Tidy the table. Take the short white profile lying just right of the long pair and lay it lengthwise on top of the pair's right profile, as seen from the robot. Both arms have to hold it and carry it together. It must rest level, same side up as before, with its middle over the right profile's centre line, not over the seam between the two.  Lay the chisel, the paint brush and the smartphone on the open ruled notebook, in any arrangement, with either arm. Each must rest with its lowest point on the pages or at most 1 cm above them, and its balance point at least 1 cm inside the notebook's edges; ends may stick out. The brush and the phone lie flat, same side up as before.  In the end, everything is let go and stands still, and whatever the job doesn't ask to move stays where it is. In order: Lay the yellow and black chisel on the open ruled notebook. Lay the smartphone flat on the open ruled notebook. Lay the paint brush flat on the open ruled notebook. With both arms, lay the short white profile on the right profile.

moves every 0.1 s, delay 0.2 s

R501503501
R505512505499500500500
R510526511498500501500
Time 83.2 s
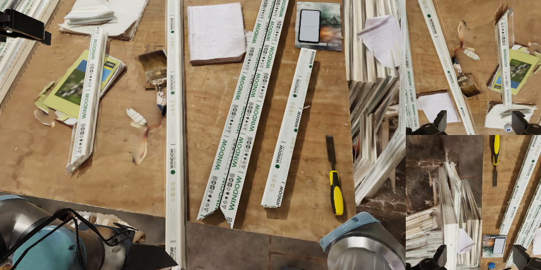C565 R615589313507588546402499517088 L410590343506589546401499515088

R515544518497499502500
R518564524495499502500
R518584528494499503500
R515603530493499503500
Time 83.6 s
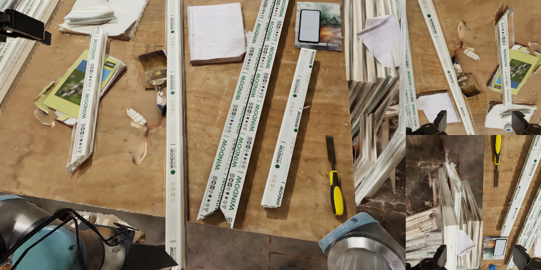C565 R617596316506589545401498517088 L410590343506589546401499515088

R508619529492499503500
R498633525491498503500
R495605518492499502500
R485612511492499502500
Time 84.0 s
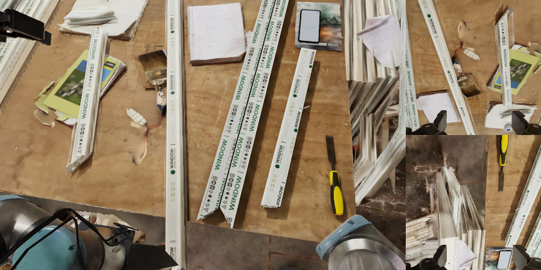C565 R621621323503592539401497516088 L410590343506589546401499515088

R475617503491499502500
R464628494490498501500
R468602492492498501500
R460603482492498500500
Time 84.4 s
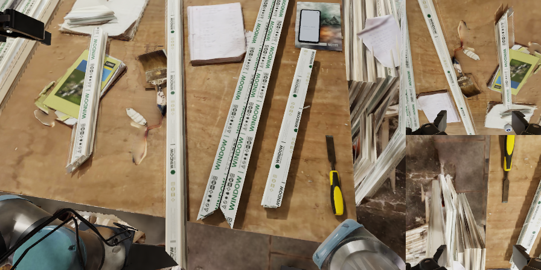C565 R617649326501594533401496516088 L410590343506589546401499515088

R453601472492498500500
R445603461491498500500
R440600451490498500500
R438591443490498499500
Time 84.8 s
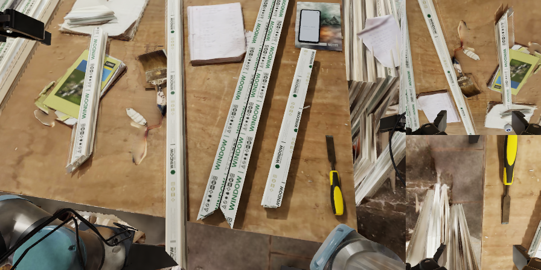C565 R607674321501597526401497514088 L410590343506589546401499515088

R441577439491498499500
R446563440492498498500
R454548444493499498500
R463535452495499499500
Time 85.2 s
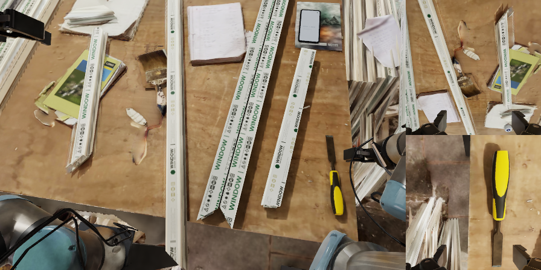C565 R593696308501598518401498513088 L410590343506589546401499515088

R474524464496499499500
R483514476
R491508486
R495504493
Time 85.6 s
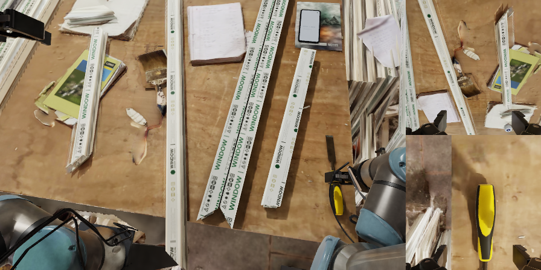C565 R585704297502599514401500512088 L410590343506589546401499515088

R498502497
R499501498
hold
hold
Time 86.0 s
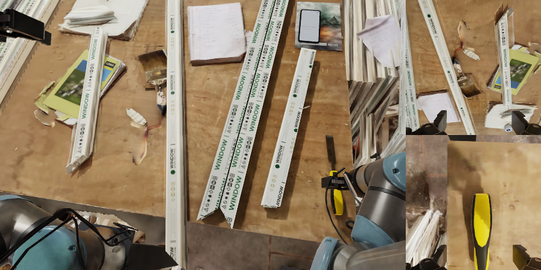C565 R583705296502599514401500511088 L410590343506589546401499515088

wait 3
R500503501500500500469
R499506501500500500468
R499509501500500500468
R498511501
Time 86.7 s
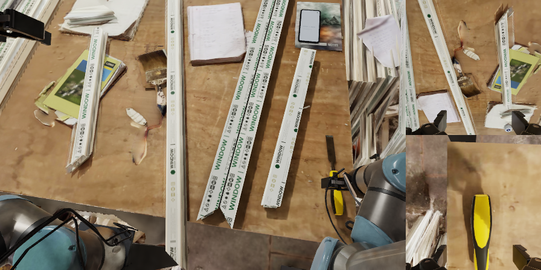C565 R583705295502599514401500511088 L410590343506589546401499515088

R498512501500500500478
R498513501500500500492
R498513501
R498513501
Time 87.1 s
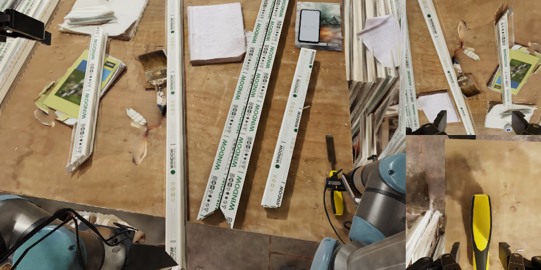C565 R583708296502599514401500511056 L410590343506589546401499515088

R498513501
R498513500
R499512500
R499512500
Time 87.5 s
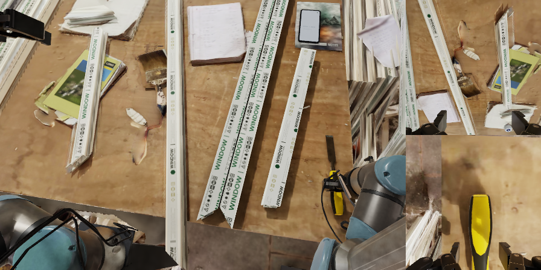C565 R583711296502599514401500511056 L410590343506589546401499515088

R500510500
R500509500
R500506500
R500504500
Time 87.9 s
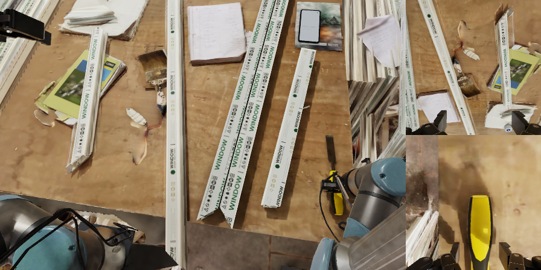C565 R582714296502599514401500511056 L410590343506589546401499515088

R500502500500500500460
R500501500500500500460
R500500500500500500460
hold
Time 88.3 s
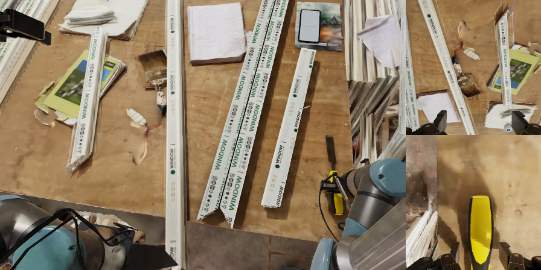C565 R582715296502599514401500511056 L410590343506589546401499515088

R500500500500500500460
R500500500500500500468
R500500500500500500470
R500500500500500500470
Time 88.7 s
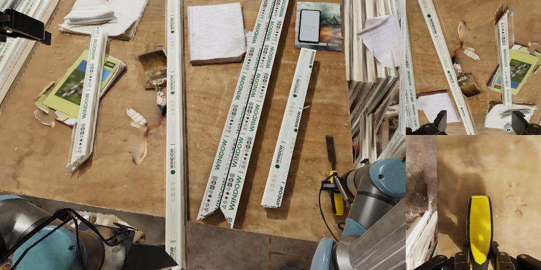C565 R582715296502599514401500511030 L410590343506589546401499515088

R500500500500500500470
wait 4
R500494500
R500489500
R500483500
R500479501
R500477501
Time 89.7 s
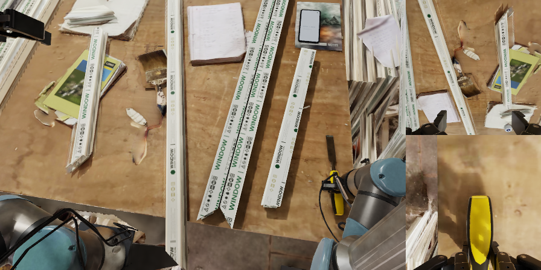C565 R582713296502599513401500511030 L410590343506589546401499515088

R500476501
R500476501
R501476501
R501481501
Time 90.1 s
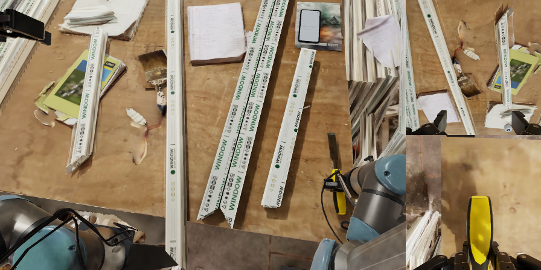C565 R582708296502599513401500511030 L410590343506589546401499515088

R501487501
R501492501
R501496501
R501498501
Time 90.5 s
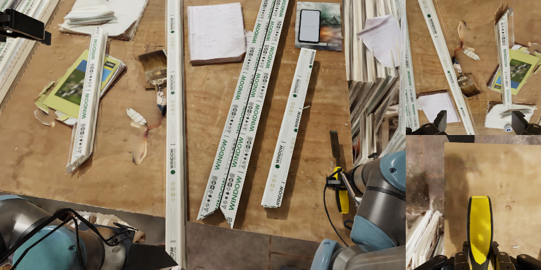C565 R582704296502599513401500511030 L410590343506589546401499515088

hold
hold
hold
hold
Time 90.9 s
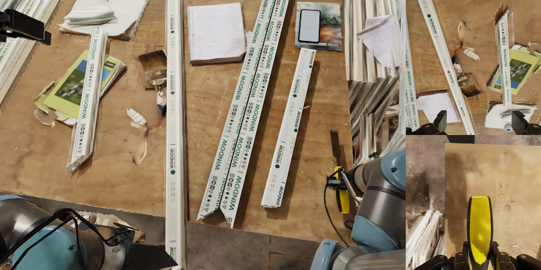C565 R582703296502599514401501511030 L410590343506589546401499515088

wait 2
R500500502
R502499507
R505499515
R507498526
R510498537
R513497550
R515496562500499500490
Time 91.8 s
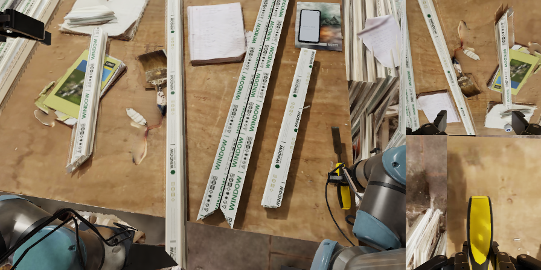C565 R584703300502599514401501511030 L410590343506589546401499515088

R516496573
R515495584
R513495593
R511495602499499500490
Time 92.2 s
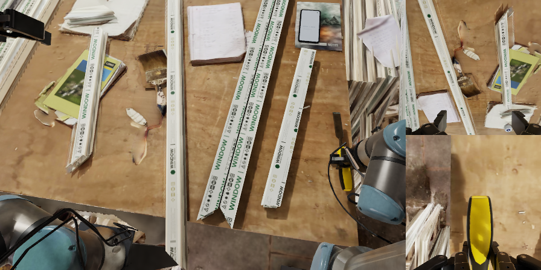C565 R588702316502599514401501511030 L410590343506589546401499515088

R506495610
R501495616
R495496621
R488496624499499501490
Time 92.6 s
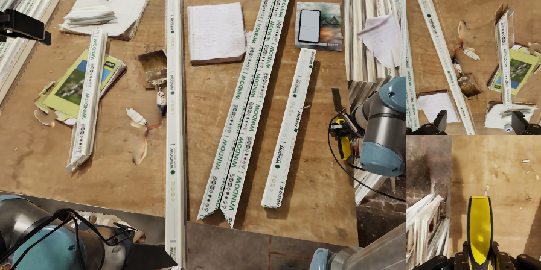C565 R590700341502599514401501510030 L410590343506589546401499515088

R481497626
R473497626500498500490
R465498625
R457499622
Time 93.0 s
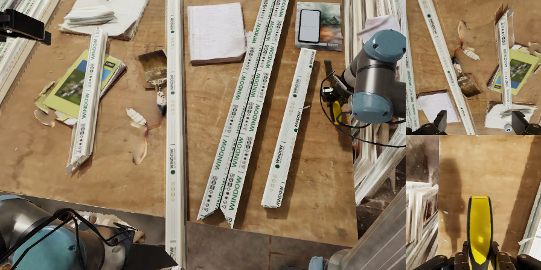C565 R588699371502599513400500510030 L410590343506589546401499515088

R449500618
R441501612
R435501605
R429502597499499500490
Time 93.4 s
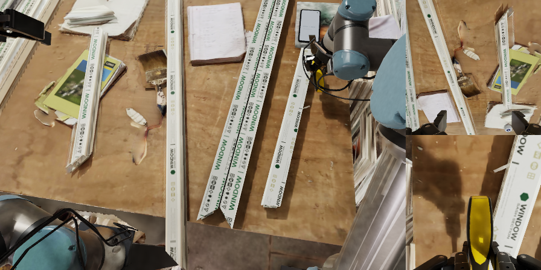C565 R577698401502599514400501509030 L410590343506589546401499515088

R425503588
R422504579
R420504569500499500490
R420505560
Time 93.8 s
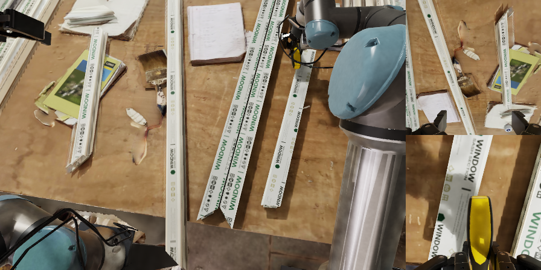C565 R561698424502599513400501508030 L410590343506589546401499515088

R420505550
R422506542500499500490
R425506533
R430506526
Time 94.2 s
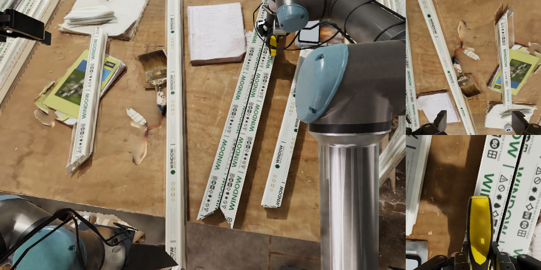C565 R542699438502599514400501508030 L410590343506589546401499515088

R435506519
R442506514
R449506509500499500490
R457505506
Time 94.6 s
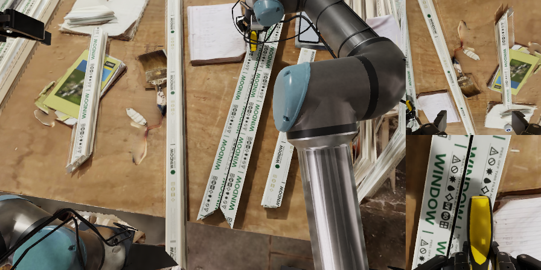C565 R527700444502599514400501507030 L410590343506589546401499515088

R465505503
R474504501
R483503500
R490503499
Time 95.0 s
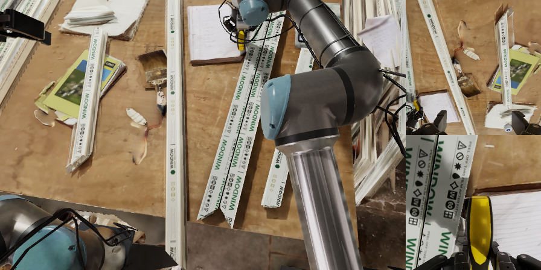C565 R516701446501599514400501506030 L410590343506589546401499515088

R494502499
R496502498
R497502498
R498502498
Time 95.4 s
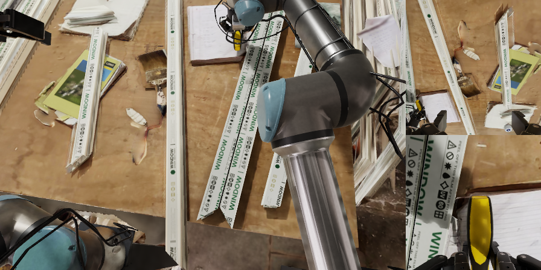C565 R514701447501599514400501506030 L410590343506589546401499515088

R499502499
R499502499
hold
hold
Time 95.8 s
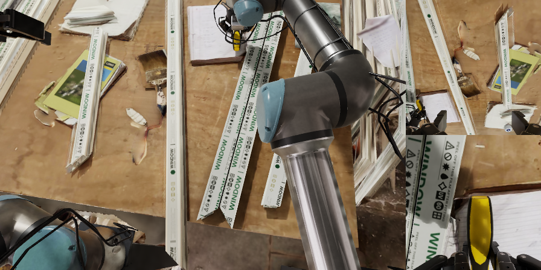C565 R514701446501599514400501506030 L410590343506589546401499515088

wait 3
R501504500
R501508500
R501513500
R501516501
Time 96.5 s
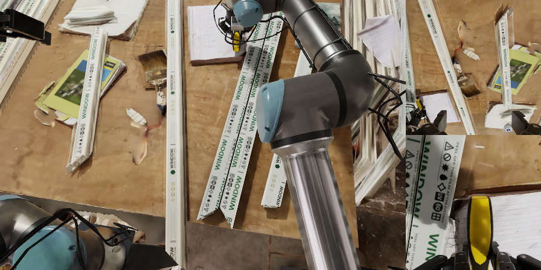C565 R513702446502599514400501506030 L410590343506589546401499515088

R501517501
R500516501
R500514501
R501512501
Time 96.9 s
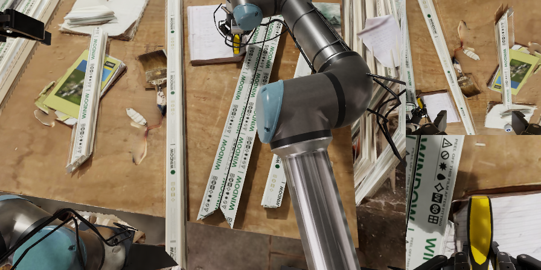C565 R513706446502599514400501506030 L410590343506589546401499515088

R501510500
R501508500
R501505500
R501503501
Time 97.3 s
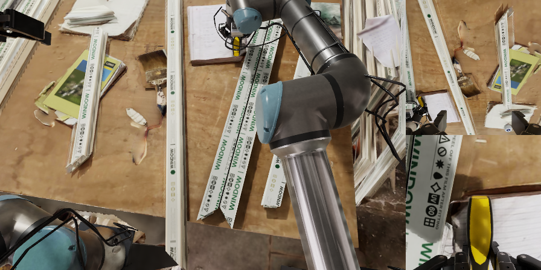C565 R513709446502599514400501506030 L410590343506589546401499515088

R501502501500500500514
R501502500500500500513
R501502500500500500513
R501502500500500500513
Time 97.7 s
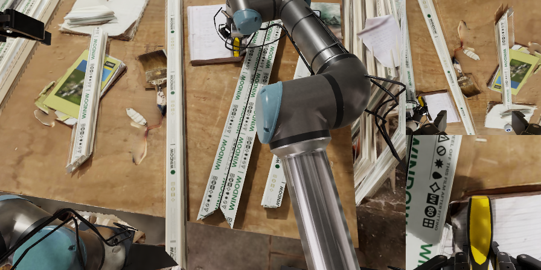C565 R513709446501599514400501506030 L410590343506589546401499515088

R501502500500500500513
hold
hold
hold
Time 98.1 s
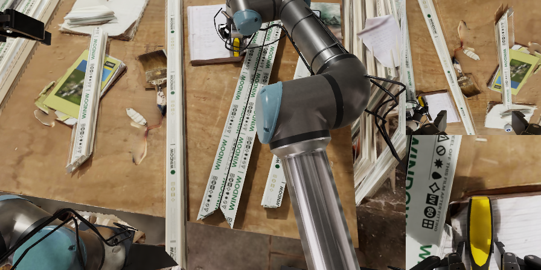C565 R514710446502599514400501506043 L410590343506589546401499515088

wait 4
R499495500
R499490500
R499485500
R499480500
R499475501
R499473501
R499473501500500500540
R499474501500500500540
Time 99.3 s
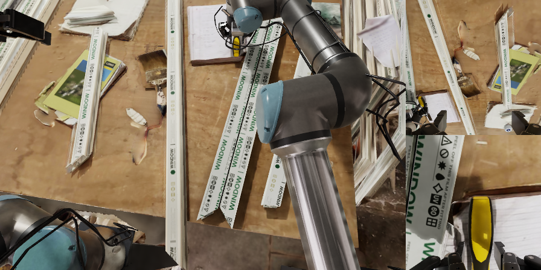C565 R514706446502599513400501506043 L410590343506589546401499515088

R499479501500500500540
R499484501501500500540
R499488501501500500536
R499491501501500500521
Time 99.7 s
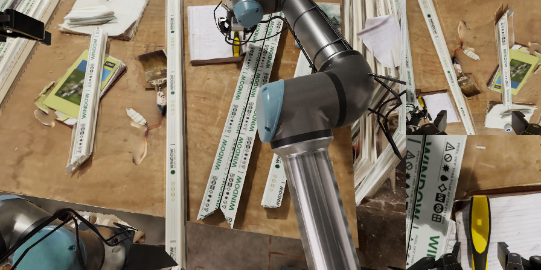C565 R514702446502599513400501506059 L410590343506589546401499515088

R499494501501500500507
R499495501500500500505
R499495501
R499496501
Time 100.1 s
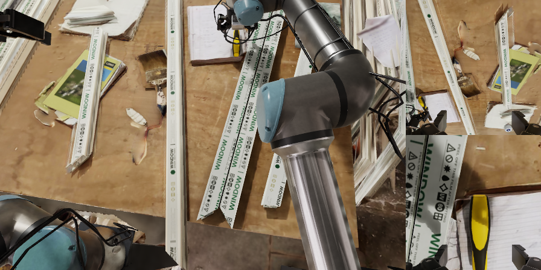C565 R514700446502599513400501506088 L410590343506589546401499515088

R499498501
hold
R499503499
R500505499
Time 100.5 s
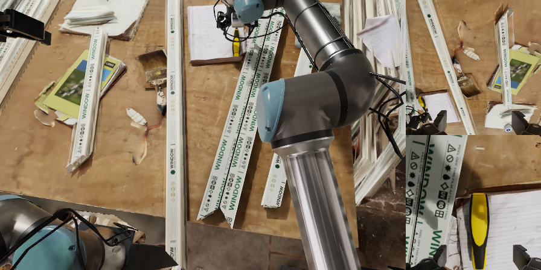C565 R514698446502599514400501506088 L410590343506589546401499515088

R500504499
R500503499
hold
hold
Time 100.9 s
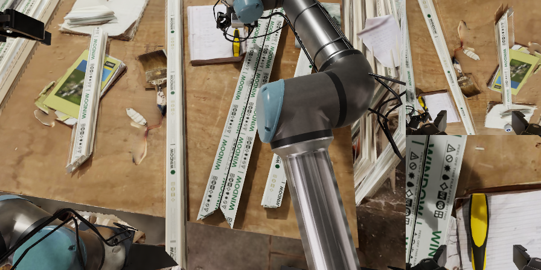C565 R514699446502599513400501506088 L410590343506589546401499515088

hold
hold
hold
R500498501
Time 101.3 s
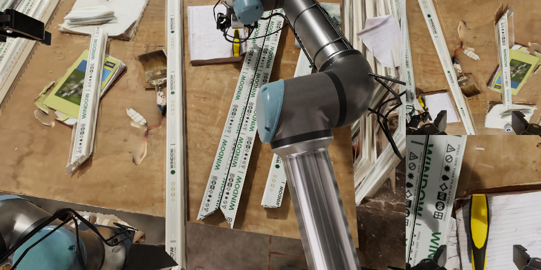C565 R514700446502599513400501506088 L410590343506589546401499515088

R500497501
R500497501
R522500511502501501500
R577505533506504501500
R651511557512508500500
R642511552511508500500
R614509539508506500500
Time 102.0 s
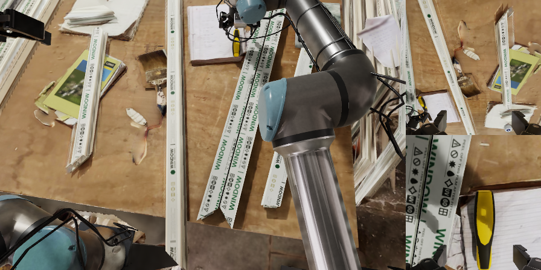C565 R523700451501599516400500508088 L410590343506589546401499515088

R648513538510508498500
R615513526507506499500
R652515527509508497500
R618512519507506498500
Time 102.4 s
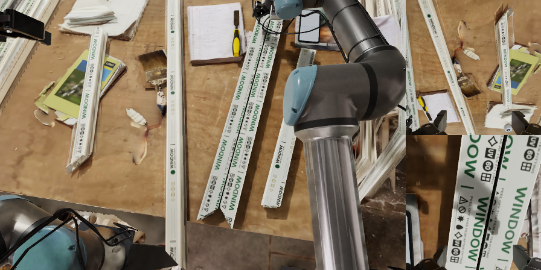C565 R556702462503597525401499514088 L410590343506589546401499515088

R612512514507506498500
R578510508504504498500
R550508504503503499500
R529507501
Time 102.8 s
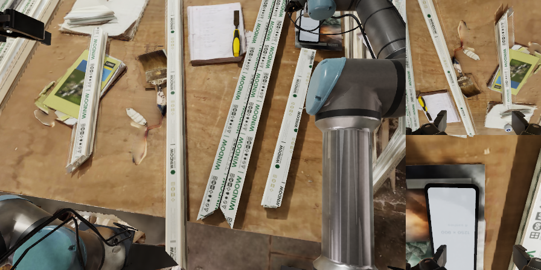C565 R582703467506595530402500519088 L410590343506589546401499515088

R515506500
R508505499
R504504499
R502504499
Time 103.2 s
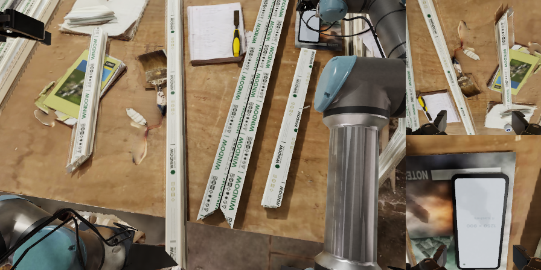C565 R591704468507594532402500520088 L410590343506589546401499515088

R501504499
R500503499
hold
hold
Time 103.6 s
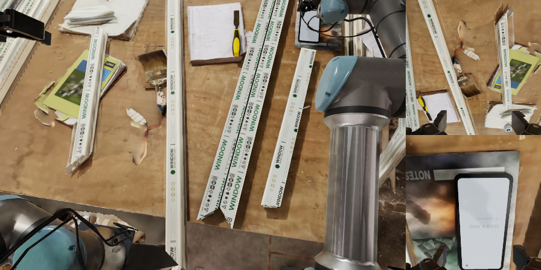C565 R592705468507594532402500521088 L410590343506589546401499515088

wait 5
R498504500
R497508500
R497513500
R496518500
R496521500
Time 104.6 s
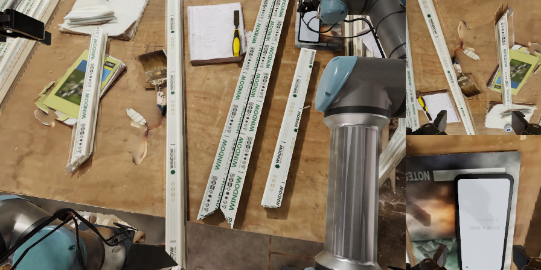C565 R592706468507594532402500521088 L410590343506589546401499515088

R496522500
R496521500
R496519500
R497516500
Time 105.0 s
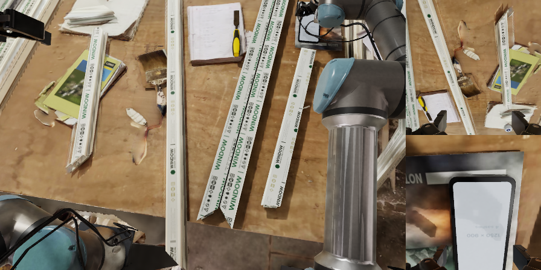C565 R591711468507595532402500521088 L410590343506589546401499515088

R498514500
R499511500
R500509500
R500506500
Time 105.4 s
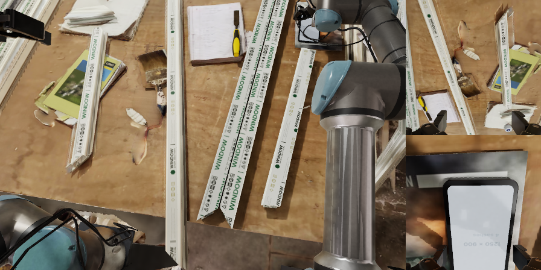C565 R590715468507595532402500521088 L410590343506589546401499515088

R500504501
R500502501
hold
hold
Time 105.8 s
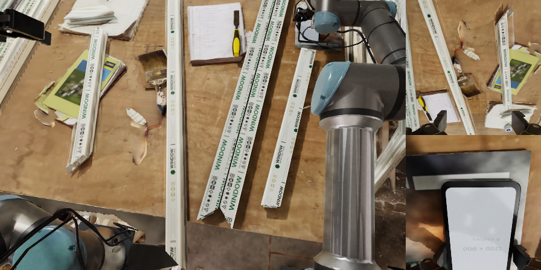C565 R590716468507595532402500521088 L410590343506589546401499515088

hold
R500500500500499500460
R500500500500499500460
R500500500500499500460
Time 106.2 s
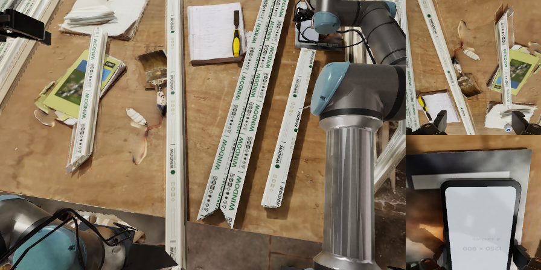C565 R590716468507594532402500521088 L410590343506589546401499515088

hold
R501501499499500500460
R501501499499500500460
R501501499499500500460
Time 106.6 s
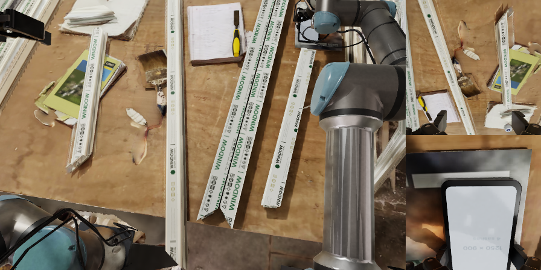C565 R590716468507594532402500520083 L410590343506589546401499515088

hold
hold
hold
hold
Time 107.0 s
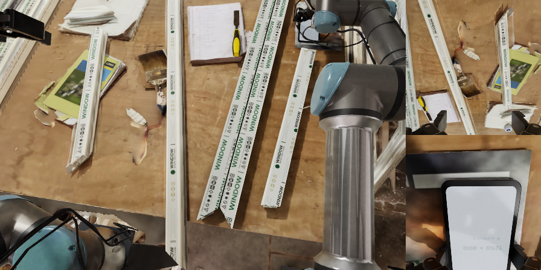C565 R590716468507595532402500520083 L410590343506589546401499515088

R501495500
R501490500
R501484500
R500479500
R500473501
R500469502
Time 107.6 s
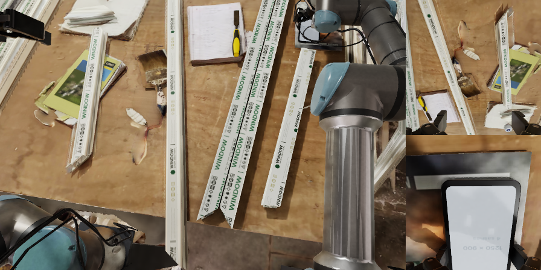C565 R590716467506595530402500520083 L410590343506589546401499515088

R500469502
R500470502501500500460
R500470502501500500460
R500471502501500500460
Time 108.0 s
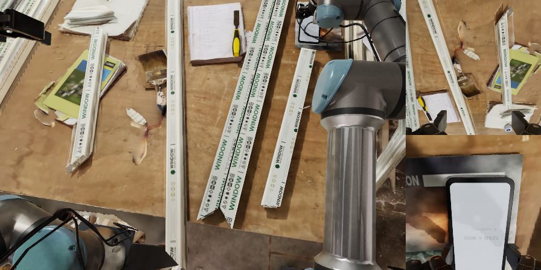C565 R590710468507595531402500520069 L410590343506589546401499515088

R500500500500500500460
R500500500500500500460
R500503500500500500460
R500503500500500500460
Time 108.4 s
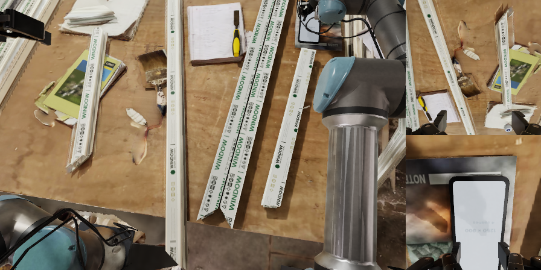C565 R590707467506595530402500520049 L410590343506589546401499515088

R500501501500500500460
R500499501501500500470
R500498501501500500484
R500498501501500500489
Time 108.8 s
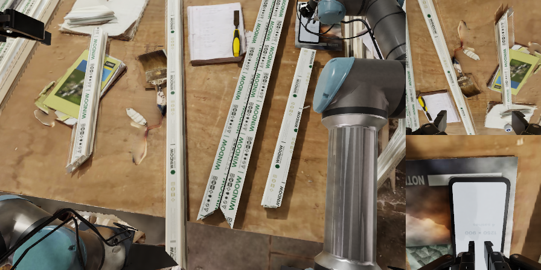C565 R590708467506595530402500520011 L410590343506589546401499515088

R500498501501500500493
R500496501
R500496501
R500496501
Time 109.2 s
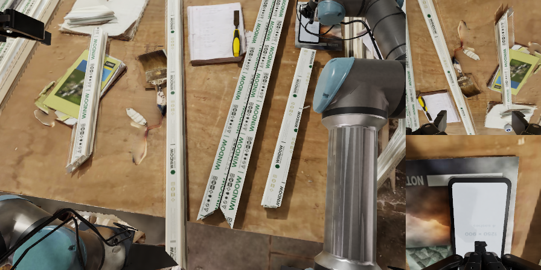C565 R590708467506595530402500520000 L410590343506589546401499515088

R500498501
hold
hold
hold
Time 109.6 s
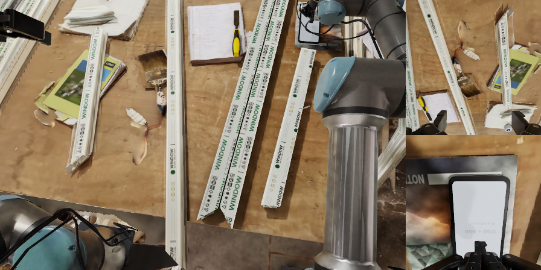C565 R590707467506595531402500520000 L410590343506589546401499515088

hold
hold
R500502499
R500503499
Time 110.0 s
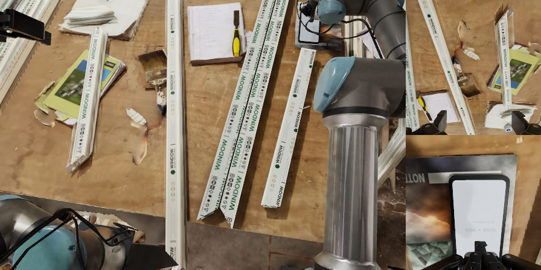C565 R590707468506595531402500520000 L410590343506589546401499515088

R500503499
R500503499499500500540
R500502499499500500540
R500501499499500500540
R500499500500500500540
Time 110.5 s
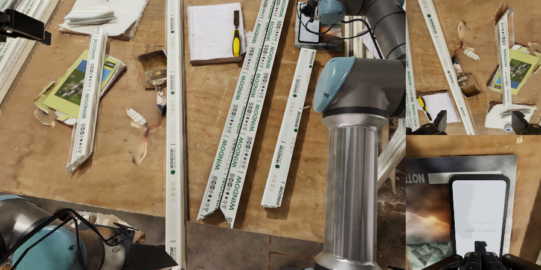C565 R590707468506595531402500520000 L410590343506589546401499515088

R500499500500500500540
R500499501500500500540
R500499501500500500540
R500499501500500500540
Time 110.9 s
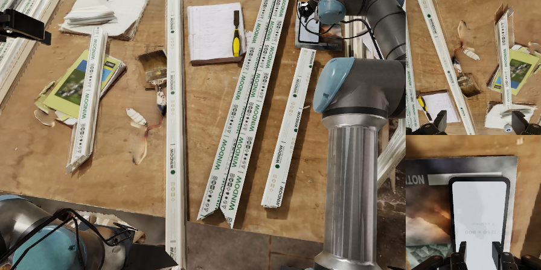C565 R590708467506595530402500520040 L410590343506589546401499515088

R500500500500500500540
R500500500500500500530
R500500500500500500517
R500500500500500500508
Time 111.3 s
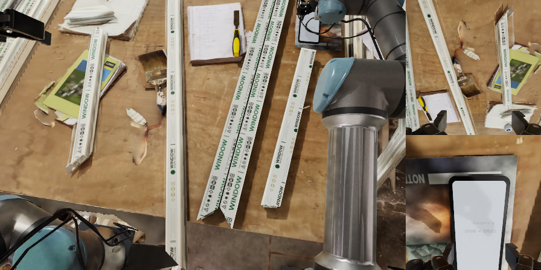C565 R590707468506595530402500520079 L410590343506589546401499515088

R500500500500500500505
hold
hold
hold
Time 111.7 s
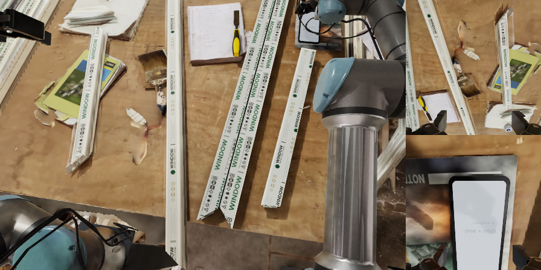C565 R590707468506595530402500520087 L410590343506589546401499515088

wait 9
R500504500
R500507500
R500510500501500500500
R500512500
R500512500
R500512499
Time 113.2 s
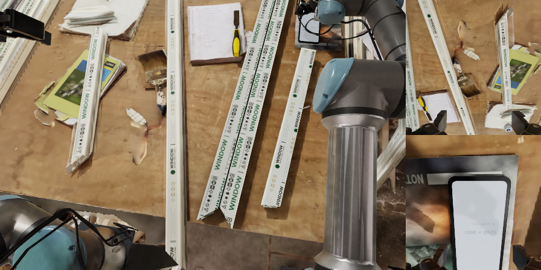C565 R590709468506595531402500520087 L410590343506589546401499515088

R500511500
R500510500
R500509500
R500508500501500500500
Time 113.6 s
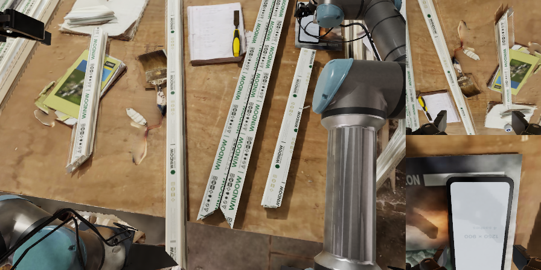C565 R590711468506595531402500520087 L410590343506589546401499515088

R500506500
R500506500
R500506500
R500505500
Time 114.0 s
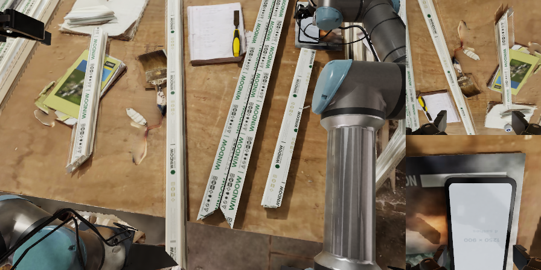C565 R590713468507595531402500520087 L410590343506589546401499515088

R500505500
R500505500
R500505500
R500504500
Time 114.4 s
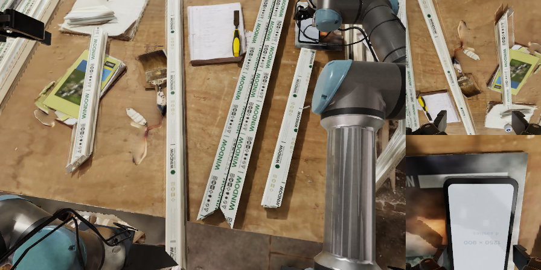C565 R590714468507595532402500520087 L410590343506589546401499515088

R500504500
R501503500
R500504500
R500503500
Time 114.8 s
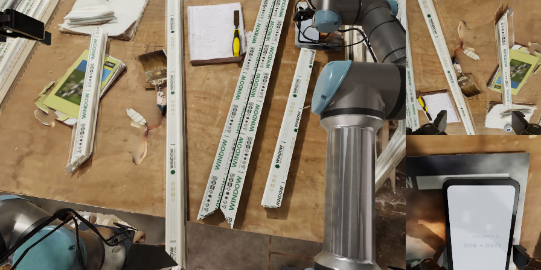C565 R590715468507595532402500520087 L410590343506589546401499515088

R500504500
R500504500
R500504500
R500503500
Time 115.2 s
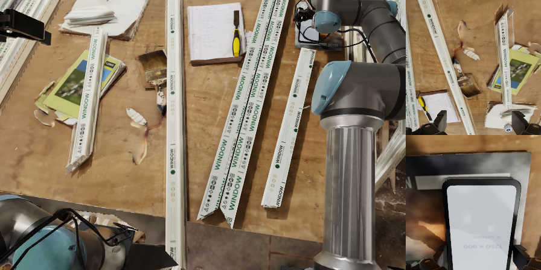C565 R590716468507595532402500520087 L410590343506589546401499515088

hold
hold
hold
R500501500500500500460
R500501500500500500460
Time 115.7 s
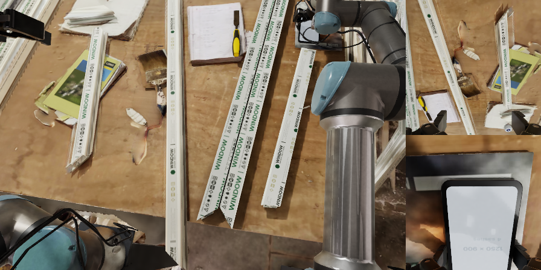C565 R590717468507595532402500520087 L410590343506589546401499515088

R500501500500500500460
hold
R500499498500500500460
R500499498500500500460
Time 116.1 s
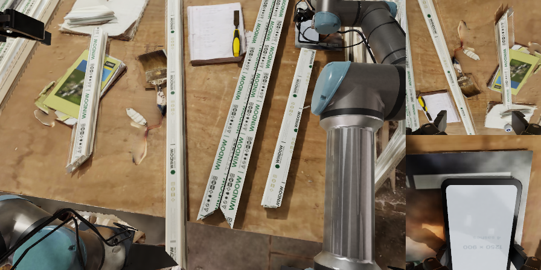C565 R590716468507594532402500520083 L410590343506589546401499515088

R500499498500500500460
R500499498
hold
hold
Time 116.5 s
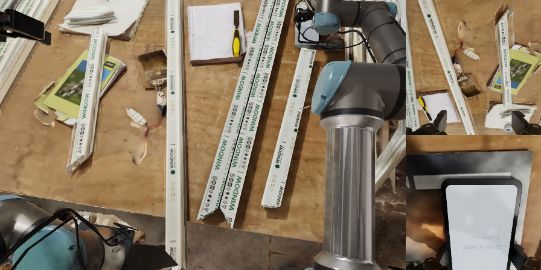C565 R590716468507594533402500520083 L410590343506589546401499515088

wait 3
R500494499
R500488499
R500483499
R500477500
R500472501
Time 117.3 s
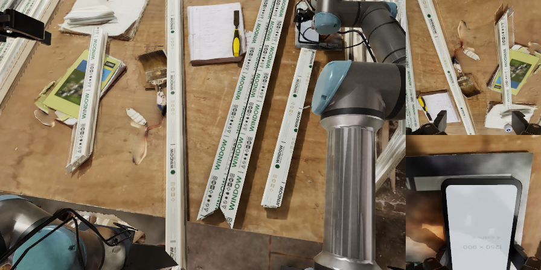C565 R590716467506594532402500520083 L410590343506589546401499515088

R500471501
R500471501
R500471501
R500471501
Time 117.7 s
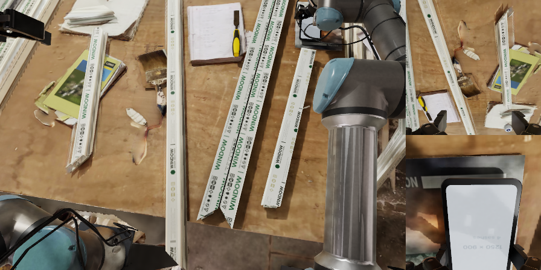C565 R590711467506595532402500520083 L410590343506589546401499515088

R500471501
R500477501
R500482501
R500487501
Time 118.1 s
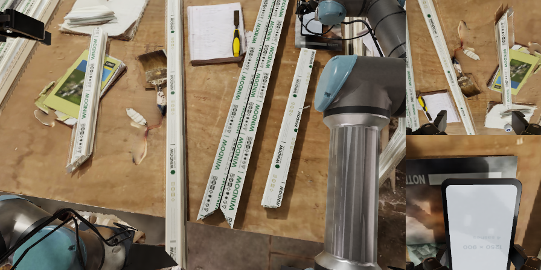C565 R590706467506595532402500520083 L410590343506589546401499515088

R500490501
R500492501
R500495501
hold
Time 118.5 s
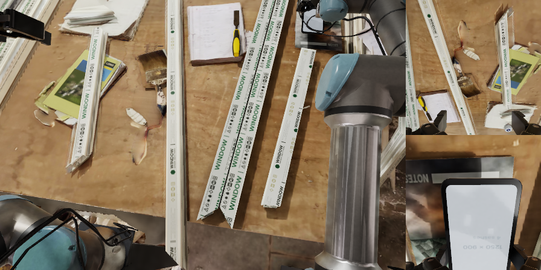C565 R590703467506595532402500520083 L410590343506589546401499515088

hold
R500502500
R500503499
R500503499
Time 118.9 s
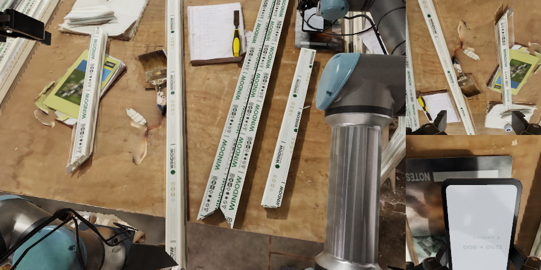C565 R590702467507594532402500520083 L410590343506589546401499515088

R500503499
R500502500
hold
hold
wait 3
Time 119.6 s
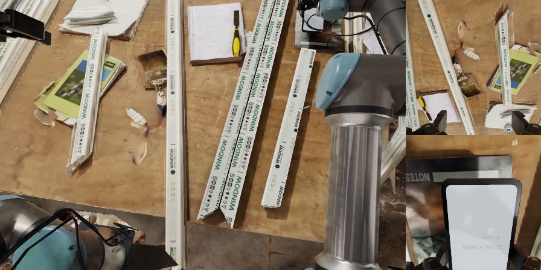C565 R590702468507594533402500520083 L410590343506589546401499515088

R500502499
R500502499
hold
hold
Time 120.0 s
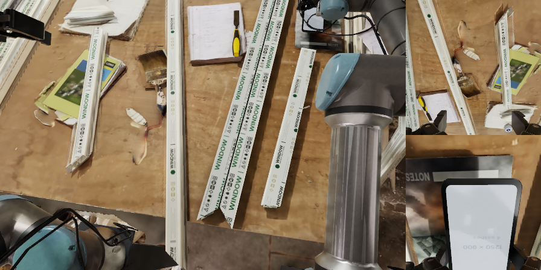C565 R590702467506594532402500520083 L410590343506589546401499515088

R486501499
R449499499499502500490
R395498495498504500490
R400497496499503500490
R356496487499505500490
R387496488499504500490
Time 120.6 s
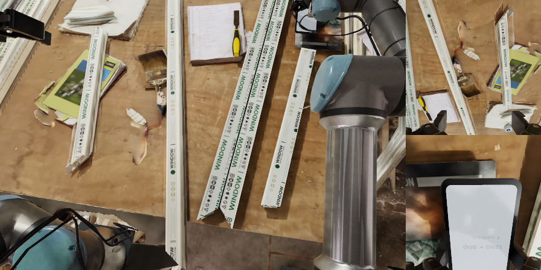C565 R576702467507595531402500521083 L410590343506589546401499515088

R348495476499505500490
R381496480500504500490
R349495466500505500490
R384496472500504500490
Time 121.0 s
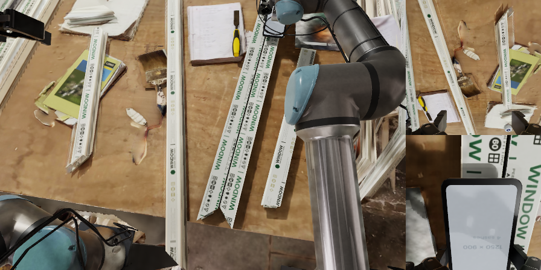C565 R545702463508595530403500525083 L410590343506589546401499515088

R363494460501505500490
R397495468501504500490
R391495462501504500490
R408495465501503500490
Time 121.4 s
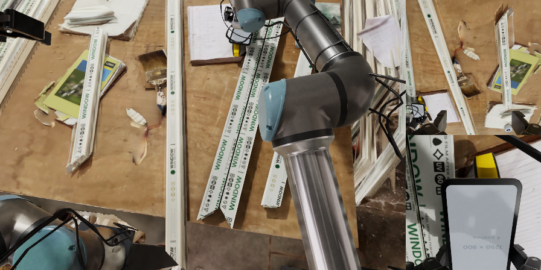C565 R514701455509595530404500529083 L410590343506589546401499515088

R432496474
R455497482
R475498490
R488498495
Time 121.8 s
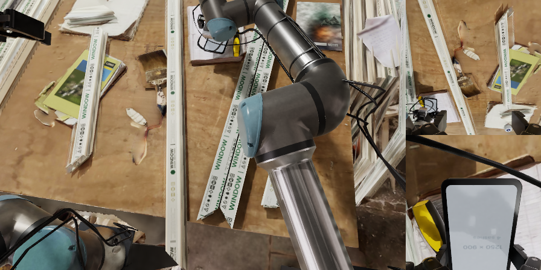C565 R495700447510595530405500531083 L410590343506589546401499515088

R494498498
R497499499
R498499500
hold
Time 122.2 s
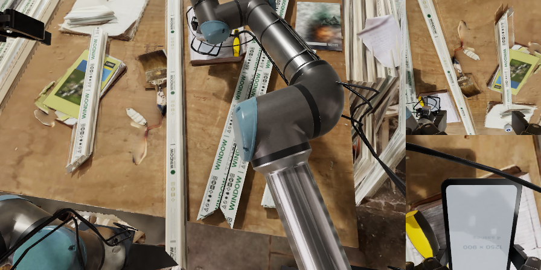C565 R492700446510595530405500531083 L410590343506589546401499515088

hold
hold
hold
hold
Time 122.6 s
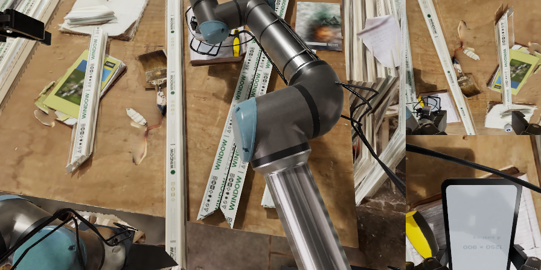C565 R491699446510595530405500531083 L410590343506589546401499515088

R501506500
R501511500
R501516500
R501520500
R501523499
R501524500
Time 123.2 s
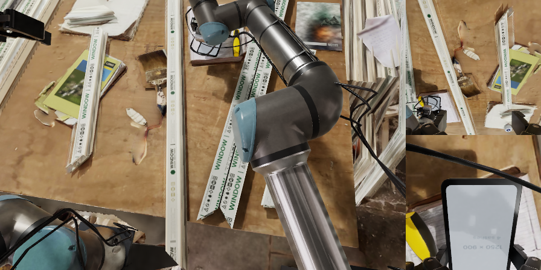C565 R491702446510595530405500531083 L410590343506589546401499515088

R501524500
R500523500
R500520500
R500517500
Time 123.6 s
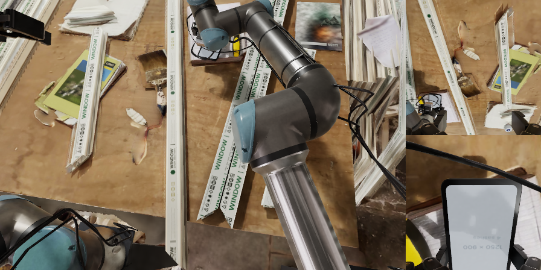C565 R491707446510595530405500531083 L410590343506589546401499515088

R500513500
R500510500
R501507500
R501504500
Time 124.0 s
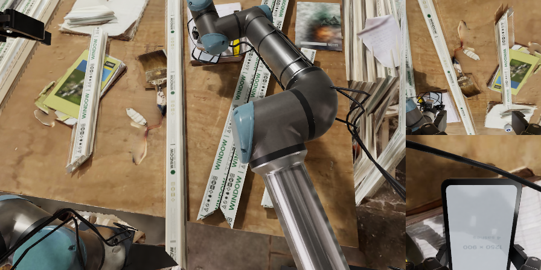C565 R491711445510595530405500531083 L410590343506589546401499515088

R501503500500500500514
R501503500500500499505
R501503499500500499505
R501502499500500499505
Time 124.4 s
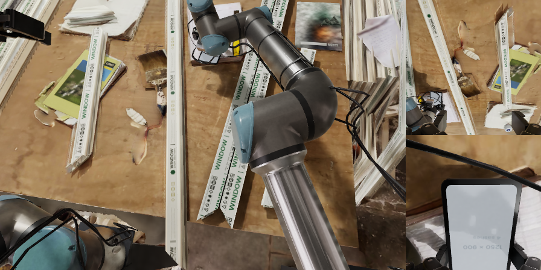C565 R491712446510595531405500531083 L410590343506589546401499515088

R501502499500500500505
hold
hold
hold
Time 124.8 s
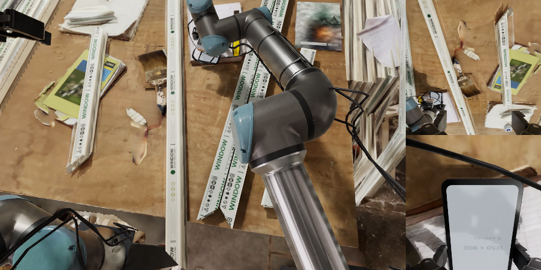C565 R492712446511594531405500531088 L410590343506589546401499515088

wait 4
R500496499
R500491499
R500486499
R500481499
R499477501
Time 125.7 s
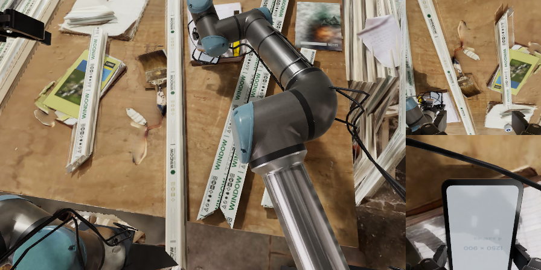C565 R492712445511595531405501531088 L410590343506589546401499515088

R499474501
R499474501
R499473501
R499472501
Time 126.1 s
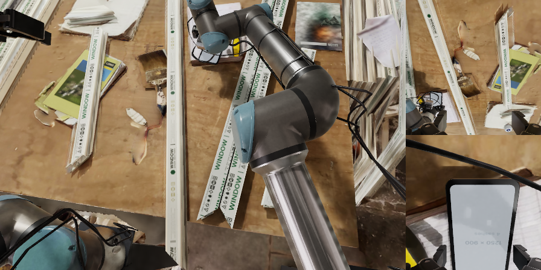C565 R492708445511595530405501531088 L410590343506589546401499515088

R499473501
R499473501
R499474501
R499478502
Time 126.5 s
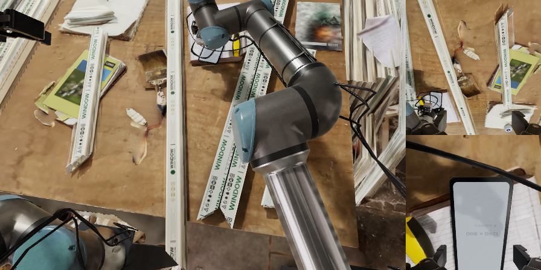C565 R492703445511595530405501531088 L410590343506589546401499515088

R499483502
R499488502
R499491501
R500493501
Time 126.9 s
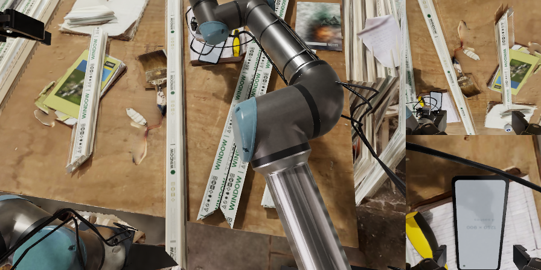C565 R492699445511595530405501531088 L410590343506589546401499515088

R500494501
R500496501
hold
hold
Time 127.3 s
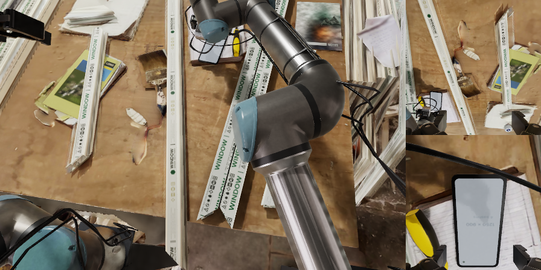C565 R491698446510595531405500531088 L410590343506589546401499515088

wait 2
R501501499
R502502498
R503503496
R505503494
R507504491
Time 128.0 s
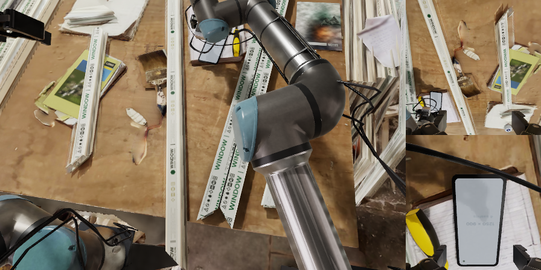C565 R492698445510595531405500531088 L410590343506589546401499515088

R509505487501501499500
R512506483
R515507478
R518508472502500499500
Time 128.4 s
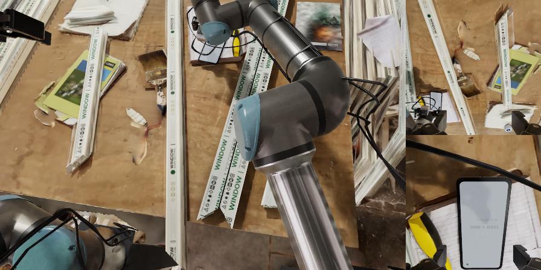C565 R493699443510595531405500531088 L410590343506589546401499515088

R521508465
R524509457
R527509449502500499500
R530509441
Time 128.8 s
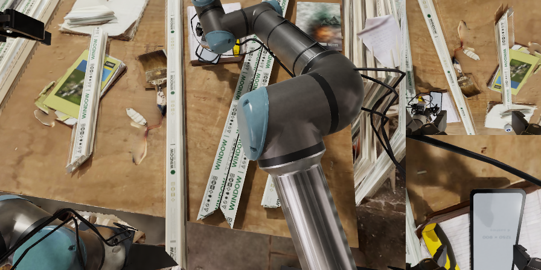C565 R498701436511594532405500532088 L410590343506589546401499515088

R532508433502501499500
R535508424
R537507416503500499500
R539506408
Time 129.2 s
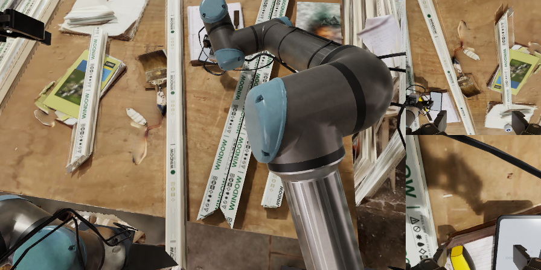C565 R505703422512594533405501532088 L410590343506589546401499515088

R540504401
R541503395502500499500
R541501390
R541500386502501499500
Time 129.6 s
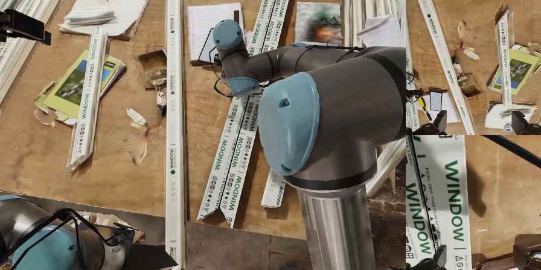C565 R515704400512593535405500532088 L410590343506589546401499515088

R541498384
R541497383503501499500
R540496384
R538495386
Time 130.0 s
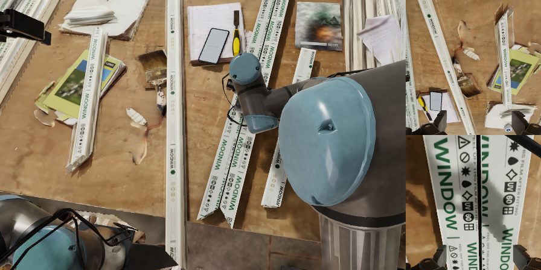C565 R525704373513592536405500532088 L410590343506589546401499515088

R536494390
R533493396502500499500
R530492403
R527492412
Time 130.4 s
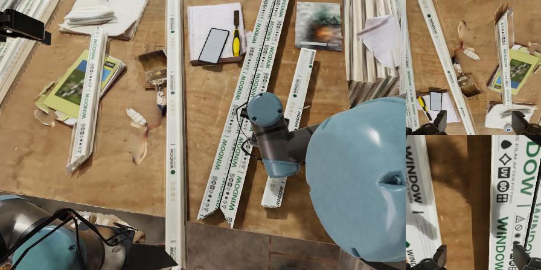C565 R534703347513592538406500533088 L410590343506589546401499515088

R524493422
R520494434
R516495447
R511496462
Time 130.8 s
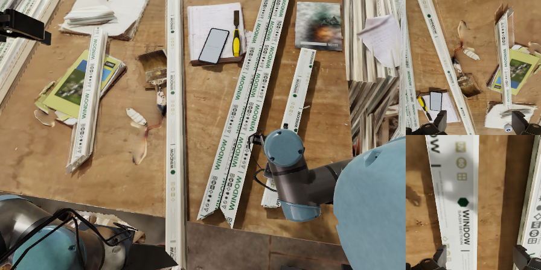C565 R541701326514591539406500533088 L410590343506589546401499515088

R507498476
R504499486
R502500493
R501500496
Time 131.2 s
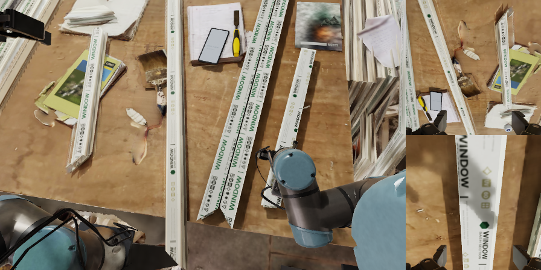C565 R543700318514591539406500533088 L410590343506589546401499515088

hold
hold
hold
hold
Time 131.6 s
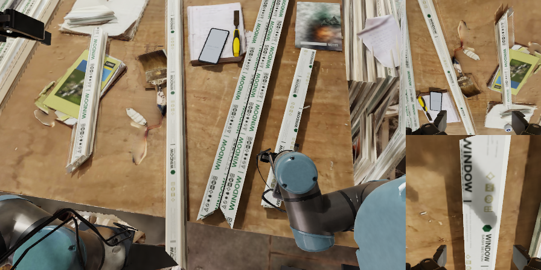C565 R544700317514591539406500533088 L410590343506589546401499515088

hold
L502502503
L507507512499499499500
L514517526497498499500
L524530542495496498500
L532545559493494497500
L539562572491492496500
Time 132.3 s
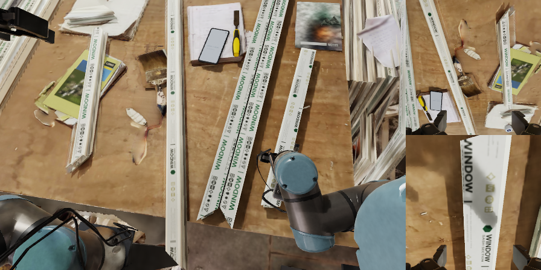C565 R544700317514591539406500533088 L412592347506589545401500514088

L544581582490491495500
L534568565492492496500
L535583568491491496500
L535598569490490496500
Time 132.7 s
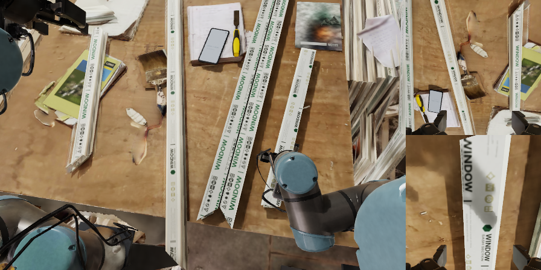C565 R544700317514591539406500533088 L420604362506592540400503509088

L527581554492492497500
L528600556490491497500
L526616554489490496500
L520596542491492497500
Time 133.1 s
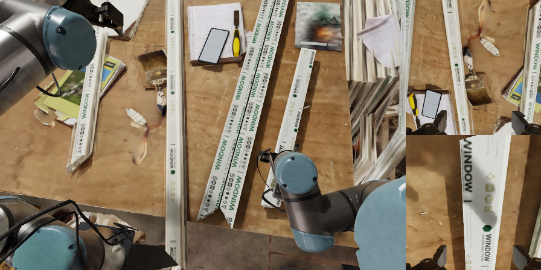C565 R544700317514591539406500533088 L428624378507594533400507501088

L519612540490491496500
L516623535490490496500
L512599526492492497500
L510610521491491497500
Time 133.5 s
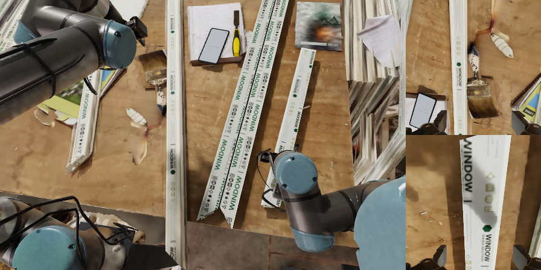C565 R544700317514591539406500533088 L433649390507596526401510493088

L507613515491491498500
L505617510491491498500
L503613504491491498500
L500598500493492498500
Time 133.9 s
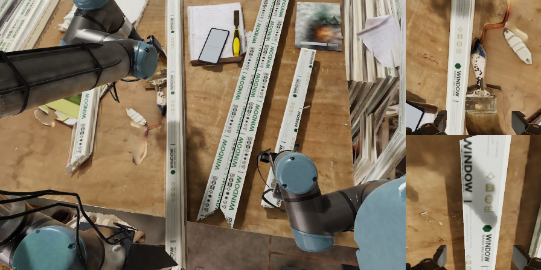C565 R544700317514591539406500533088 L436679396508598519402511484088

L499574497494494498500
L499548497496496499500
L499528498498497499500
L499515498
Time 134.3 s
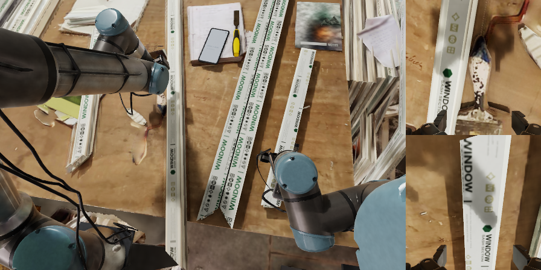C565 R544700317514591539406500533088 L436699397509599514403512478088

L499508499
L499504499
L499502499
L500501500
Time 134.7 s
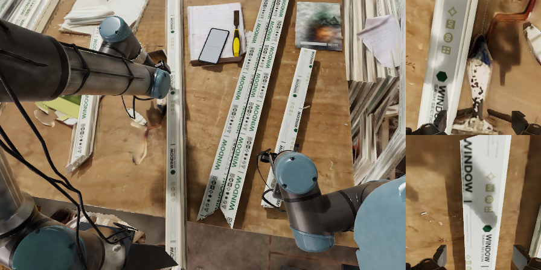C565 R544700317514591539406500533088 L436704396509599513404512476088

L500501500
hold
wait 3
L500502500500501501466
L499506501500501501466
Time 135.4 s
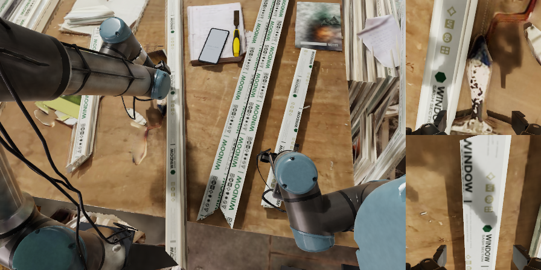C565 R544700317514591539406500533088 L436705396509599513404512476088

L499509501500501501466
L499511502
L500509501500501501472
L500509501500501501487
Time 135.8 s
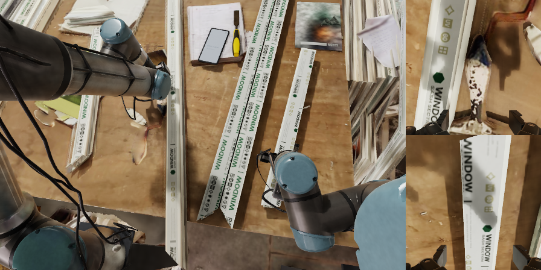C565 R544700317514591539406500533088 L436706396509599513404512476067

L499508501
L500508501
L500508501
L500507501
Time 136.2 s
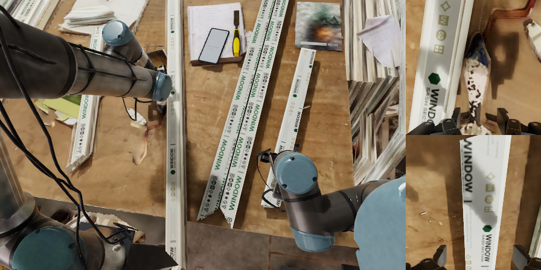C565 R544700317514591539406500533088 L436708396508599512403511477054

L500507501500501501500
L500506501
L500506501
L500506501
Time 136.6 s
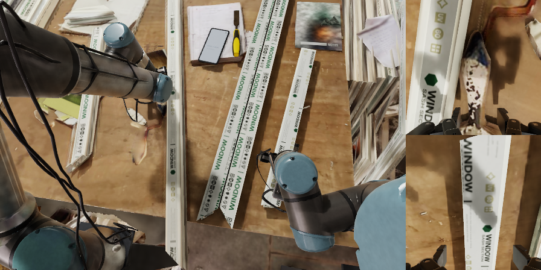C565 R544700317514591539406500533088 L435710396508599512403510477054

L500505501
L500505501
L500504501
L500503501
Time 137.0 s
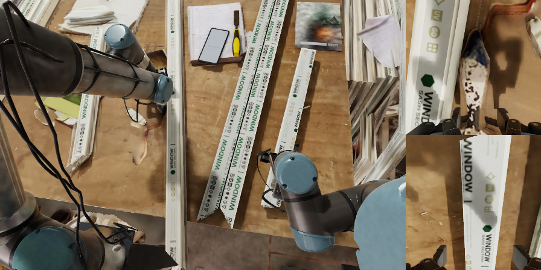C565 R544700317514591539406500533088 L435711396507599512403510477054

L500503501
L500503501
L500504501
L500504501
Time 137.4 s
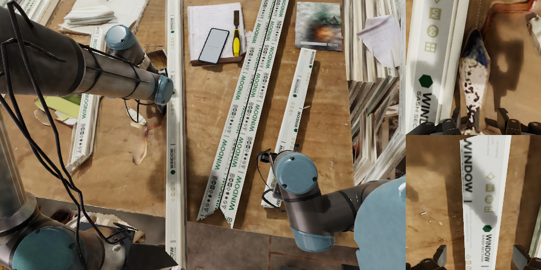C565 R544700317514591539406500533088 L435712396507599512403510477054

L500504501
L500503500
L500503500
L500503500
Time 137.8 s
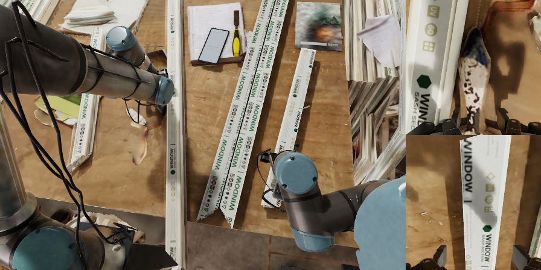C565 R544700317514591539406500533088 L435713397507599512403510477054

L500503500
L500502500
hold
hold
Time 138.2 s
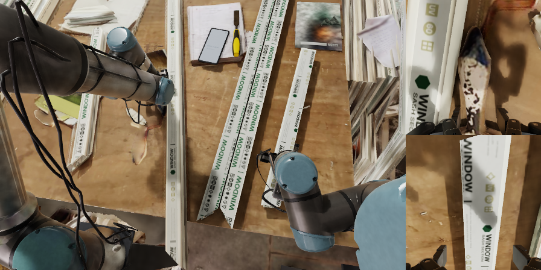C565 R544700317514591539406500533088 L435714397507599512403510477054

hold
hold
L500500500500500501460
L500500500500500501460
L500500500500500501460
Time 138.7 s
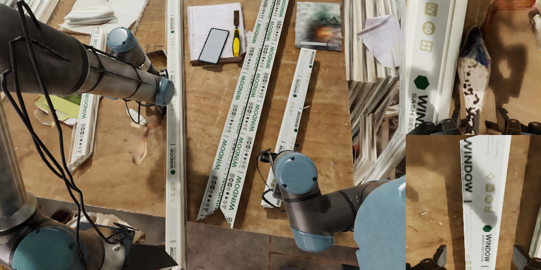C565 R544700317514591539406500533088 L435714397507599512403510477054

hold
L501500500499500500460
L500497499499500500465
L500497499499500500465
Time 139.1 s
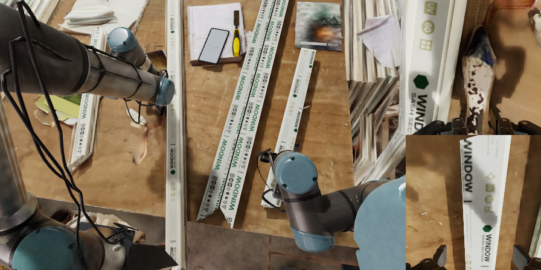C565 R544700317514591539406500533088 L435714397506599512403509477036

L500497499500500499465
L500497500
L500497500
L500498500
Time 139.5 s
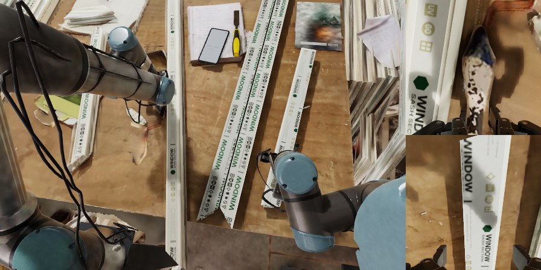C565 R544700317514591539406500533088 L435714396506599511403509477035

hold
L499493500
L499488500
L499483500
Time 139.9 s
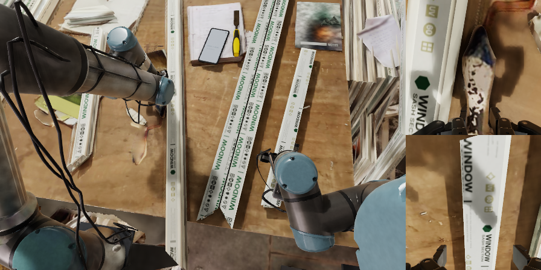C565 R544700317514591539406500533088 L435714396507599512403510477035

L499481500
L499479500
L499478500
L499477500
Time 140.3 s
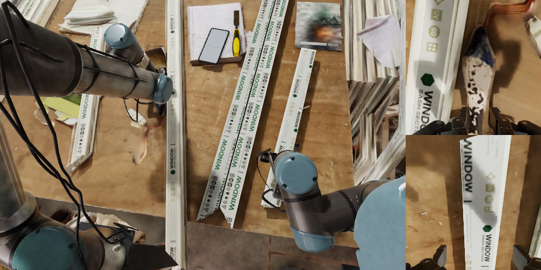C565 R544700317514591539406500533088 L435710396507599512403510477035

L499477500
L499476501
L499476501
L499477501
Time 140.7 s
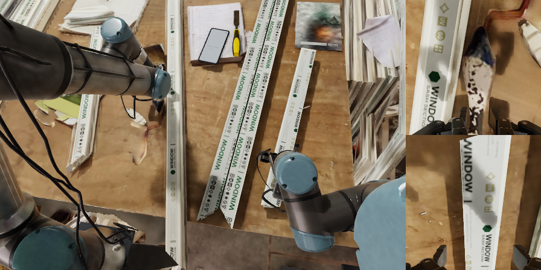C565 R544700317514591539406500533088 L435704396507599512403510477035

L499477500
L500483500
L500488500
L500493501
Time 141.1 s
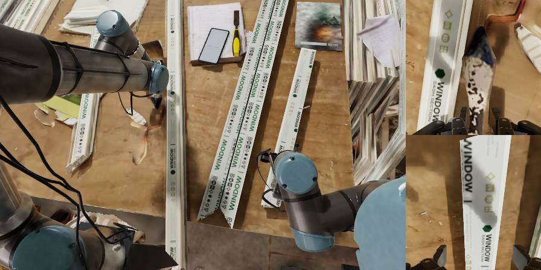C565 R544700317514591539406500533088 L434699396507599512403510477035

L500497501
hold
hold
hold
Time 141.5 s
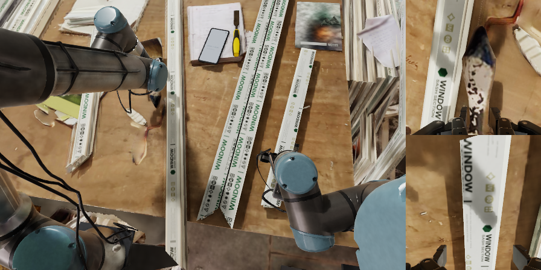C565 R544700317514591539406500533088 L434697396507599512403510477035

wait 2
L501501502
L505501509500501501490
L510501521500502501490
L517500535500504501490
L525500549499505500490
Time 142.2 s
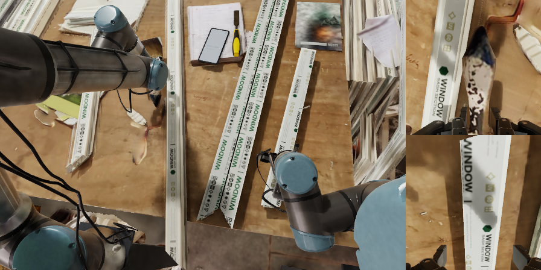C565 R544700317514591539406500533088 L435697398507599512403510478035

L532499562499506500490
L537499572499507500490
L542500580500509500490
L545500586500510501490
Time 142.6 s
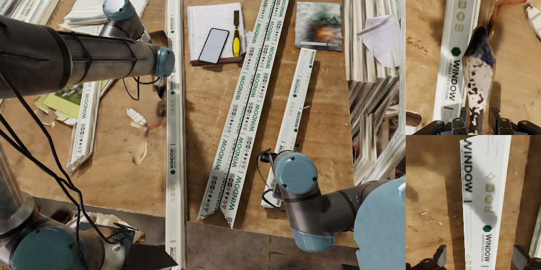C565 R544700317514591539406500533088 L441696411507599512402509482035

L548501589500510501490
L549502589500511501490
L549503587500511500490
L548504582500511500490
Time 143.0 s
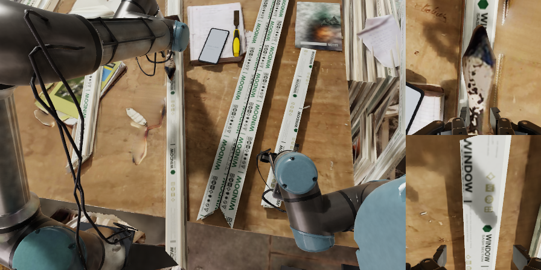C565 R544700317514591539406500533088 L451696432507599511401509489035

L546504576499511500490
L543505569499511500490
L540506561499511500490
L536506553500510500490
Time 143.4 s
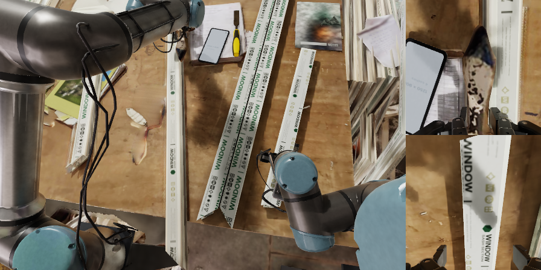C565 R544700317514591539406500533088 L462697452508599510400509499035

L532506544500509500490
L527506536500508501490
L523506528500507501490
L518505521500506501490
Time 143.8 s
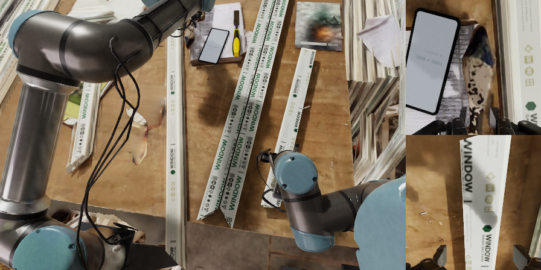C565 R544700317514591539406500533088 L470698465509599510401509507035

L513505514500505500490
L508504508500503500490
L505503504
L503502501
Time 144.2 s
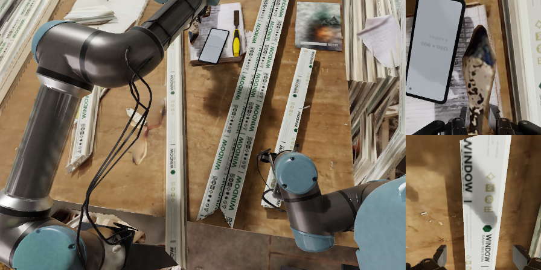C565 R544700317514591539406500533088 L474699470509599510401508511035

L503502500
L502501499
L502501499
hold
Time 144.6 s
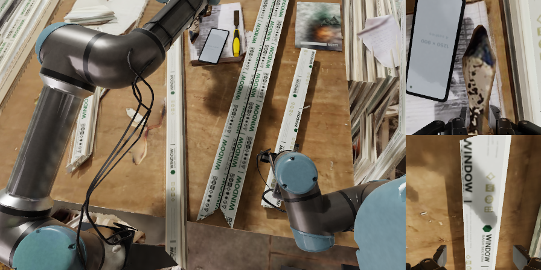C565 R544700317514591539406500533088 L474699471509599510401508512035

hold
hold
hold
hold
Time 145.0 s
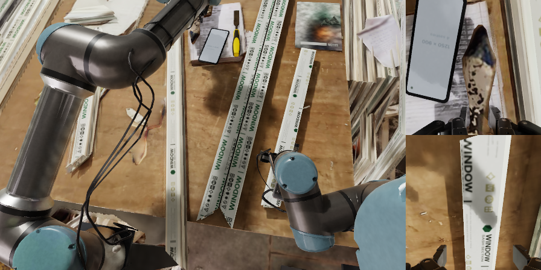C565 R544700317514591539406500533088 L475699470509599509401508512035

hold
L499505500
L499510500
L499516500
L499520500
L499521500
L499521501
L499518501
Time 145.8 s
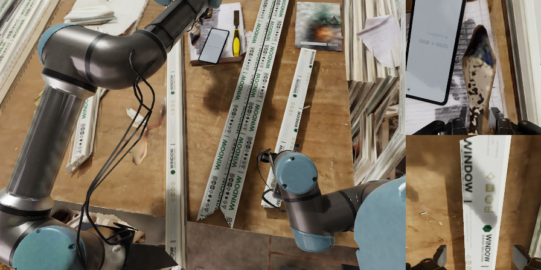C565 R544700317514591539406500533088 L475702470509599509401508512035

L499516501
L499513500
L499510500
L499507500
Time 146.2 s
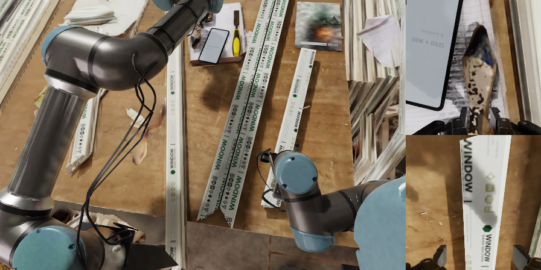C565 R544700317514591539406500533088 L475707470509599509401508512035

L499505500
L499503500500499500514
L499502500499499500513
L499502500499499500513
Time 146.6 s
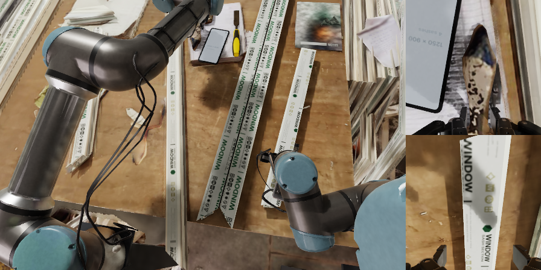C565 R544700317514591539406500533088 L475708471509599509401508512035

L499502500499500500513
L499501500500500500513
hold
hold
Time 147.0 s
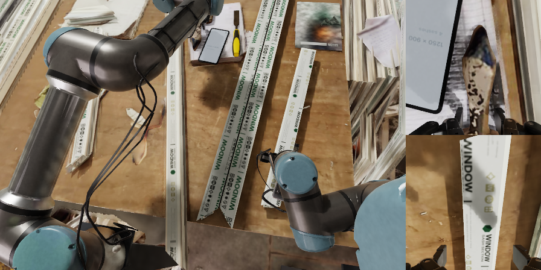C565 R544700317514591539406500533088 L475709470509599509401508511048

hold
hold
hold
hold
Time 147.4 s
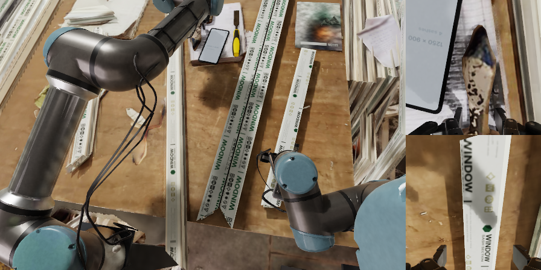C565 R544700317514591539406500533088 L475709470510599509401509511048

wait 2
L499494500
L499488500
L499482500
L499477500
L500472501500500500530
L501471501500500500530
L501476502500500500530
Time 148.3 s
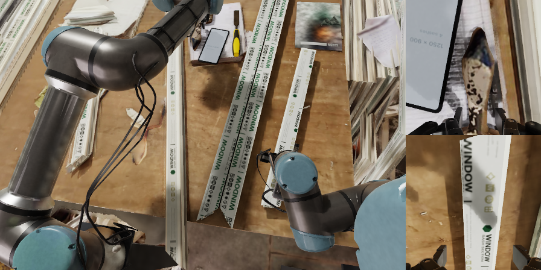C565 R544700317514591539406500533088 L474706470509599509401508511048

L501481502501500500530
L501486502501500500524
L501490502501500500509
L501492502
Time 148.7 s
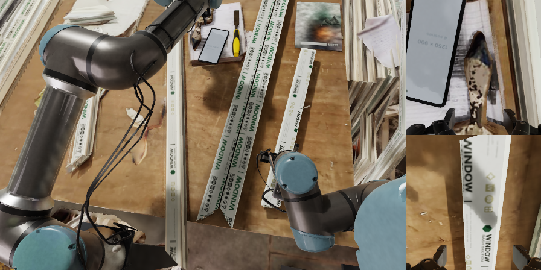C565 R544700317514591539406500533088 L474702470509599508401508511078

L501493501
L501493501
L501495501
L501497500
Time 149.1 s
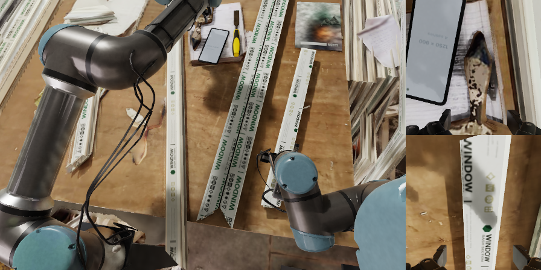C565 R544700317514591539406500533088 L474701470509599509401508511078

hold
hold
L500502499
L500503500
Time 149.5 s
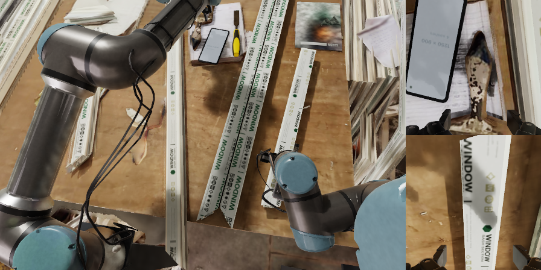C565 R544700317514591539406500533088 L474700471509599509401508511078

L500502500
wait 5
L516502492499501500500
L559501470498503501500
L618500435496507502500
L610499438497506502500
L588495450498505501500
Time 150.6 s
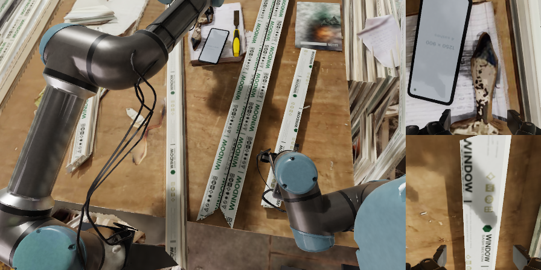C565 R544700317514591539406500533088 L479701468509599508401508512078

L618495421497507503500
L592495436498505502500
L636495391497509504500
L608495410498507503500
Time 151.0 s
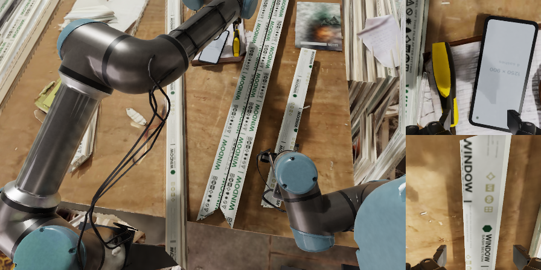C565 R544700317514591539406500533088 L506701454507600505402507517078

L581495429498505502500
L602495397498507504500
L577495419498506503500
L600495382498508504500
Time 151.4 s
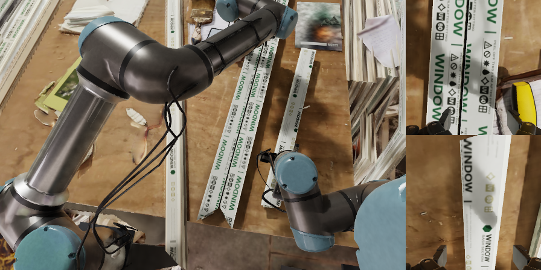C565 R544700317514591539406500533088 L535701431505600502403504523078

L576496406499507503500
L579496392499507504500
L565496405499506503500
L547496429500504503500
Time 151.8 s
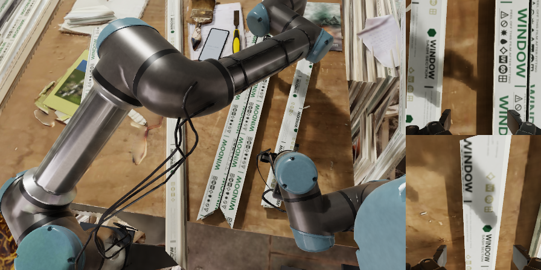C565 R544700317514591539406500533088 L554701410502600500404502528078

L530496453500503502500
L515496474
L507496487
L502496494
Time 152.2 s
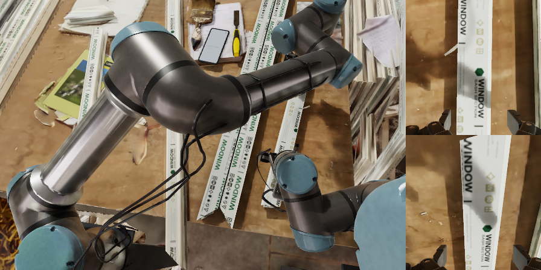C565 R544700317514591539406500533088 L568700391499600500405500532078

L501496497
L500497499
L500498500
hold
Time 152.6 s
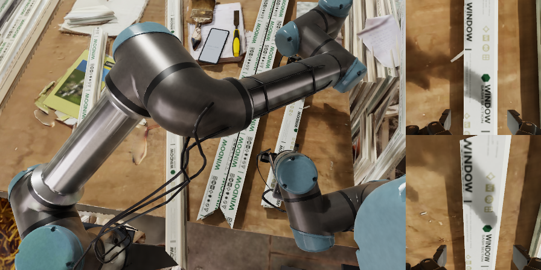C565 R544700317514591539406500533088 L569700389499600500406499533078

hold
hold
hold
R500503500501500500486 L499503501
R499507501501500500486 L499507501
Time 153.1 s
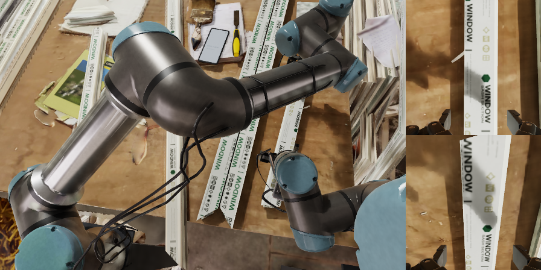C565 R544700317514591539406500533088 L569699389499600500406499533078

R499510500501500500486 L499510501
R499513500 L498513501
R499514500500500500494 L498515500
R499515500 L498517500
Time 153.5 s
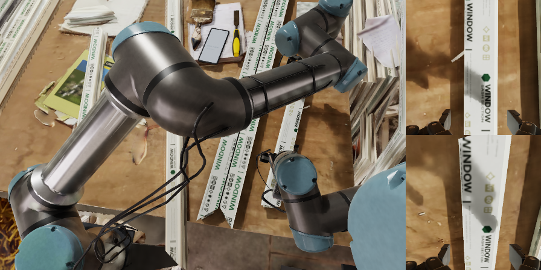C565 R543701317514591540406500533077 L569700389499600500406499533078

R499515500 L498517500
R498515501 L498517500
R498514501 L498517500
R498514501 L498517501
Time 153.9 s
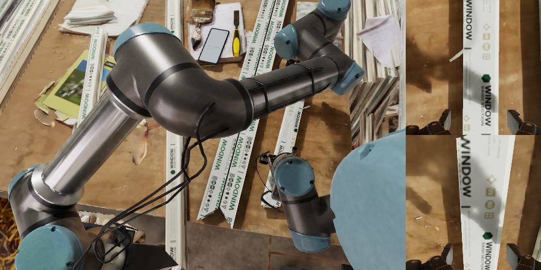C565 R543704317514591540406500533074 L568703389500600500406500533078

R498514500 L498517501
R499515500 L498517501
R499514500 L498517500
R499514500 L498517500
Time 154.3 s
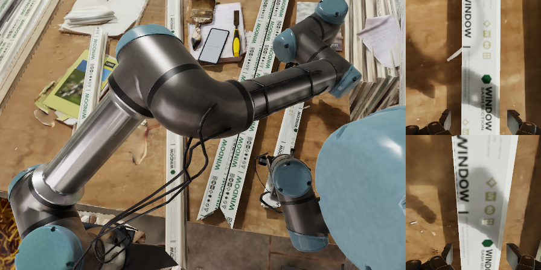C565 R543708317514591540406500533074 L568706389500600500406500533078

R499512500 L498517500
R500510500 L498516500
R500507500 L498514500
R500504500 L498512500
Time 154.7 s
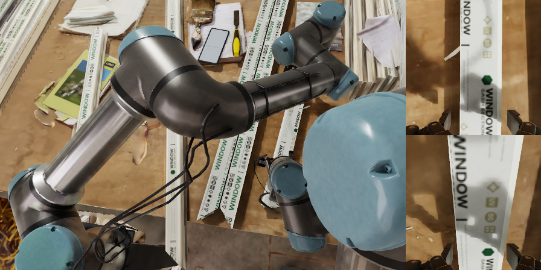C565 R543711317514591540406500533074 L568709389500600500406500533078

R500503500 L499510500
L499508500
R500501500500500499460 L499506500500500500460
R500500500500500500460 L499505500500500500460
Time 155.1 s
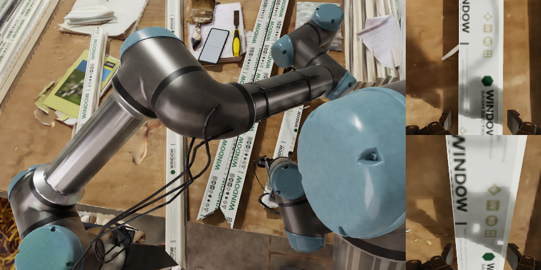C565 R543712317514591540406500533074 L568711389499600500406499533078

R500500500500500500460 L499504500500500500460
L499504499
R500500500500500500460 L499503499499500500460
R500500500500500500460 L499502500499500500460
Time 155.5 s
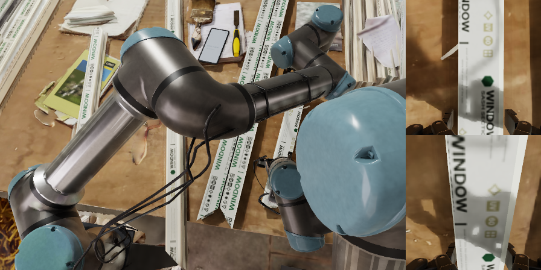C565 R543712317514591540406500533058 L568712390500600500406500533065

R500500500500500500460 L500501500499500500460
R500500500500500500460 L500501500500500500460
L500501500500500500460
hold
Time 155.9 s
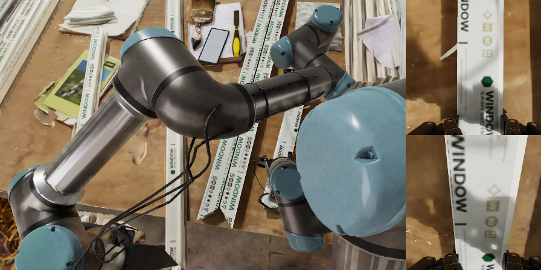C565 R543712317514591540406500533051 L568712390500600500406500533051

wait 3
R500495500 L500496499
R500490500 L500491499
R500484500 L499485499
R500480500 L499480499
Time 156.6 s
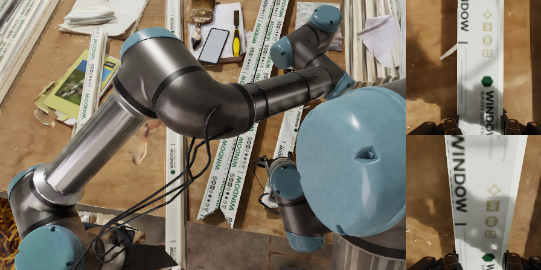C565 R543712317514591540406500533051 L568712390500600500406500533052

R500478500 L500476500
R500477501 L500474500
R501477501 L501474500
R501477501 L501473500
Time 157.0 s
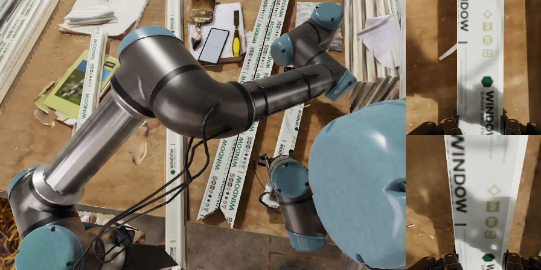C565 R542708317514591540405500533051 L567709389500600500406500533051

R501477501 L501473500
R501477501 L501473500
R501482501 L501478500
R501488501 L501484500
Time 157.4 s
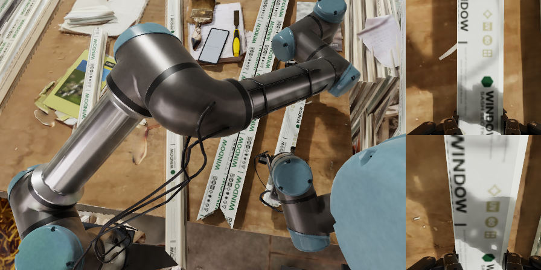C565 R542703317514591540405500533051 L567704389500600500406500533051

R501492501 L501489500
R501496501 L501492500
R501497501 L501493500
R501498501 L501494500
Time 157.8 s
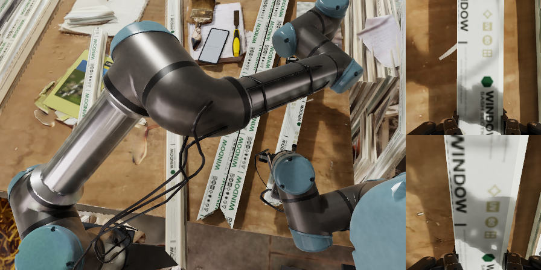C565 R542700317514591540405500533051 L567701389500600500406500533051

L501494500
L501495500
L501497500
hold
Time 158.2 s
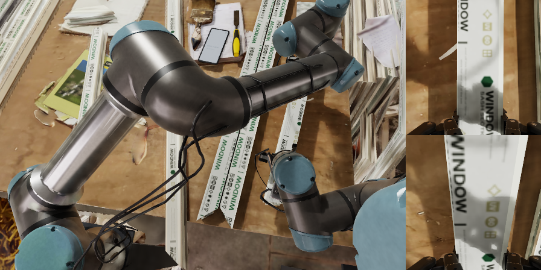C565 R542699317514591540405500533051 L567700389500600500406500533051

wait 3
R496500502 L496500501
R491500503 L491501503
R486500504 L485501504
R482500505 L481502506
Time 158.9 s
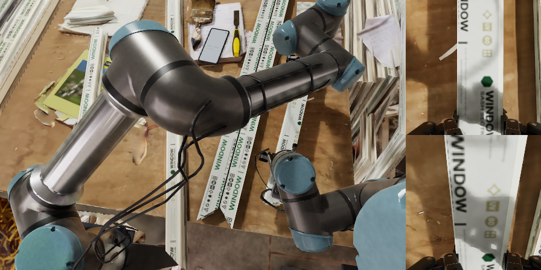C565 R542699317514591540406500533051 L567699390500600500406500533051

R480501506 L479501506
R480501506 L477501507500499500490
R479501506500499500490 L477501507
R479501506 L476501507
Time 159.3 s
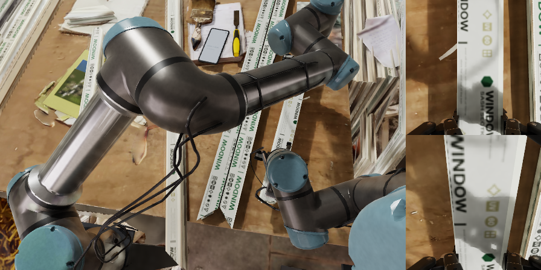C565 R538699318514591540406500533051 L563699391500600500406500533051

R479501506 L476501507
R479501506 L476501507
R479501506 L476501507500499501490
R479501506500499500490 L476501507
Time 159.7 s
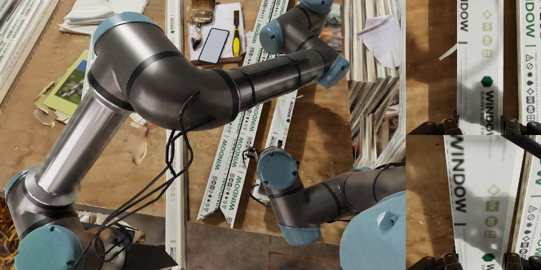C565 R533699320514591540405500532051 L557699393500600500405500532051

R479501506 L476502507
R479501506 L476502507
R479501506 L476502507500499500490
R479501506499499500490 L476502507
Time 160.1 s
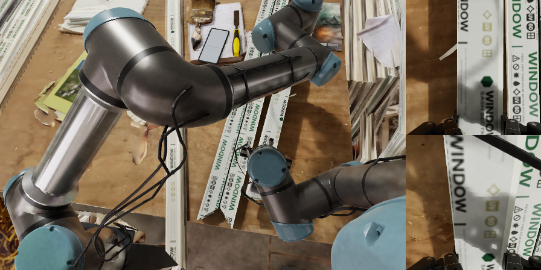C565 R528699321513591540405500532051 L552699394500600500405500531051

R479500506 L476502507
R479500506 L476502507
R479501506500499500490 L476501507499499500490
R479501506 L476501507
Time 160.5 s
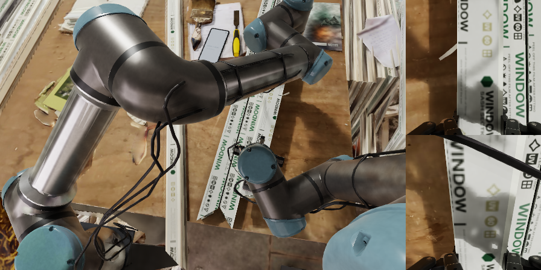C565 R524699323513591540405500531051 L547699396500600500405500531051

R479501506 L476501507
R479501506500499500490 L476501507
R479501506 L476501506500499500490
R479501506 L476501506
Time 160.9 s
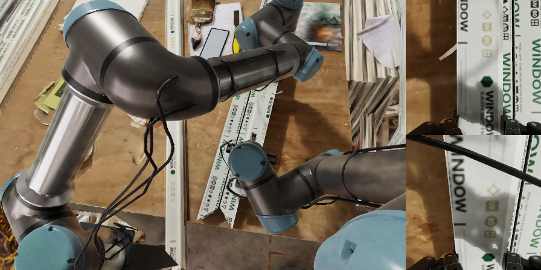C565 R519699324513591540405500530051 L541699398500600500405500530051

R481503505 L479503506
R484505505500499499490 L482505505
R488507503 L487508503
R492509502 L491511502
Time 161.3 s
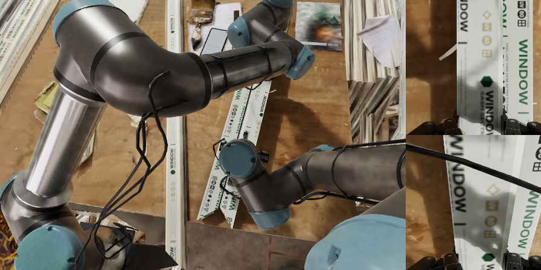C565 R514699326513591540405500530051 L536699399500600500405500530051

R495510501 L494511501
R497509500 L497511500
R498507500 L497509500
R499505499 L498508499
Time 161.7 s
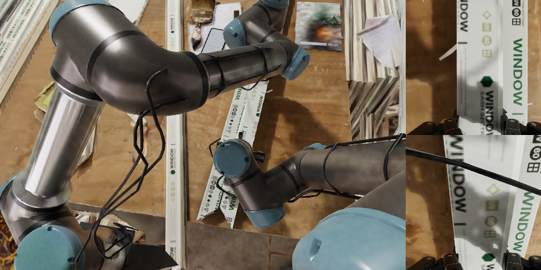C565 R512701326513591540405501530051 L534700400500600500404500529051

R499503499500499500523 L498507499500499501523
R499502499500499500523 L498506499500499501523
R499502499500499500523 L498505499499499501523
R499501499500500500523 L499505499499500501523
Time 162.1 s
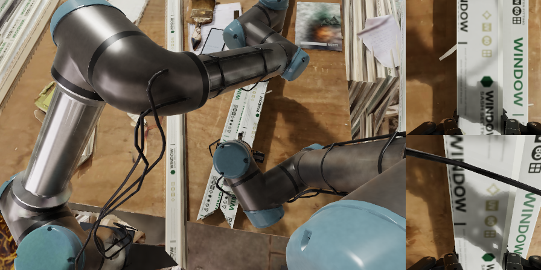C565 R512702326513590541404501530051 L534701400500600500404500529051

R499501499500500500523 L499504499499500500523
R499501499499500500508 L500502500500500500510
hold
hold
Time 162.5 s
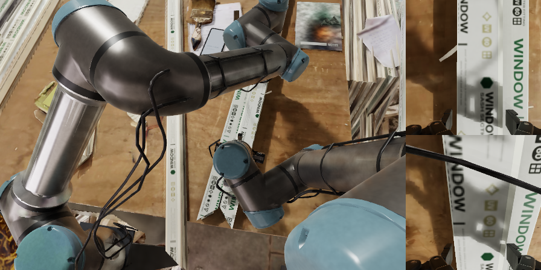C565 R512702326513590541404501529074 L534702399499600499404500529074

hold
hold
hold
hold
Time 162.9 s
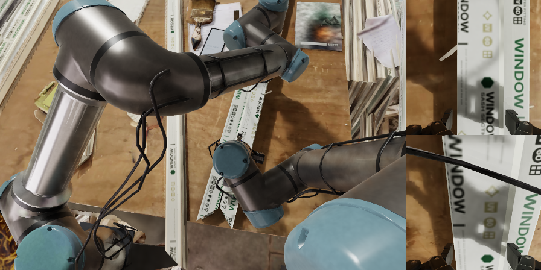C565 R512703326513591540404501529074 L534702400500600500404500529074

hold
R501494501501500500500 L500494500
R501489501502500500500 L500489500
R501485500 L500484500
R501482500503500499500 L501479500
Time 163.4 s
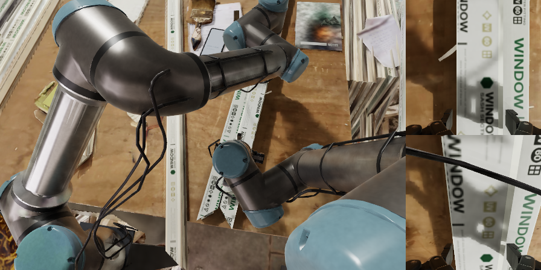C565 R512702326513591540404501529074 L534703399499600500404500529074

R501481499503500499500 L501477501
R501480499504500499500 L501476501
R501480499504500499500 L501476501
R501479499504500499500 L501476501
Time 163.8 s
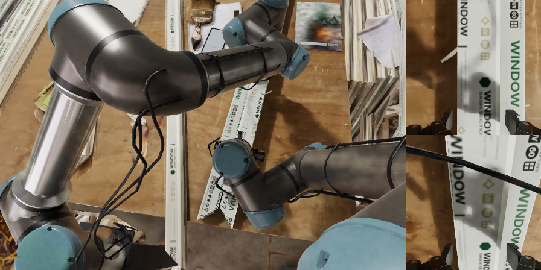C565 R512698327513590542404500529074 L534698399499600500404499529074

R500479499503500498500 L501476501
R500479499503500498500 L501475501
R500480499503500498500 L501476500
R500480499503500499500 L501476500
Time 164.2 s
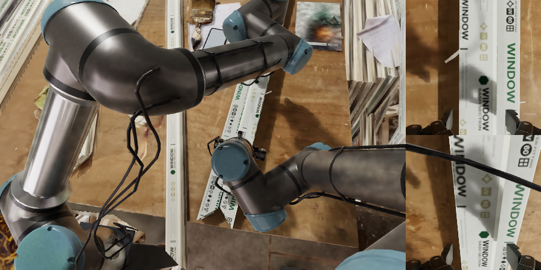C565 R512692327514588545404500529074 L534693399499600500404499529074

R500485500 L501481500
R500490500 L501486501
R500494499 L501491501
R500498499 L501494501
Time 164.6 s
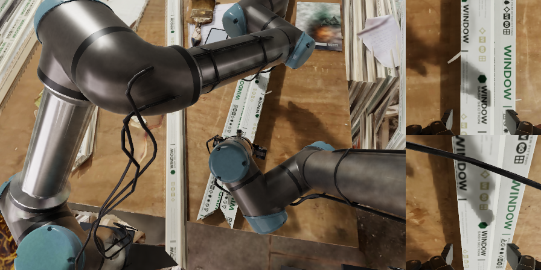C565 R512688327514587547404500529074 L534689399499600500404499529074

L501495501
L501496501
L501497500
L501498500
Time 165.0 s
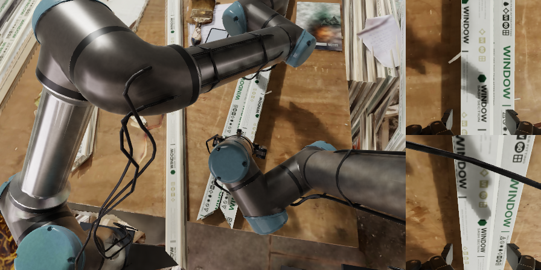C565 R512687327515587548404500529074 L534688399499600500404499529074

hold
hold
hold
hold
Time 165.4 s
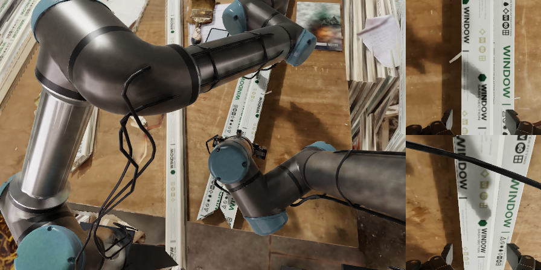C565 R512687326515587548404500529074 L534687400500600500404500529074

hold
hold
hold
hold
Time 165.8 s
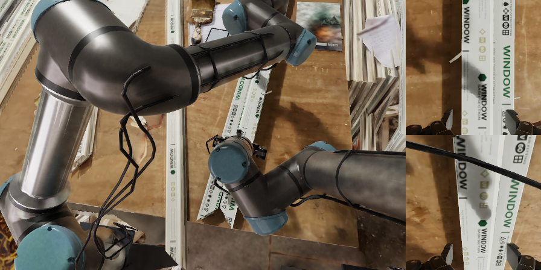C565 R512687326515587548404500529074 L534687400500600500404500529074

hold
hold
hold
hold
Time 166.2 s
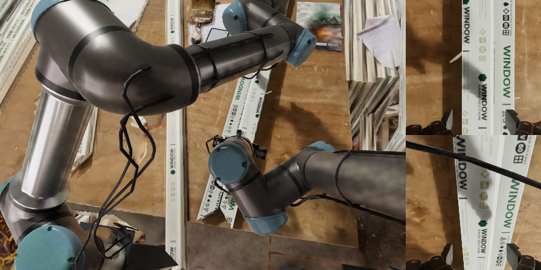C565 R512688326515587547404500529074 L534687400500600500404500529074

hold
hold
hold
hold
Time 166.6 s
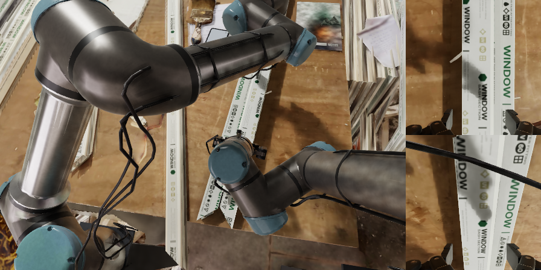C565 R512688326515587547404500529074 L534687400500600500404500529074

done
